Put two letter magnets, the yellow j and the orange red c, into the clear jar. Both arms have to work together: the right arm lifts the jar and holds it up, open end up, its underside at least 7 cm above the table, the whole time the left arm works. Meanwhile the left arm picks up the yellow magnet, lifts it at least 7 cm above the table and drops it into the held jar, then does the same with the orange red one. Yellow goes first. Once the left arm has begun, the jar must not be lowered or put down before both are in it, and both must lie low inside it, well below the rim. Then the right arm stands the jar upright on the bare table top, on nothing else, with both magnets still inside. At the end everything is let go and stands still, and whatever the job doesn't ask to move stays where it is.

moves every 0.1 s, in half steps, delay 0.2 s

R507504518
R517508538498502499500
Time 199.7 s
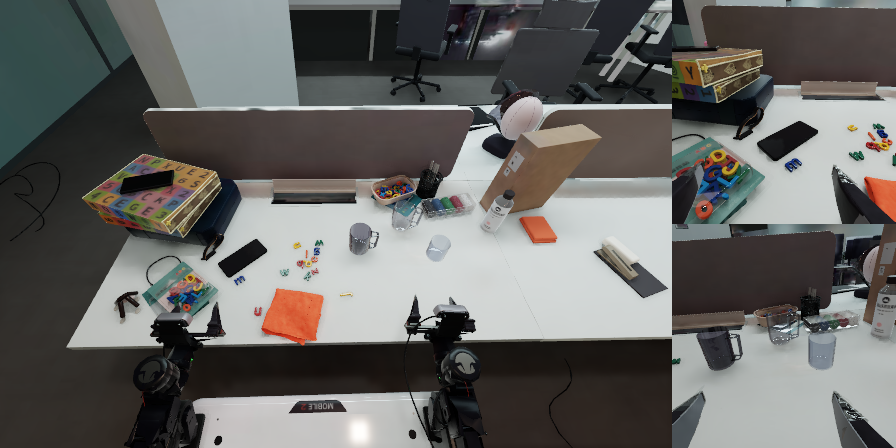C550 R563671329503504600600506496088 L411672325500506600600502500088

R521498548503502499500
R520490550510502498500
R521488552510502496500
R522486555510502496500
R525484563510504496500
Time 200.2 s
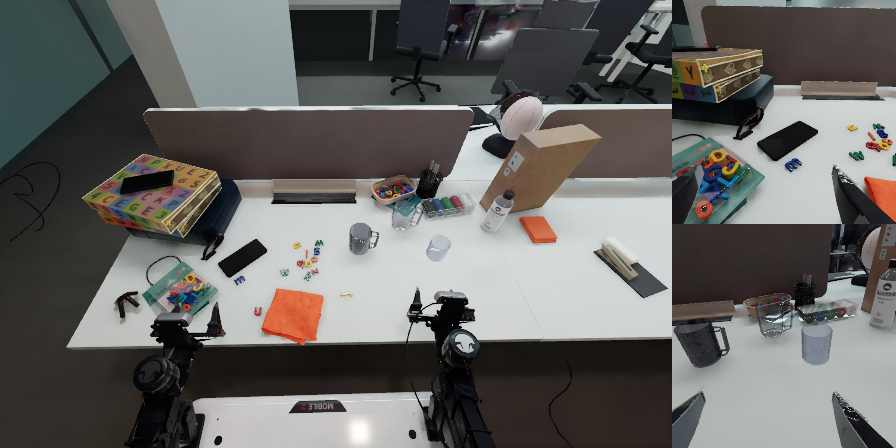C550 R567675336506511599600506494088 L411672325500506600600502500088

R529484569510504498500
R523484549508502497500
R521488548506502496500
R525500559502504496500
R531504570502506496500
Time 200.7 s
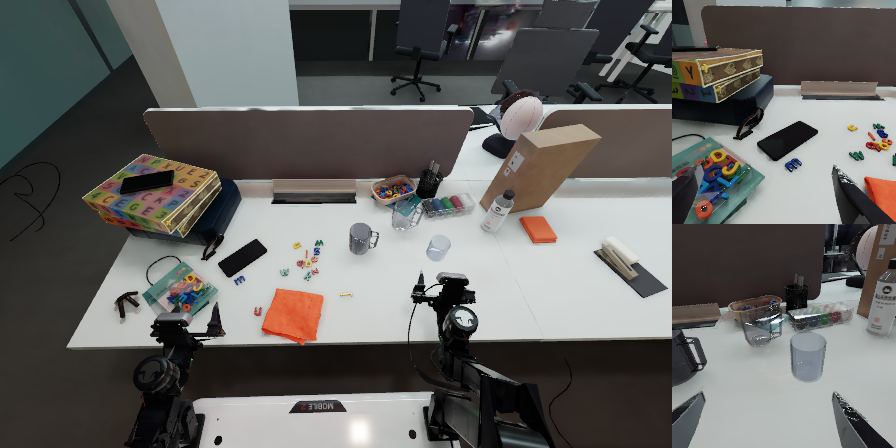C550 R573678350509511599599505490088 L411672325500506600600502500088

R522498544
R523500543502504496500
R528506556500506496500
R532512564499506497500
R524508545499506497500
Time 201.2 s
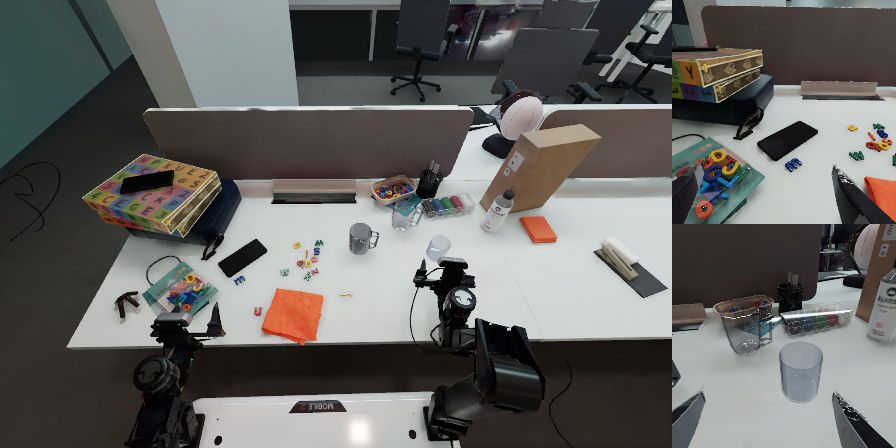C550 R579681364512513598599503488088 L411672325500506600600502500088

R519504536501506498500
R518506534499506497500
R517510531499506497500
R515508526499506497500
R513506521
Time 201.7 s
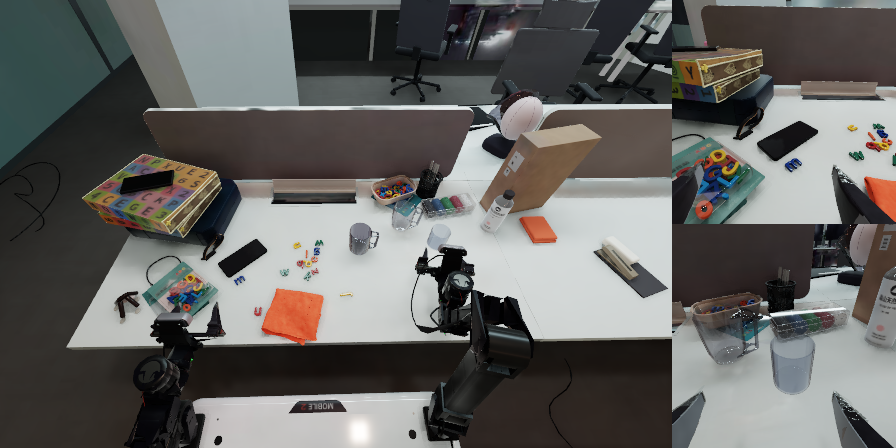C550 R584684374516515598599502484088 L411672325500506600600502500088

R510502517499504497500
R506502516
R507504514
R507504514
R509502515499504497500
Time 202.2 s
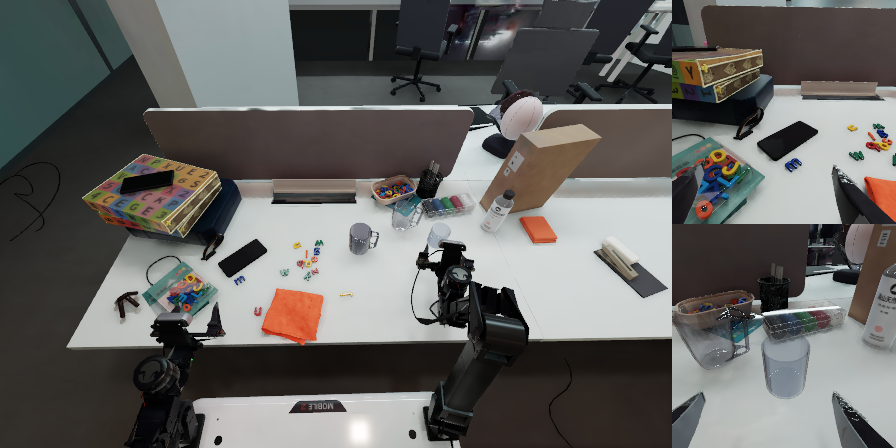C550 R586686378518516597598500481088 L411672325500506600600502500088

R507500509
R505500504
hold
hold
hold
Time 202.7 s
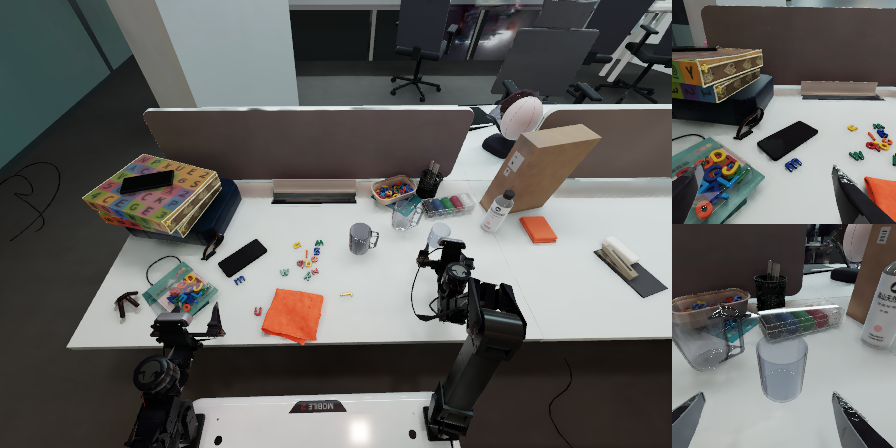C550 R587687381520517597598499480088 L411672325500506600600502500088

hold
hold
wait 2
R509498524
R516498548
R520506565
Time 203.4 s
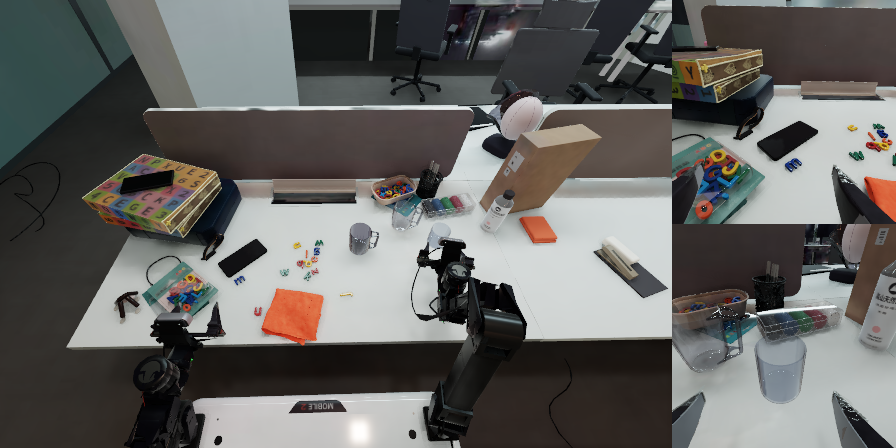C550 R588687381520516597598499480088 L411672325500506600600502500088

R524514567
R521516557
R512534542
R507552534
R503552528
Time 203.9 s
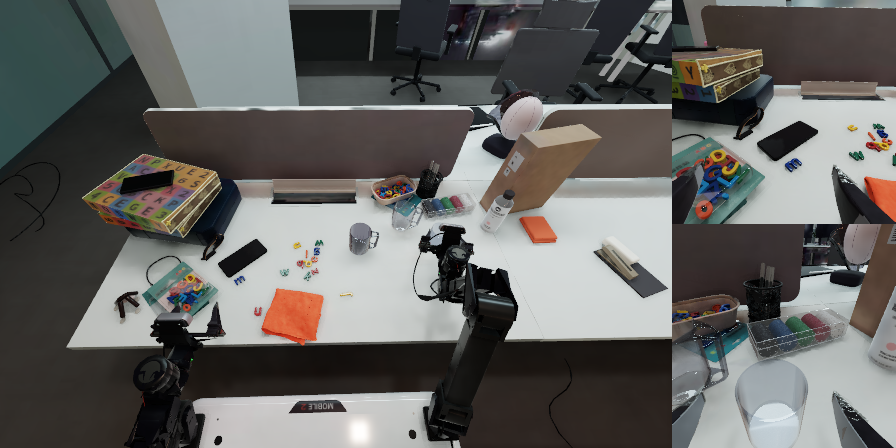C550 R593689396521516596598499479088 L411672325500506600600502500088

R504536526
R502524525
R503524523
R500516515
R499506508
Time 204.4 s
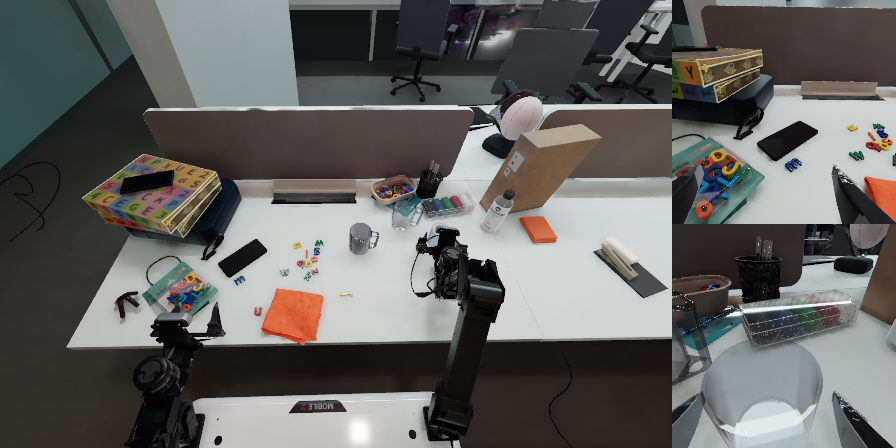C550 R594701402521518596598499479088 L411672325500506600600502500088

R498496506504498500464
R498494504504498502464
R497496501502498501477
R496496500502498501488
R497496501502498501488
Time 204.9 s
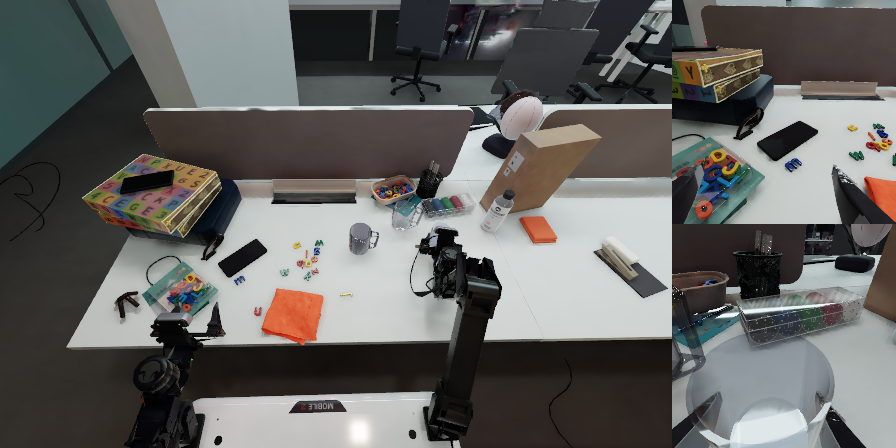C550 R595703403521517596598499479064 L411672325500506600600502500088

R497496501502498501488
R497478501
R500458500
R500424500
R500402500
R501400498
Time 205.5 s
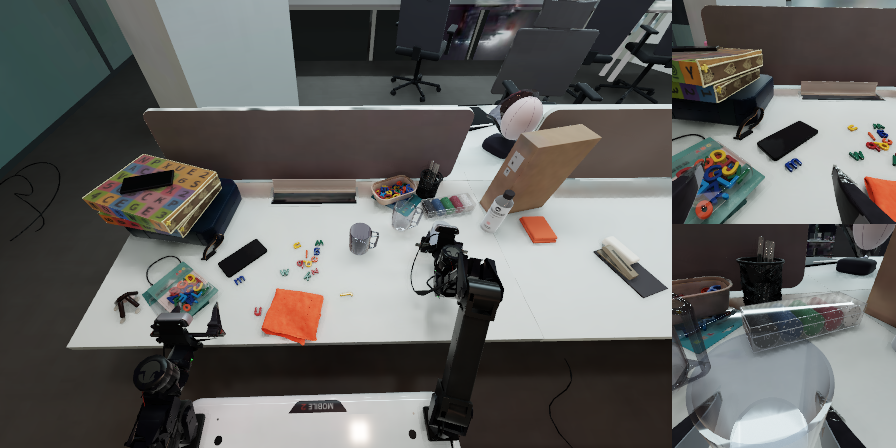C550 R594698404520517596598499480064 L411672325500506600600502500088

R501404498
R500426500
R503448499
R503476499
R501490498
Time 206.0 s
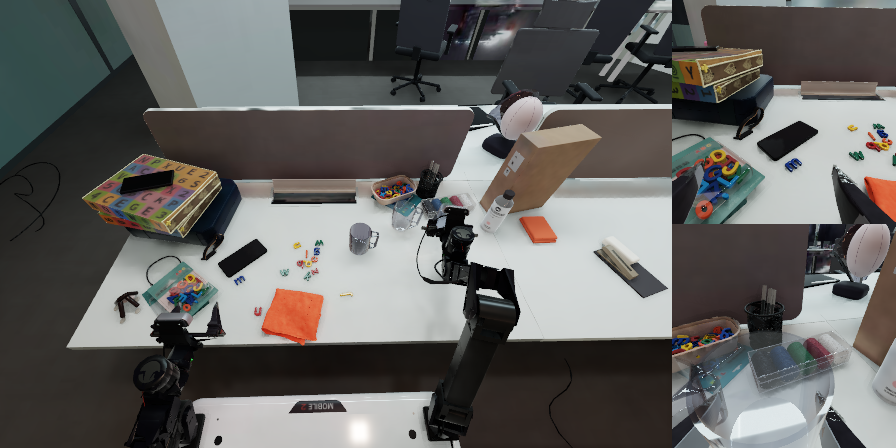C550 R594677404520516597598499480064 L411672325500506600600502500088

R500492500
R500492500
R502490501
R502490501
R500492500
R500496500
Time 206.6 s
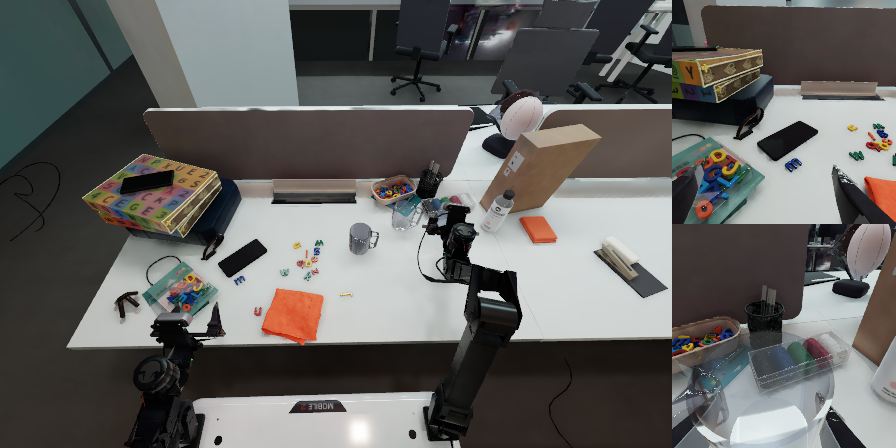C550 R594676404520517596598499480064 L411672325500506600600502500088

hold
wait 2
R497498497 L514504504496506505500
R493498495500496500490 L529508508492510508500
R488502493 L551508513487518514494
R484506491498494499490 L563502516486522518494
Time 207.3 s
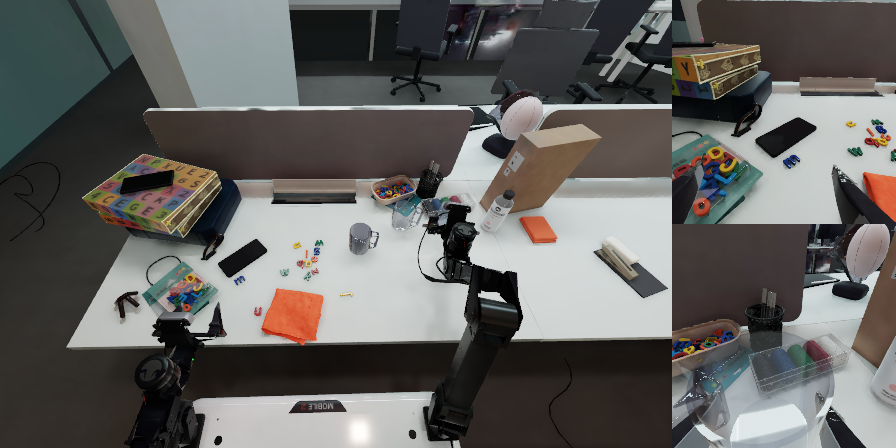C550 R594675404520517597598499480064 L412673325501508600600503499088

R483504488500492500490 L570496519487524521492
R481500488501490498490 L571496522487526521494
R483500493501494498490 L543490516495516513500
R482500492501494498490 L546492515493516512495
R479502487501492498490 L562498518488522517495
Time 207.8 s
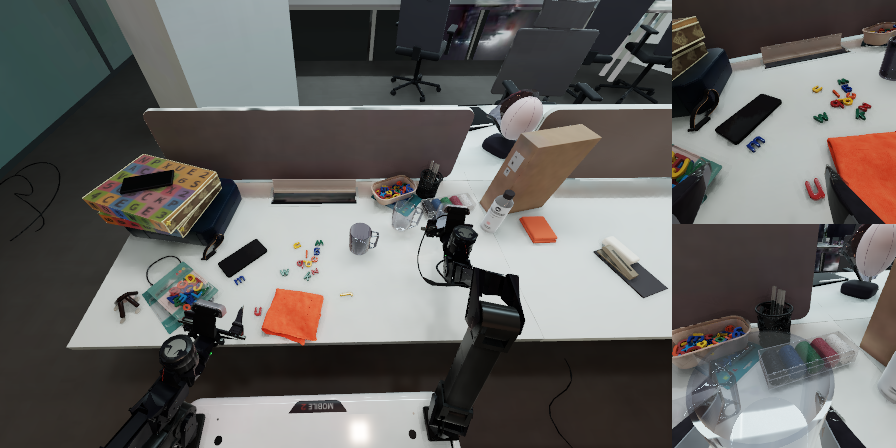C550 R591675402515517597599500485064 L428679328518528594596515477078

R484500491501492498490 L548494516493516512500
R481500490501492498490 L548494516493518512495
R475500487501490498490 L561498520487522514495
R481502490501492498490 L548496514491518511500
R479500489501490498490 L551502513490518513495
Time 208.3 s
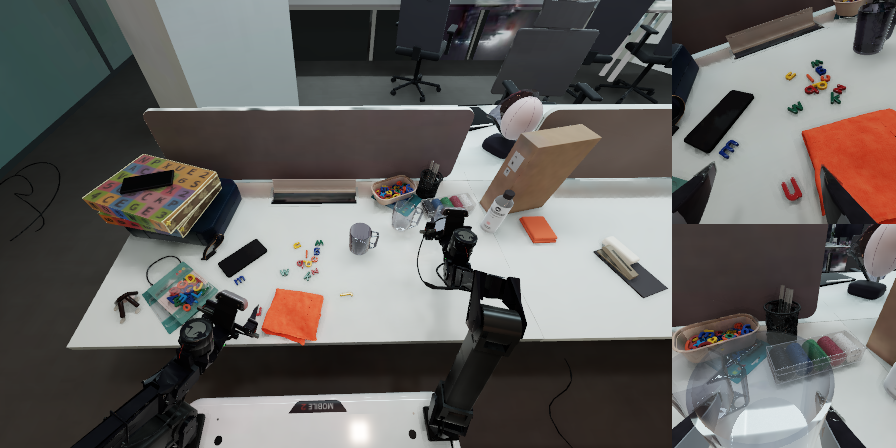C550 R588675399511517598599500489064 L439682331528541587589523461070

R474502485501488498490 L563508516487522516495
R475500487501490498490 L555504515488518512500
R475502487501490498490 L555504515488520512495
R472502484501488498490 L565508517485522515495
R475502487501490498490 L555506513486520512500
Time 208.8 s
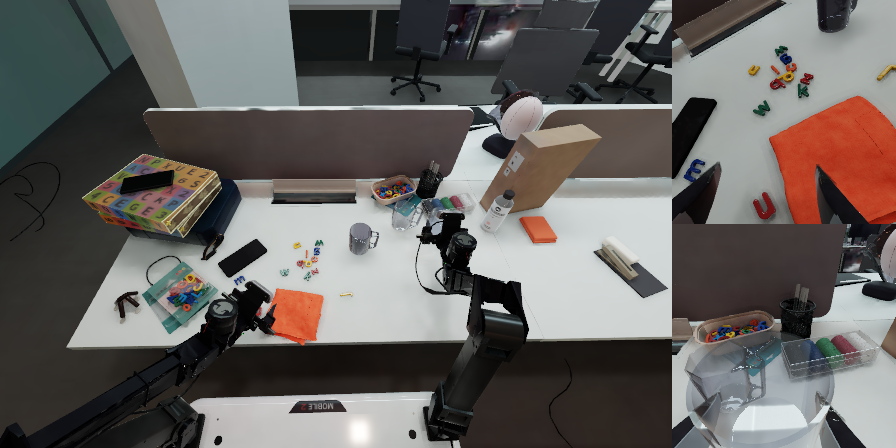C550 R584675396504517598600501496064 L451684334534554577579527445063

R473500486501490498490 L556508511486520512495
R470502483501488498490 L565512515482524516495
R476502485501490498490 L554508510486520512500
R475502487501488498490 L553510509486520513495
R472502484501488498490 L564514514482524516495
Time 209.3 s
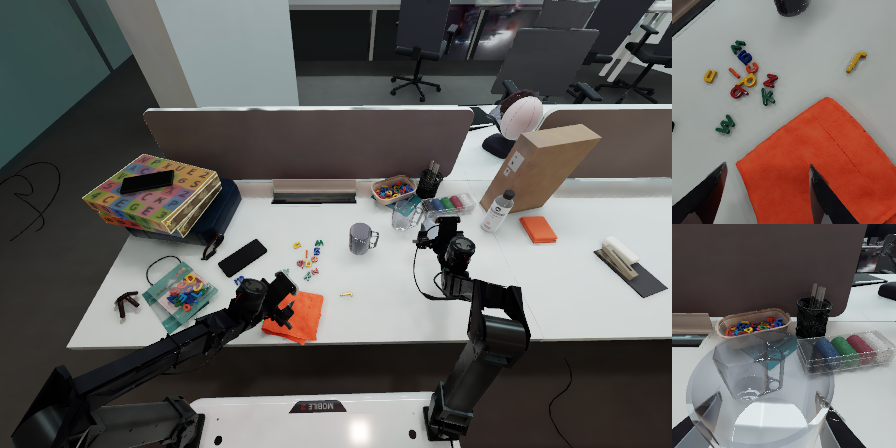C550 R578675393496517598600501503064 L464688338539568562566527430055

R475502487501490498490 L551508509486520512500
R474502485501488498490 L550512506486522513495
R471502481501486498490 L561514511482524516500
R464504478501484498490 L563516510482526516495
R461504479501484498490 L552514505483524514500
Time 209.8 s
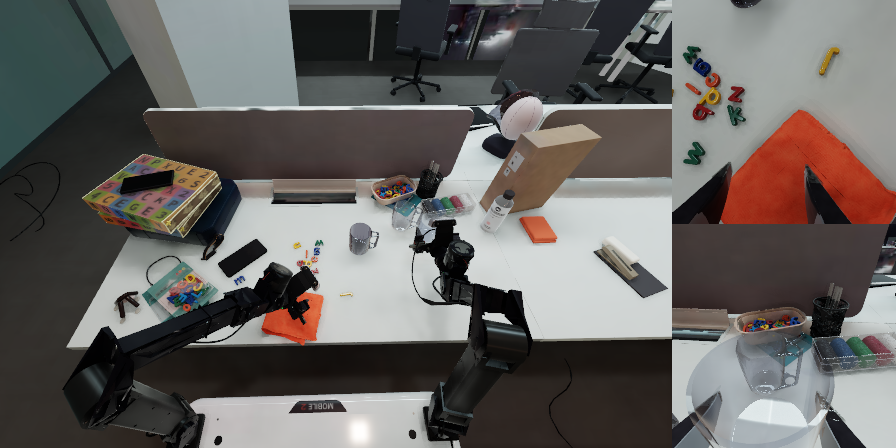C550 R574675390490517598599501510064 L474691341538578549554524419049

R462504477501484498490 L546512504483522514495
R464502478501484498490 L548512505483522514500
R464502478501484498490 L547514503483522514495
R464504478501484498490 L545514502483522514500
R464504478501486498490 L543512501483522514495
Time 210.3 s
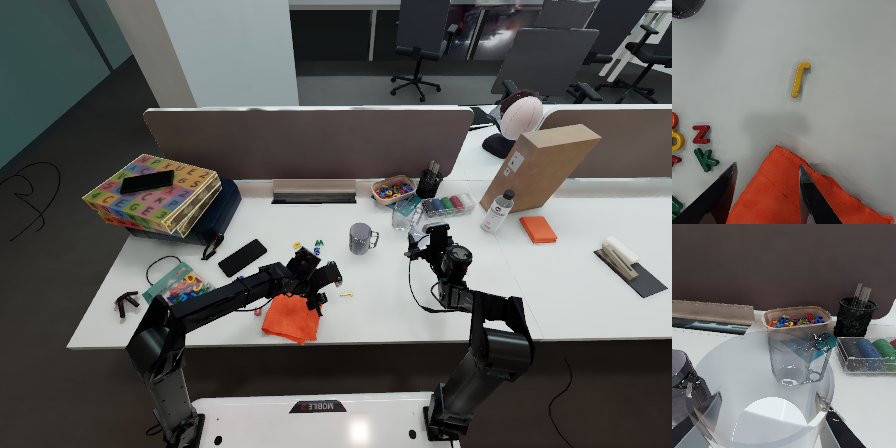C550 R565674385477516596597502523064 L488696345534589529535517408040

R464504478501486498490 L543512501481522514500
R476504485501490498490 L526506496488514508500
R479504487501490498490 L522506494488514508500
R478504486501490498490 L527502498490514509500
R476504485501490498490 L528504497488514508500
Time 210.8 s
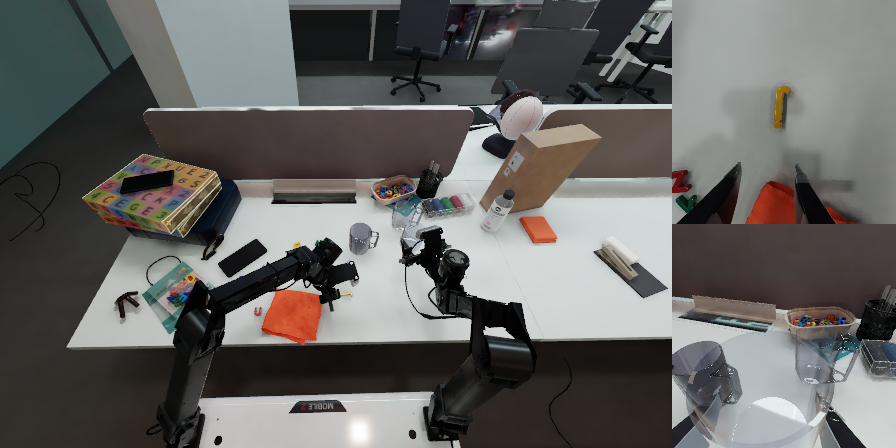C550 R559674381468516594595502532064 L496700347528595515521509403035

R482504490501492498490 L515502491491510505500
R486504492501494498490 L511498494492508503493
R487504490501494498490 L514496497492508503493
R485504489501494498490 L517498496492510503500
R484504491501494498490 L516500494491510505500
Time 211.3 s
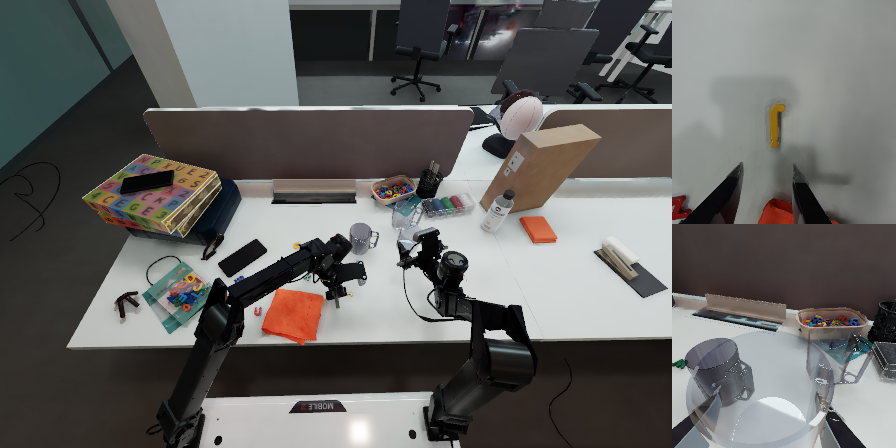C550 R555674379464516592593502536064 L501702349524597507513504401031

R484504491499494497490 L516498494494508504500
R486506492499494497490 L514498493494508504500
R490508493 L508496492495506502500
R493510495 L504494491
R495510496 L501492492
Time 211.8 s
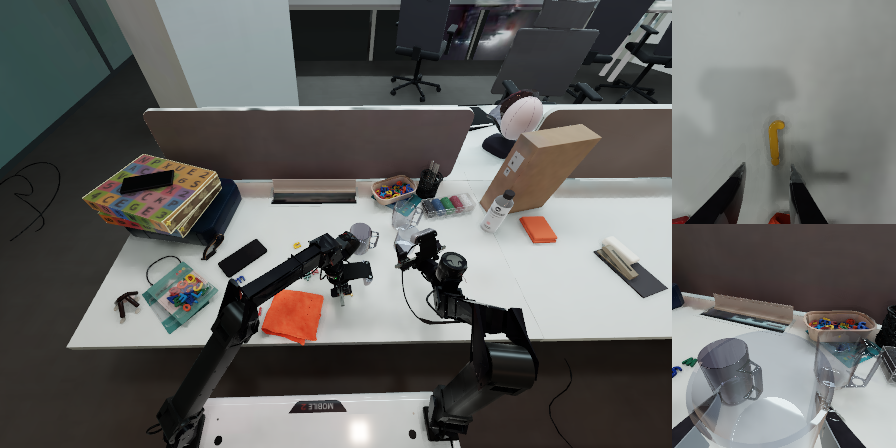C550 R553673377461515591592501539064 L504703350520598502508501400029

R495510496 L502490494
R495510496 L502490494
R497508497 L503490493
R496506498 L502492494
R498506499 L502494496
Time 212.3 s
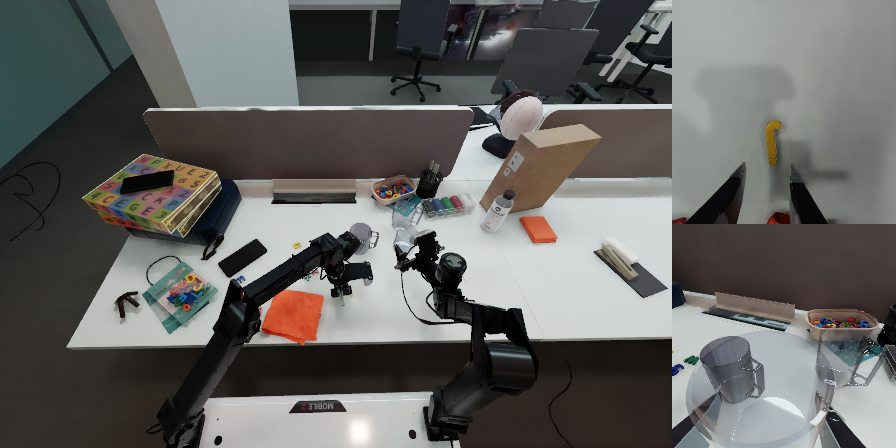C550 R552674377460516590592501540064 L504703349520598501507500400029

R500504500 L503494499
L502494501
hold
hold
hold
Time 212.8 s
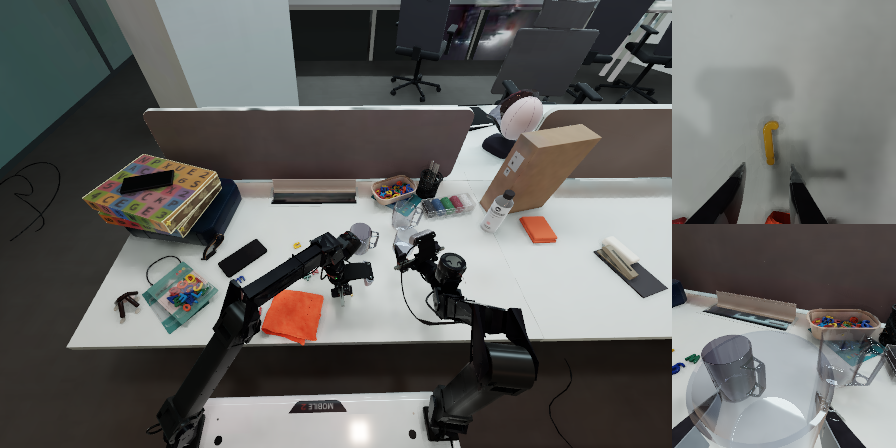C550 R552674377460516590591500541064 L505702349520598501507499400029

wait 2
L506510502500492500500
L511518505500484500500
L510524507500482500500
L506532507499486502500
L499532506501492503500
L499528506
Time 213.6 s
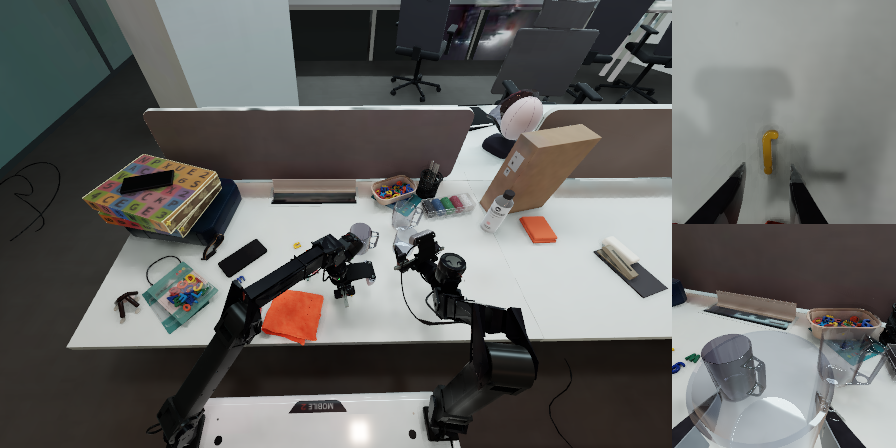C550 R552675377460516590591500541064 L506703348521598502512499401029

L499522506
L499520506
L498524504
L498524504
L498518506
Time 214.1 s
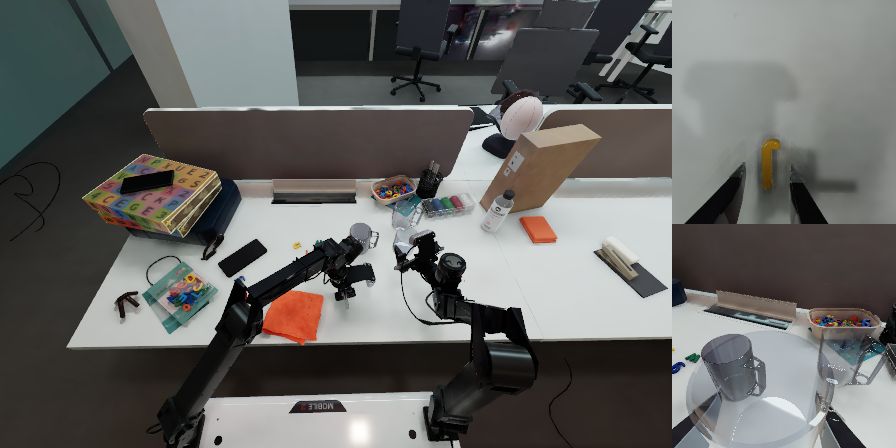C550 R552675377460516590591500541064 L507708349521598502515499401029

L497518503
L497514503501498503472
L498510506501496503472
L498508506501496503486
L498508504501498503495
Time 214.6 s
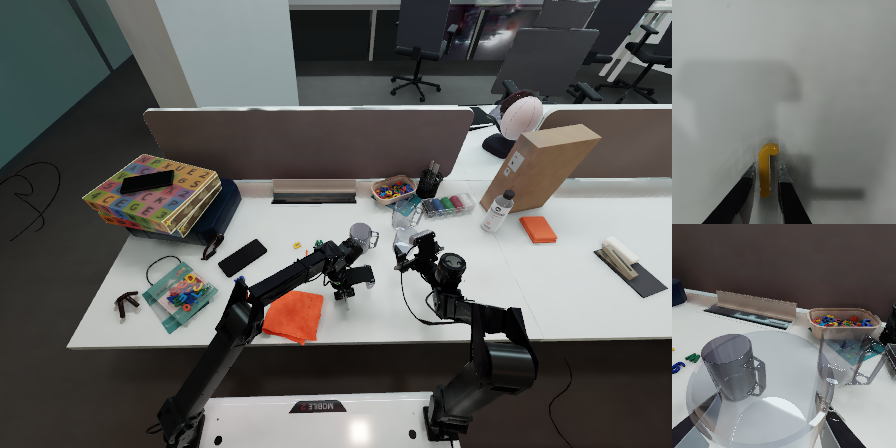C550 R552675377460516590591500541064 L506710349521598502515499401011

L497508503501498503495
L497508503501498503495
L497508503
L497506503
L499506502
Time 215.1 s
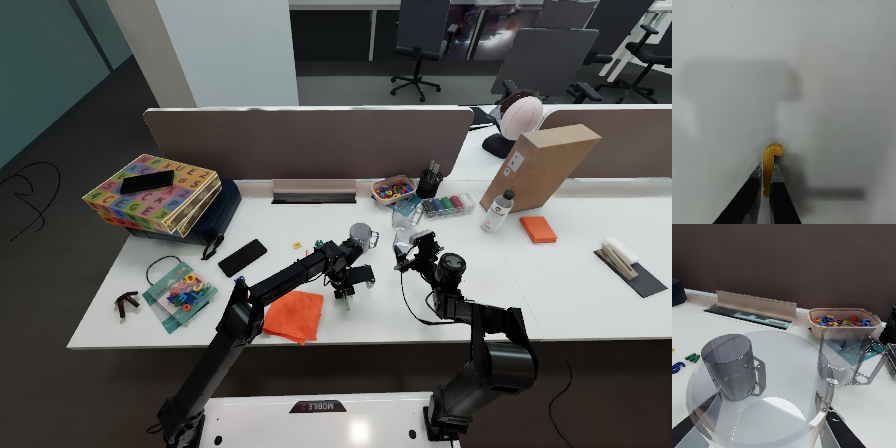C550 R552675377460516590591500541064 L507710349521598503516499401006

L499506502
L497506501
L497504501
L497504501
L497504501
L497504501
R490500498500496500490 L492480494501500492495
R479500498500492500490 L484456487503498484495
R473500497500490500490 L479432482503498477495
R470500498500490500490 L491406490507498468495
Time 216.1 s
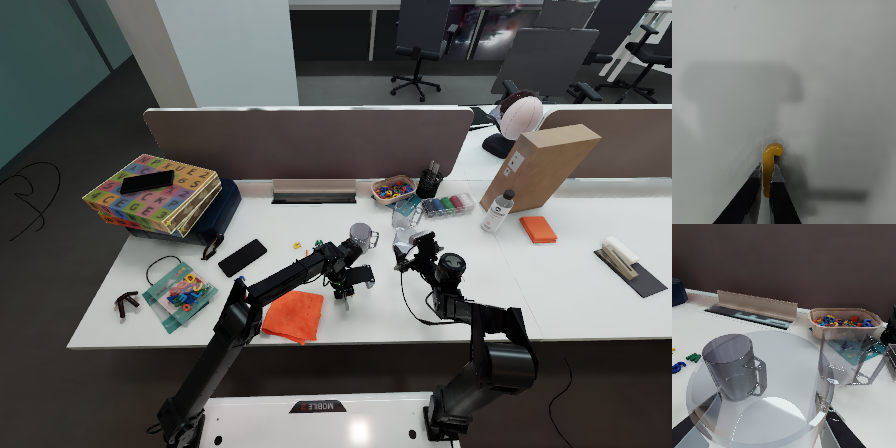C550 R552675377460516590591501541064 L506710349522598504516500401006

R471500496500490500490 L500398496509498465495
R467500497500488500490 L504402502508498466495
R462500497500486500490 L504404506506498466495
R460500496500486500490 L505404513506498466495
R459498495500484500490 L509404519506500466495
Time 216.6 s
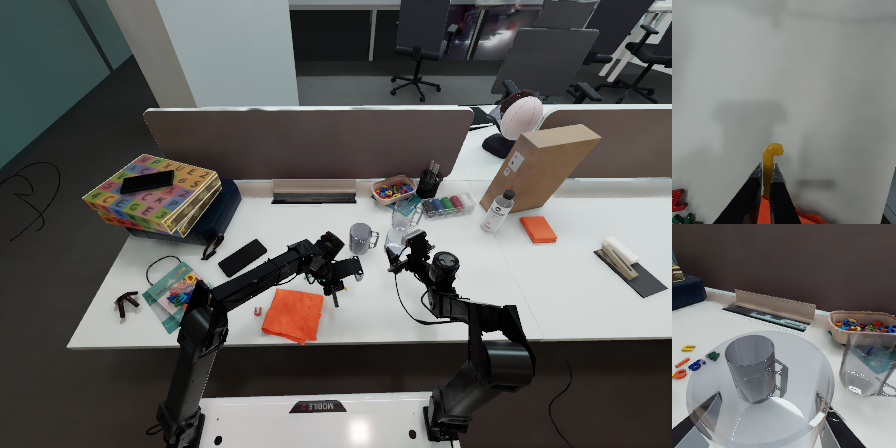C550 R545675376452516586587501548064 L501696347537593509520501402006

R456498496500484500490 L512406527505500467495
R454500496500484500490 L515406530507500468495
R471502496500490500490 L514428517506500476495
R471500496500490500490 L516428518506502476495
R463498495502486501490 L518418525505502474495
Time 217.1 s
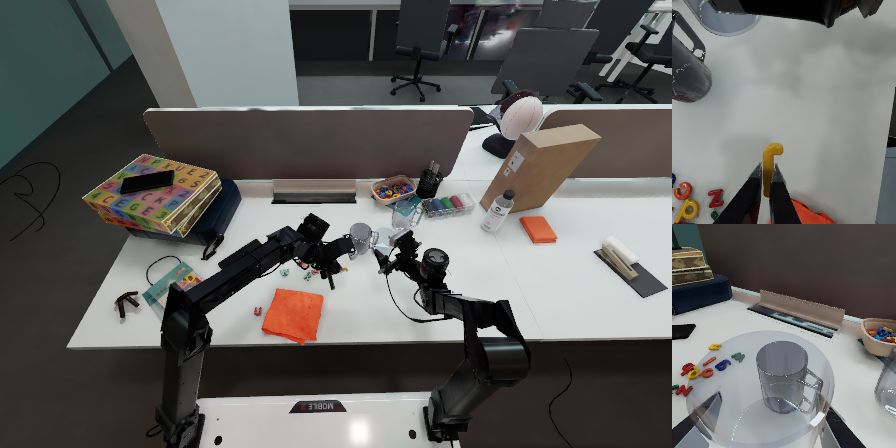C550 R534675375441516579580501560064 L502679354555582515524502403006

R454498496502484501490 L518408534506500470495
R469500496500488500490 L510440522502500479495
R470496498502490501490 L517450520502502479495
R465498496500488500490 L527450524503504477495
R463498495500486500490 L525444528505502478495
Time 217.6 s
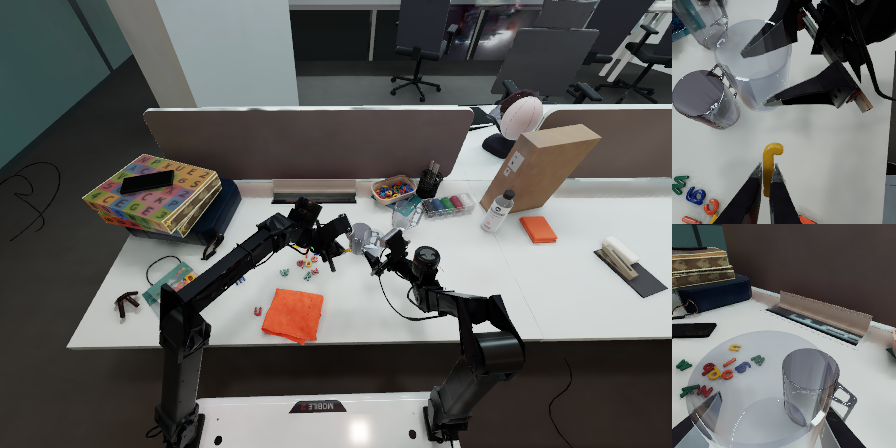C550 R526675374433516573574501567064 L505667361566573520527502404006

R469498496500488500490 L521450522504502480495
R473502497500490500490 L519460517504502486495
R475502498500492500490 L521470513502504490495
R477500497500492500490 L518474510501504494495
R482498497500492500490 L514478504500504496495
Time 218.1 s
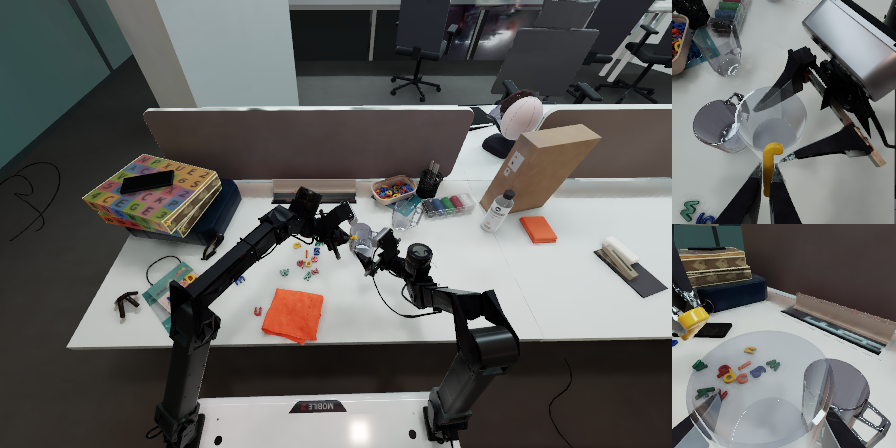C550 R519675374427516567568502574064 L509661368572565523528502404006

R484498497500494500490 L513478501500506496495
R484500497500494500490 L514478502500506496495
R481500498500494500490 L515480500500504496495
R486500498 L512482497498504495495
R492500499 L508480492501504494495
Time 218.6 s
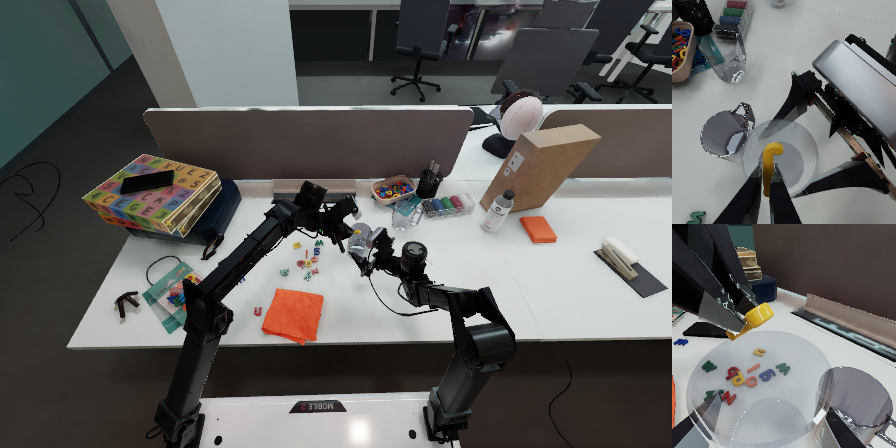C550 R515675373424516563564502577064 L512660372572565523528502404006

L504480491501504494495
L504478491501504494495
L505470493503504493495
L505470493503506493495
L503476493502504494495
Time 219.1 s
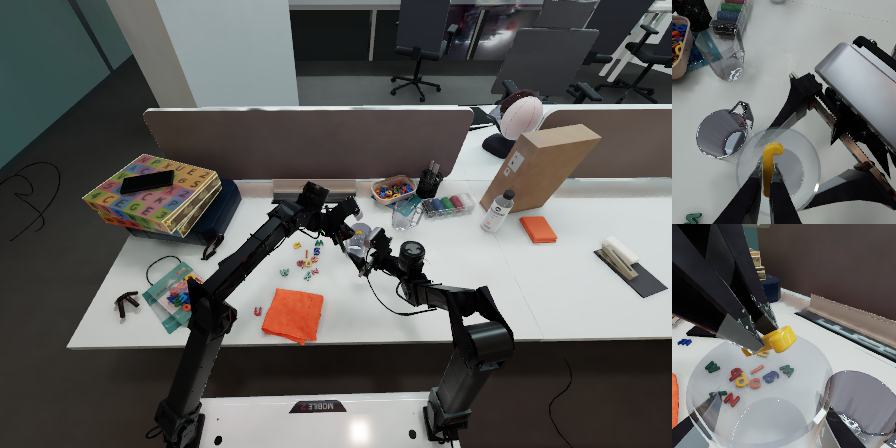C550 R513675373423516562563502578064 L512662372572566522528500404006

L501484494
L499494497
hold
hold
hold
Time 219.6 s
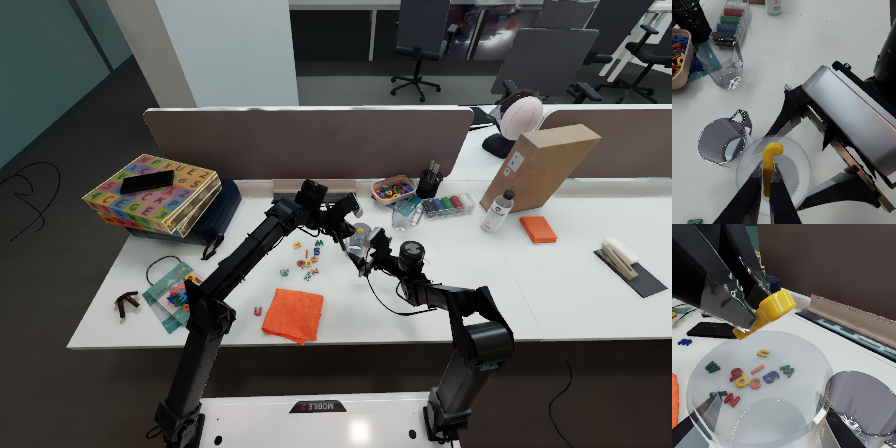C550 R513675373423516562563502578064 L513658371574563521527500404006

hold
L500498500500500500514
L499498502500500500514
L500500500500500500510
hold
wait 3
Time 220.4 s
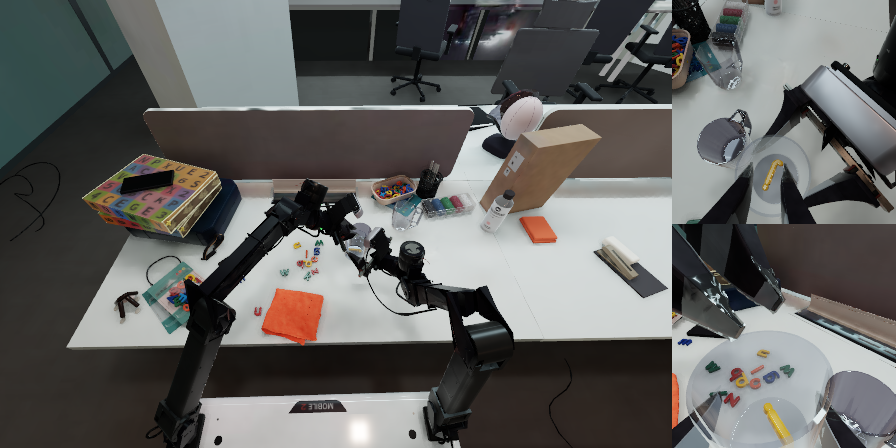C550 R513675373423516562563502578064 L513658371575563521527500404018

L471498503
L441498505
L426508514498492506505
L429520520495482511505
L459520511496486509500
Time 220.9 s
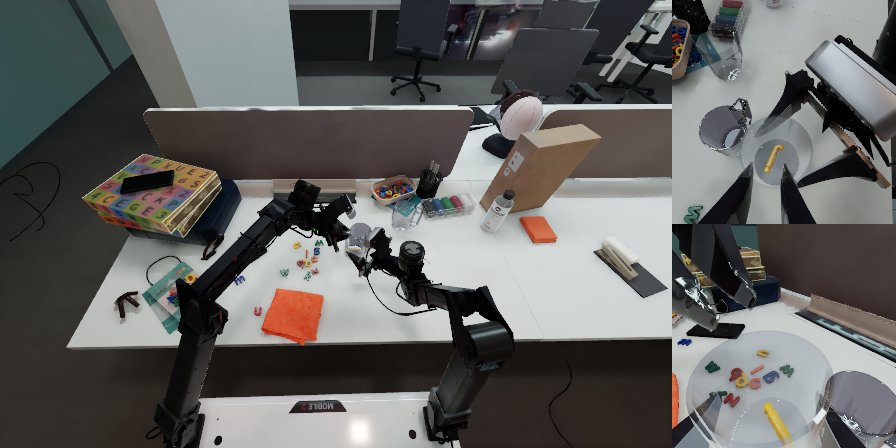C550 R513675373423516562563502578064 L506659371574564520528498404019

L467536512492480514500
L460548518488474519500
L467540516489478515500
L468548514489476515500
L466566518486472518500
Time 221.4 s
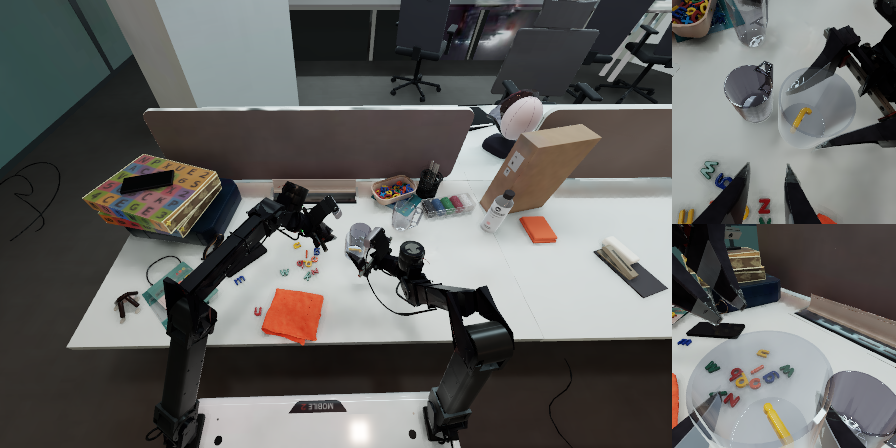C550 R513675373423516562563502578064 L496665374564572526541497409023

L473554517488476517500
L471556518488476517506
L464568519485472520506
L470556515487476516500
L470560513487476516500
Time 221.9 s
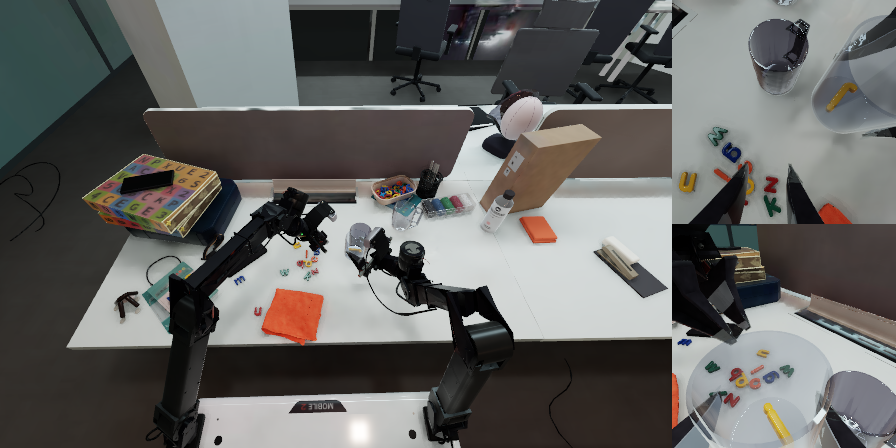C550 R513675373423516562563502578064 L490674376552580529555495417025

L467562516488474517500
L466562518488476517500
L470564513486476518505
L476558509488476519505
L480552507488478517500
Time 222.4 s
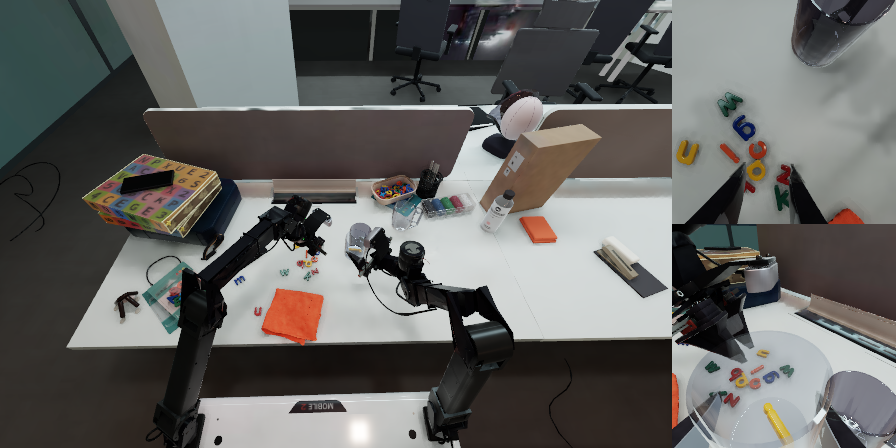C550 R513675373423516562563502578064 L483688379535589529571495430029

L484540502490484513500
L488532502493486512500
L491530501493486510500
L492530499493488510500
L493528497493490510500
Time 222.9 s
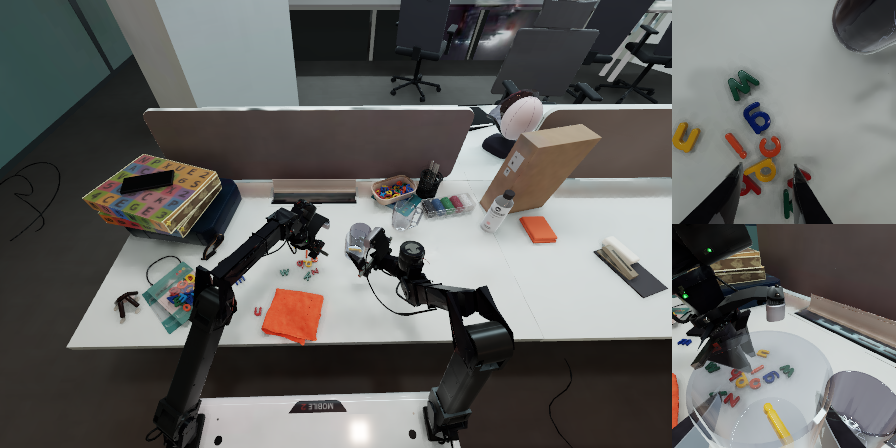C550 R513675373423516562563502578064 L480696381523594527580497440033

L492524499493490510500
L493524497493490510500
L493524497493490510500
L493520497496492509500
L493516497497494507500
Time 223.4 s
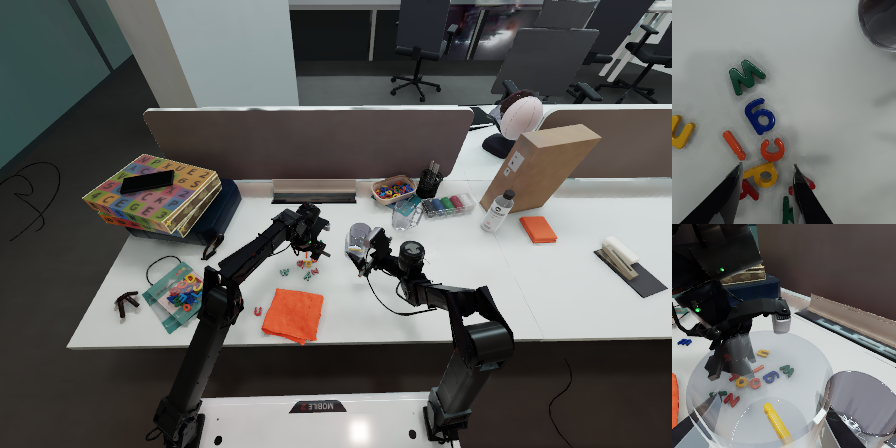C550 R513675373423516562563502578064 L480701381517596524584499446033

L494510498
L495510496
L495508496
L497508497
L497508497
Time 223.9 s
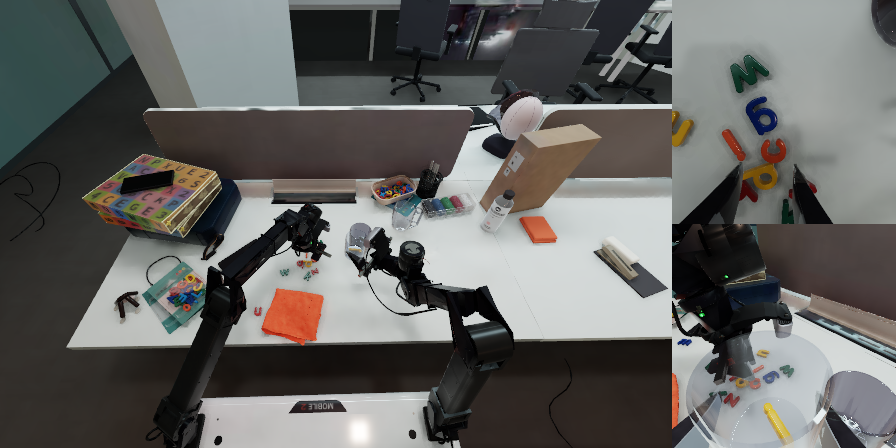C550 R513675373423516562563502578064 L480702381514596524586500449033

L496506498
hold
hold
L501512503
L505524504
L507524505
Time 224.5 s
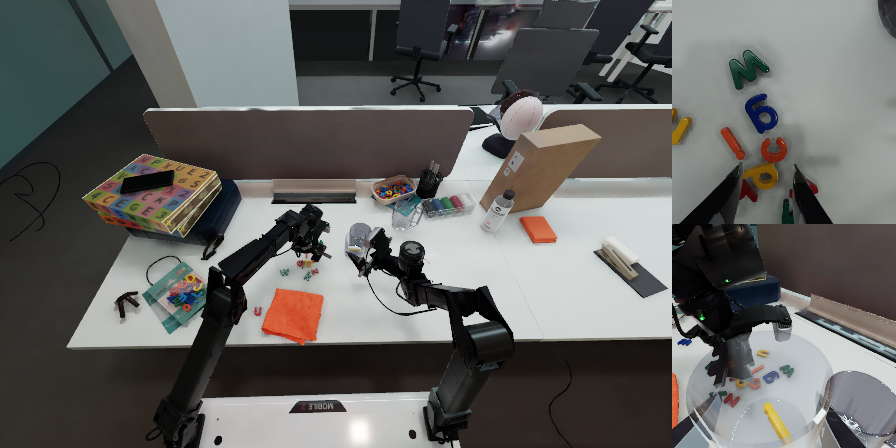C550 R513675373423516562563502578064 L479703381513596523586501449033

L505520504
L505514504
L503512503
L503512503
L503514503
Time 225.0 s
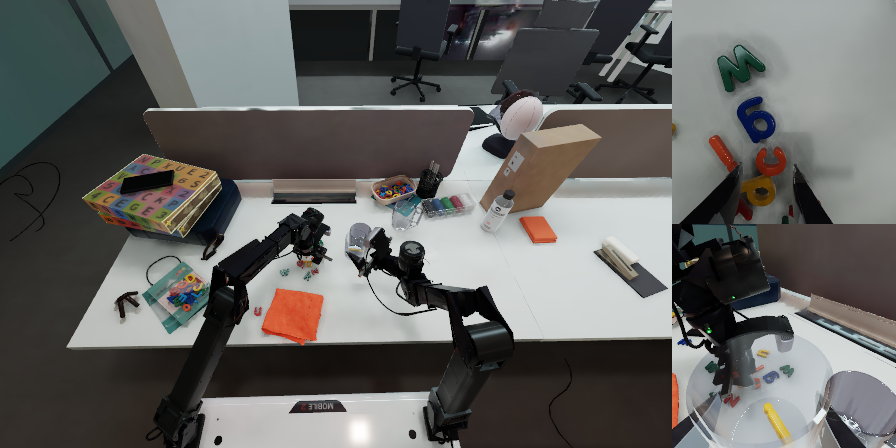C550 R513675373423516562563502578064 L480707381512597523586501449033

L503514503
L502512501
L501508503
L503502503503502499476
L501502503503502499476
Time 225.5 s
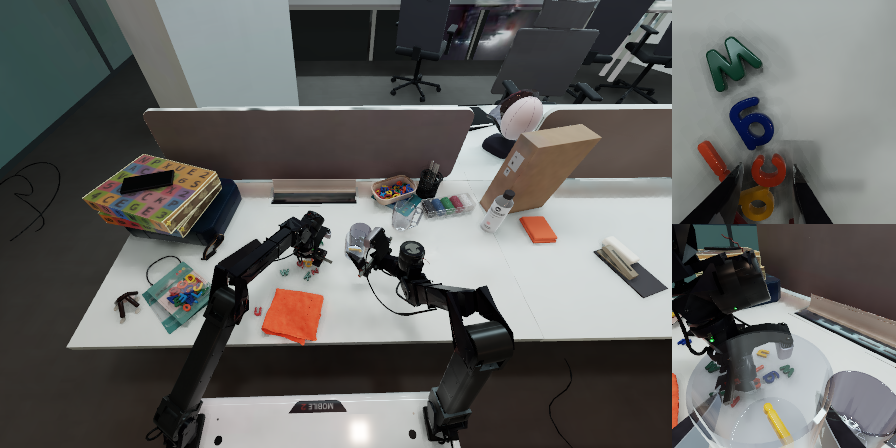C550 R513675373423516562563502578064 L480711381512597522586501449033

L503502499501500498487
L503500499499500497488
L503502499498500499488
L503502499498502499488
hold
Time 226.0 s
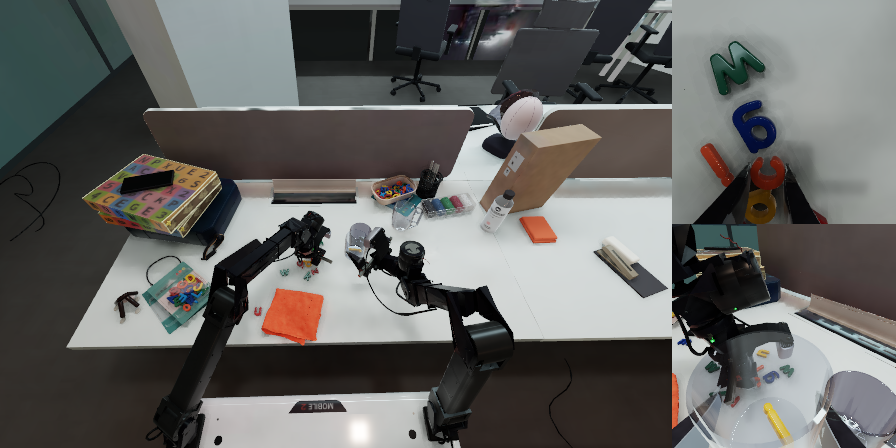C550 R513675373423516562563502578064 L480711381512596524586502449022

hold
hold
hold
hold
hold
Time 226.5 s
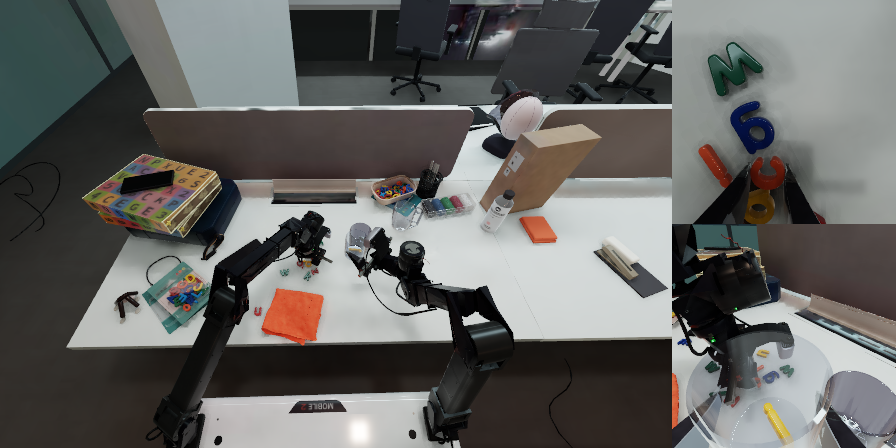C550 R513675373423516562563502578064 L480711381512596524586501449022

L495476491504508495490
L490454483508514491490
L489420474513522484490
L497390481522528479490
L512380483524532475490
L521386481523532477490
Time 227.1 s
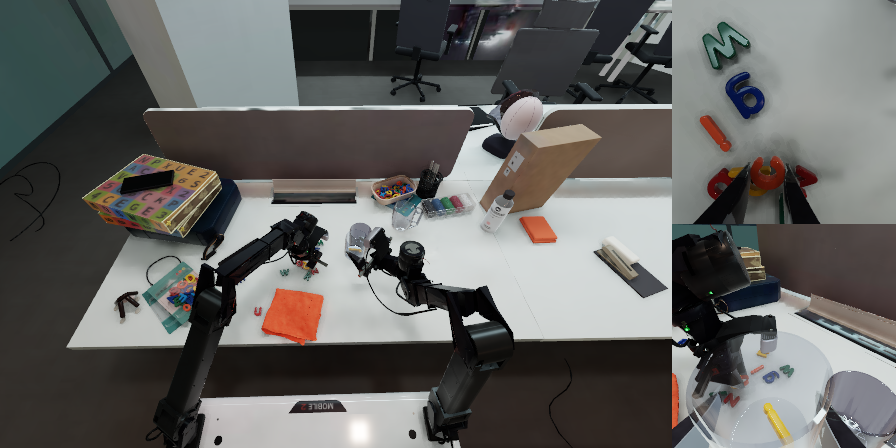C550 R513675373423516562563502578064 L478703376521595523580497441022

L537394479522532479490
L551394476522534479490
L564394477521534476490
L568392479521534476490
L571396482520534478490
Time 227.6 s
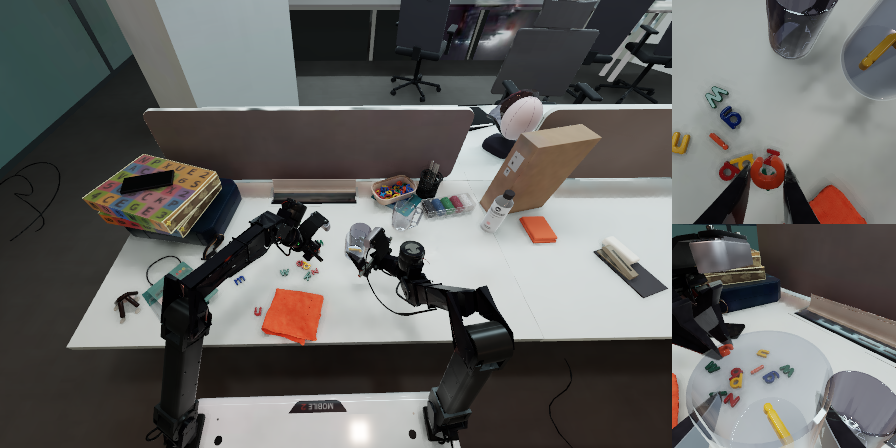C550 R513675373423516562563502578064 L483682372541586528565494424022

L573404481520532478490
L564434488516528483490
L553462494512522488490
L529484499506512492490
L526486500506510492490
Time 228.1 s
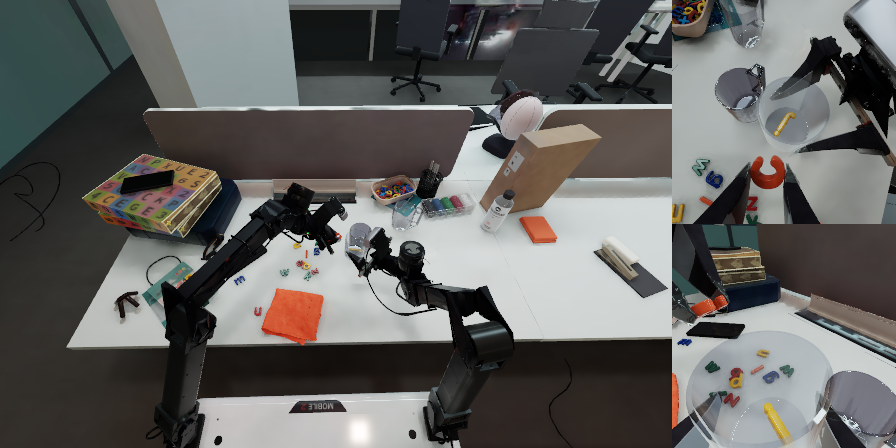C550 R513675373423516562563502578064 L500661369563573527542496410022

L531482504508510491490
L524484504509508493490
L524486504509508493490
L525486507508508492490
L525488507508508492490
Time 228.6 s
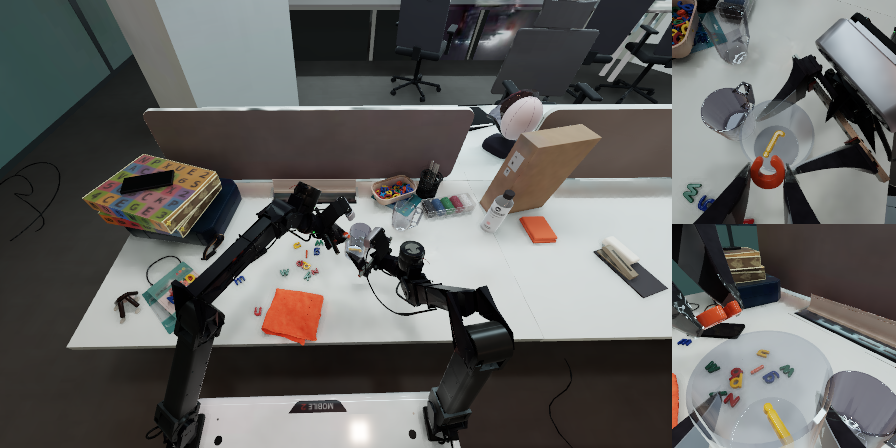C550 R513675373423516562563502578064 L506660369569569523534497406022

L518488503507506494490
L516488504507504494490
L519488506507504494490
L521490507507506494490
L522490505507506494490
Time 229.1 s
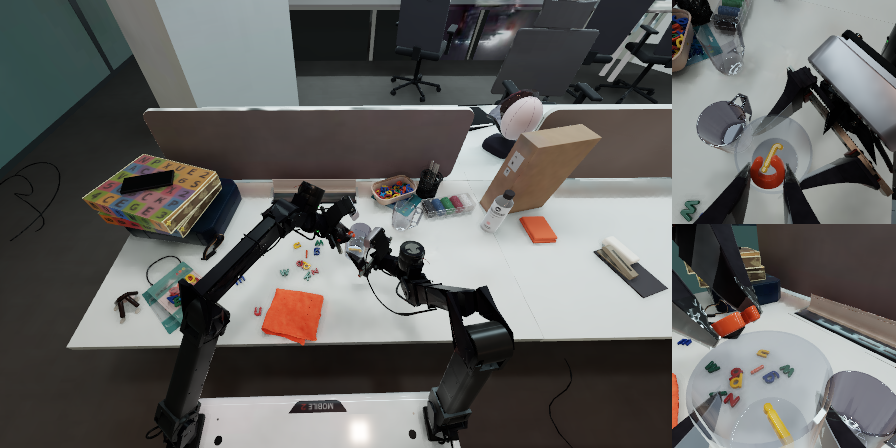C550 R513675373423516562563502578064 L510661370571567521530498405022

L516490504507506494490
L510488502506504496490
L506486502504502495490
L504486502504500495514
L504488502503500497512
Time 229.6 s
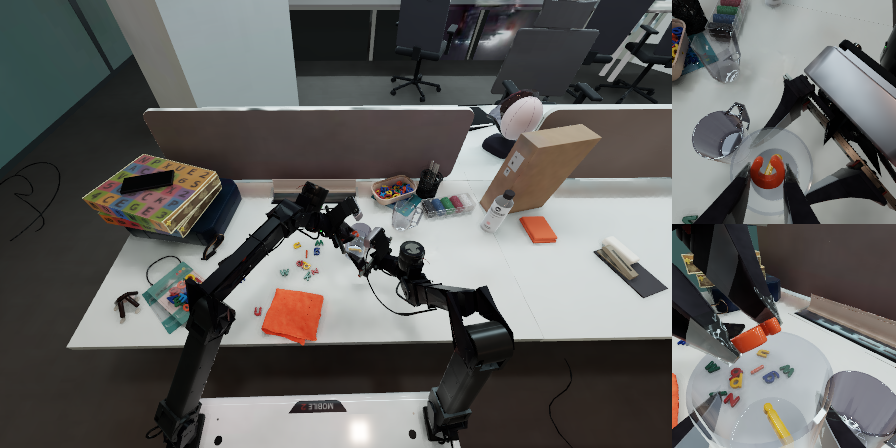C550 R513675373423516562563502578064 L512661371573565520527499404022

L503486503503500497508
L501484503
L500496500
hold
hold
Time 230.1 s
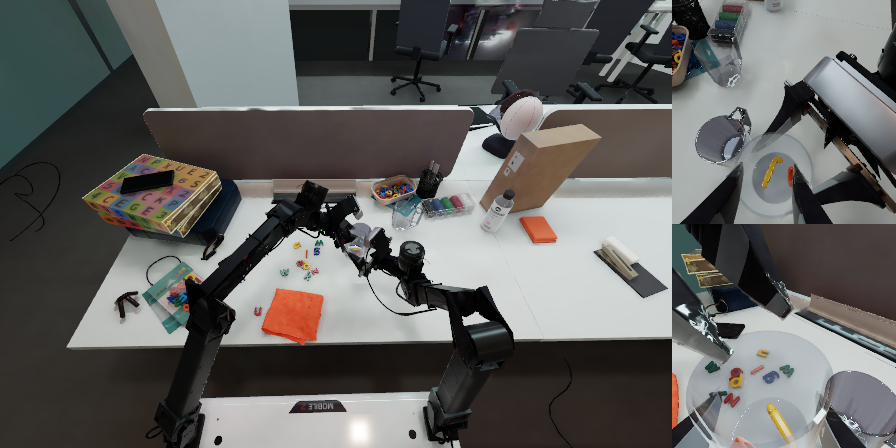C550 R513675373423516562563502578064 L513660371574564521527500404032

L500496500
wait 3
R501520498 L491490496
R501540498 L483484495
R500564496 L471476492
R500570496 L463476489
R501544498 L472488495
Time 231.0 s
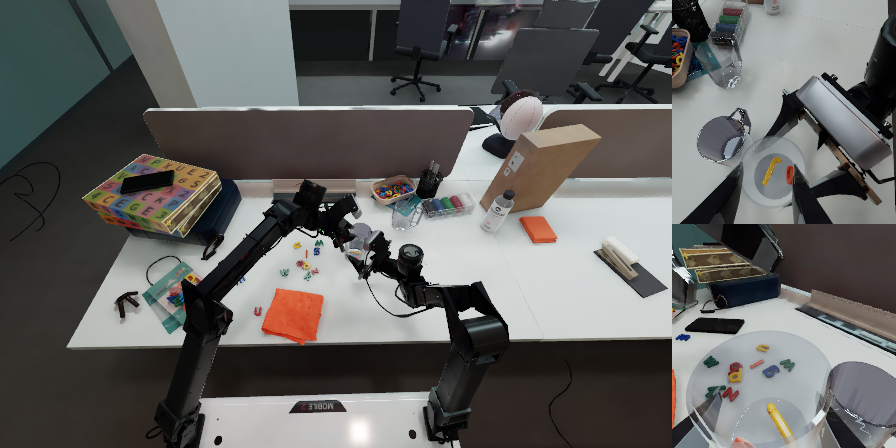C550 R513680373423516562563502578064 L512657370575563521527500404032

R501536498 L471486492
R501538498 L470486489
R500548496 L468482488
R499526497 L479488493
R501518498 L481496494
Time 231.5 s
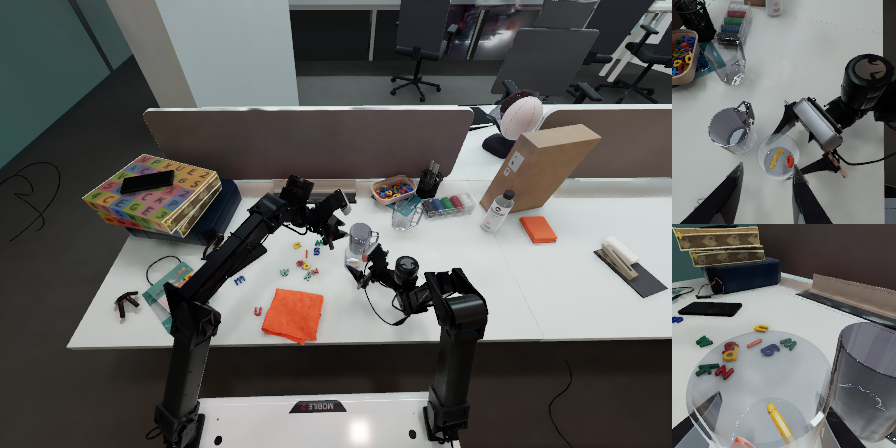C550 R513693372423516562563502578064 L505652369575563521527500404032

R501520498 L482498492
R501524498 L482494492
R501520498 L485492494
R501516498503502499490 L486498496
R501514498 L487498495
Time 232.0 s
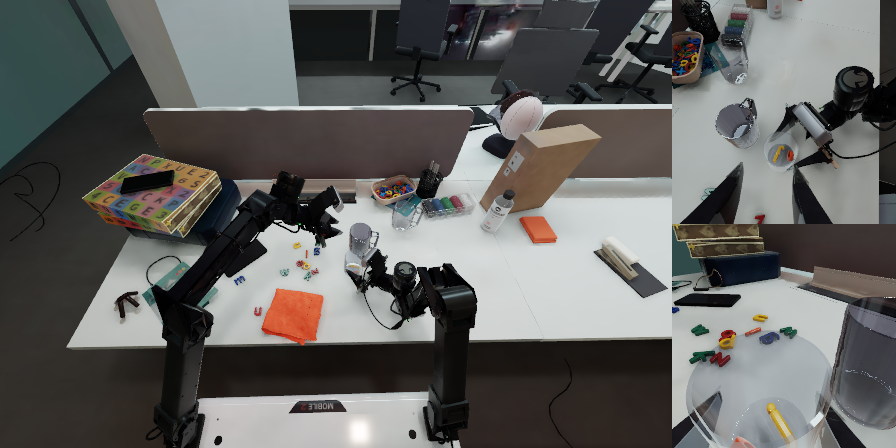C550 R513699372423516562563502578064 L501649368575563521527501404032

R501514498 L487496495
R499516497 L487496495
R499510497 L491500496
R499504497 L494504498
L496506498
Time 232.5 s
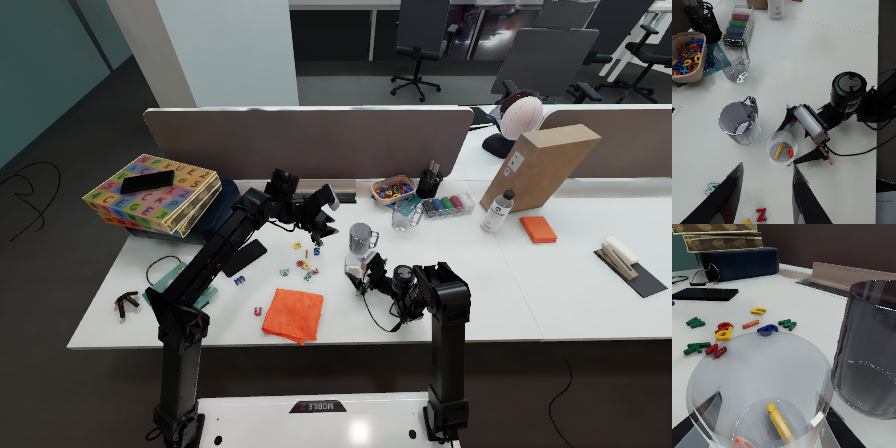C550 R513702372424516563564501577064 L498647367575563521527501404032

L498504499
L498504499
L498504499
L498504499
hold
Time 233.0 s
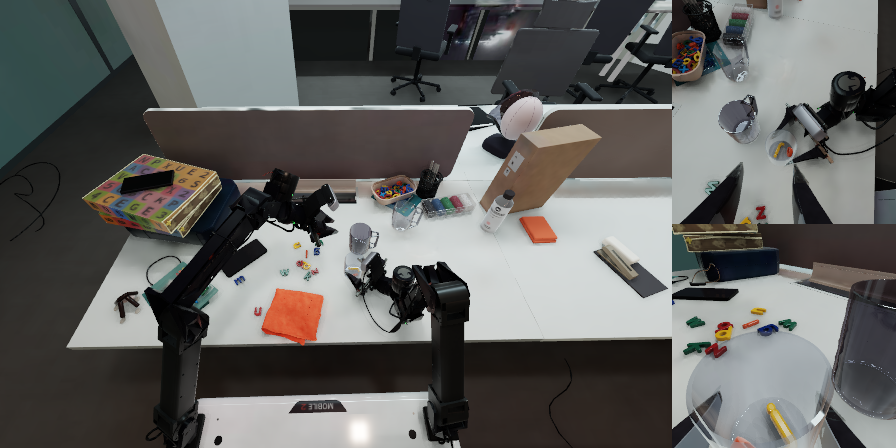C550 R513703372424516563564501577064 L498647367575563521527500404032

hold
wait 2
R500500500500500500524
R500500500500500500524
R500500500500500500517
hold
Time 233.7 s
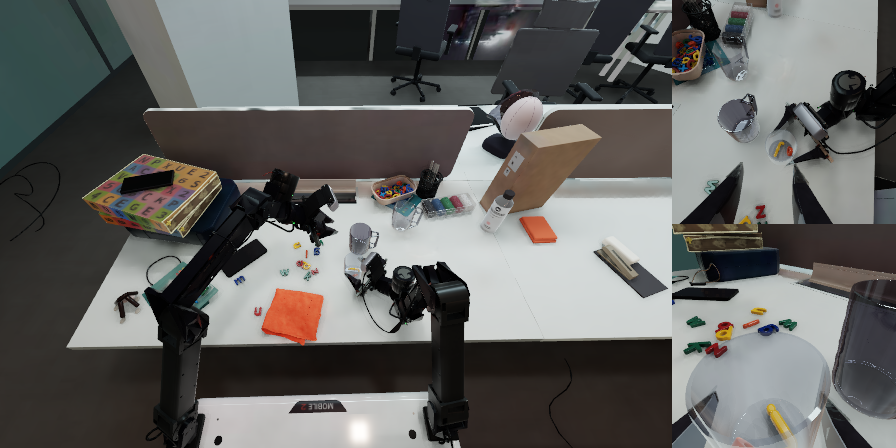C550 R513703371424515563564501577077 L498647367575563521527500404032

hold
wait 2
R517484486
R533468473
R539434469
R539416471
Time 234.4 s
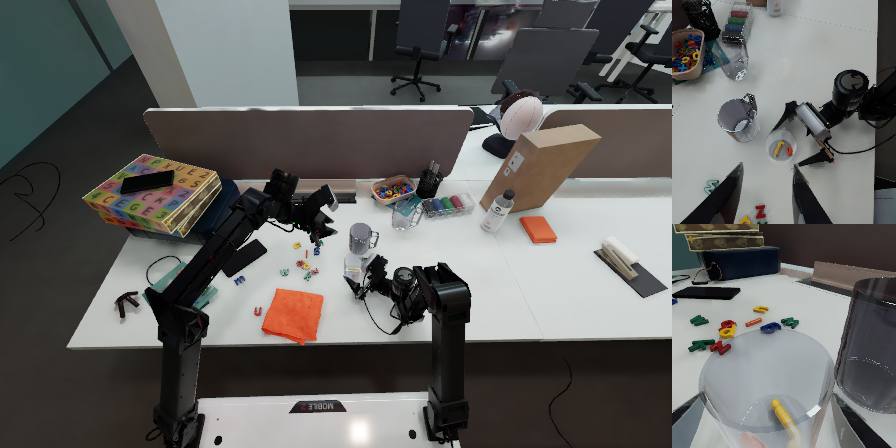C550 R513703370424516563564501577086 L498647367575563521527500404032

R523426477
R513448484
R505478489494498499500
R502494494
R499504497
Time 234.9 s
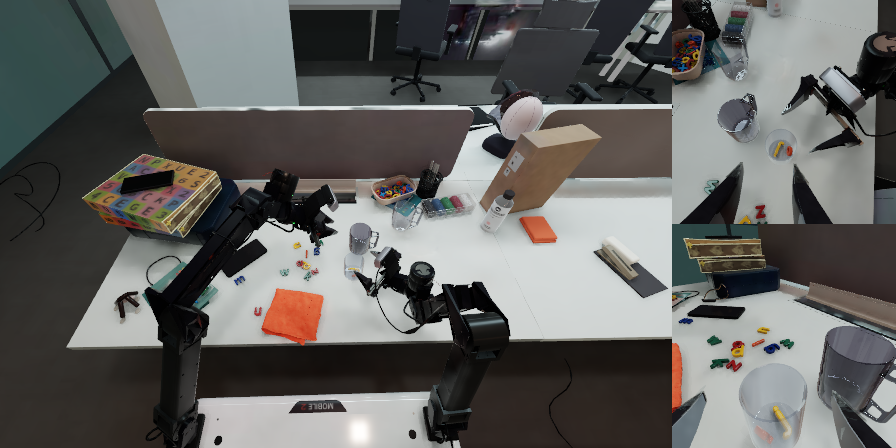C550 R521685365424514563564500577086 L498647367575563521527500404032

R501500498
hold
hold
hold
hold
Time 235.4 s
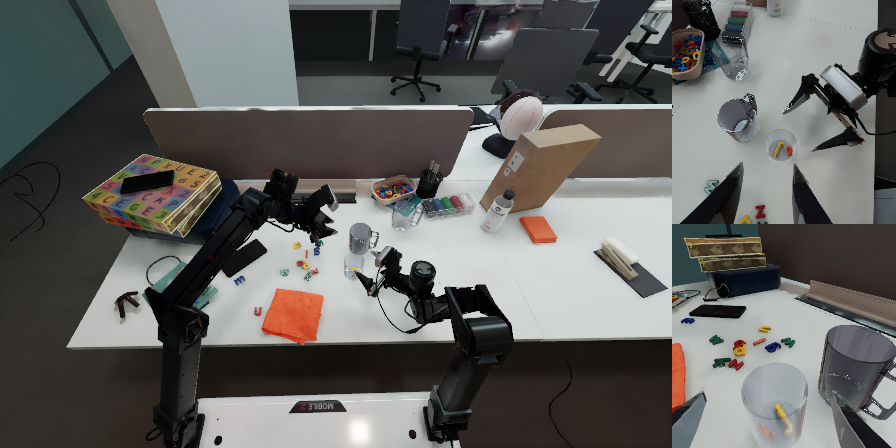C550 R521685365424516563563501577086 L498647367575563521527500404032

hold
hold
hold
hold
hold
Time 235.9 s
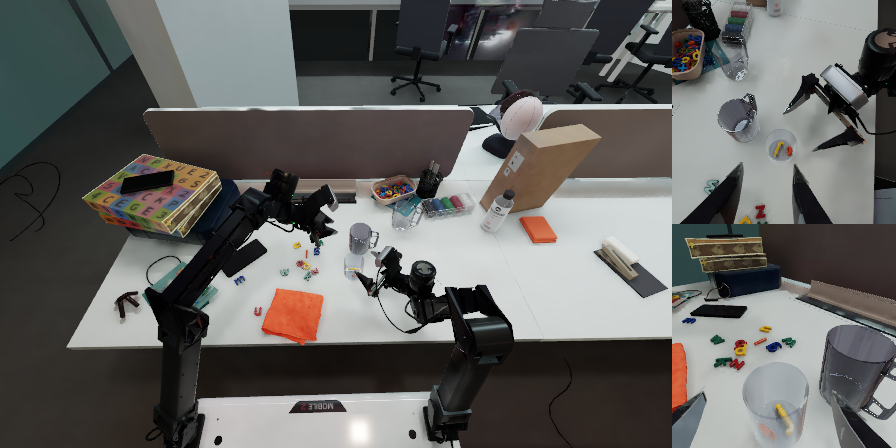C550 R521685364423516562563501578086 L498647367575563521527500404032

hold
hold
hold
hold
hold
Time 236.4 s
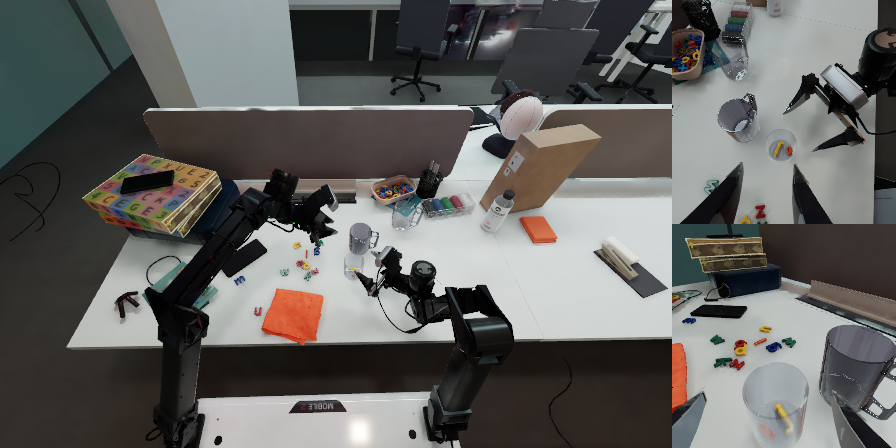C550 R521685364423516562563501578086 L498647367575563521527500404032

hold
hold
hold
hold
hold
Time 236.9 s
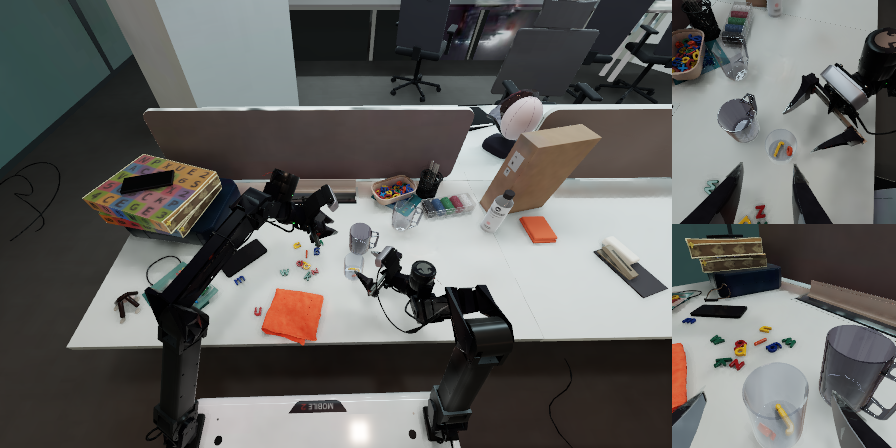C550 R521685364423516562563501578086 L498647367575563521527500404032

done
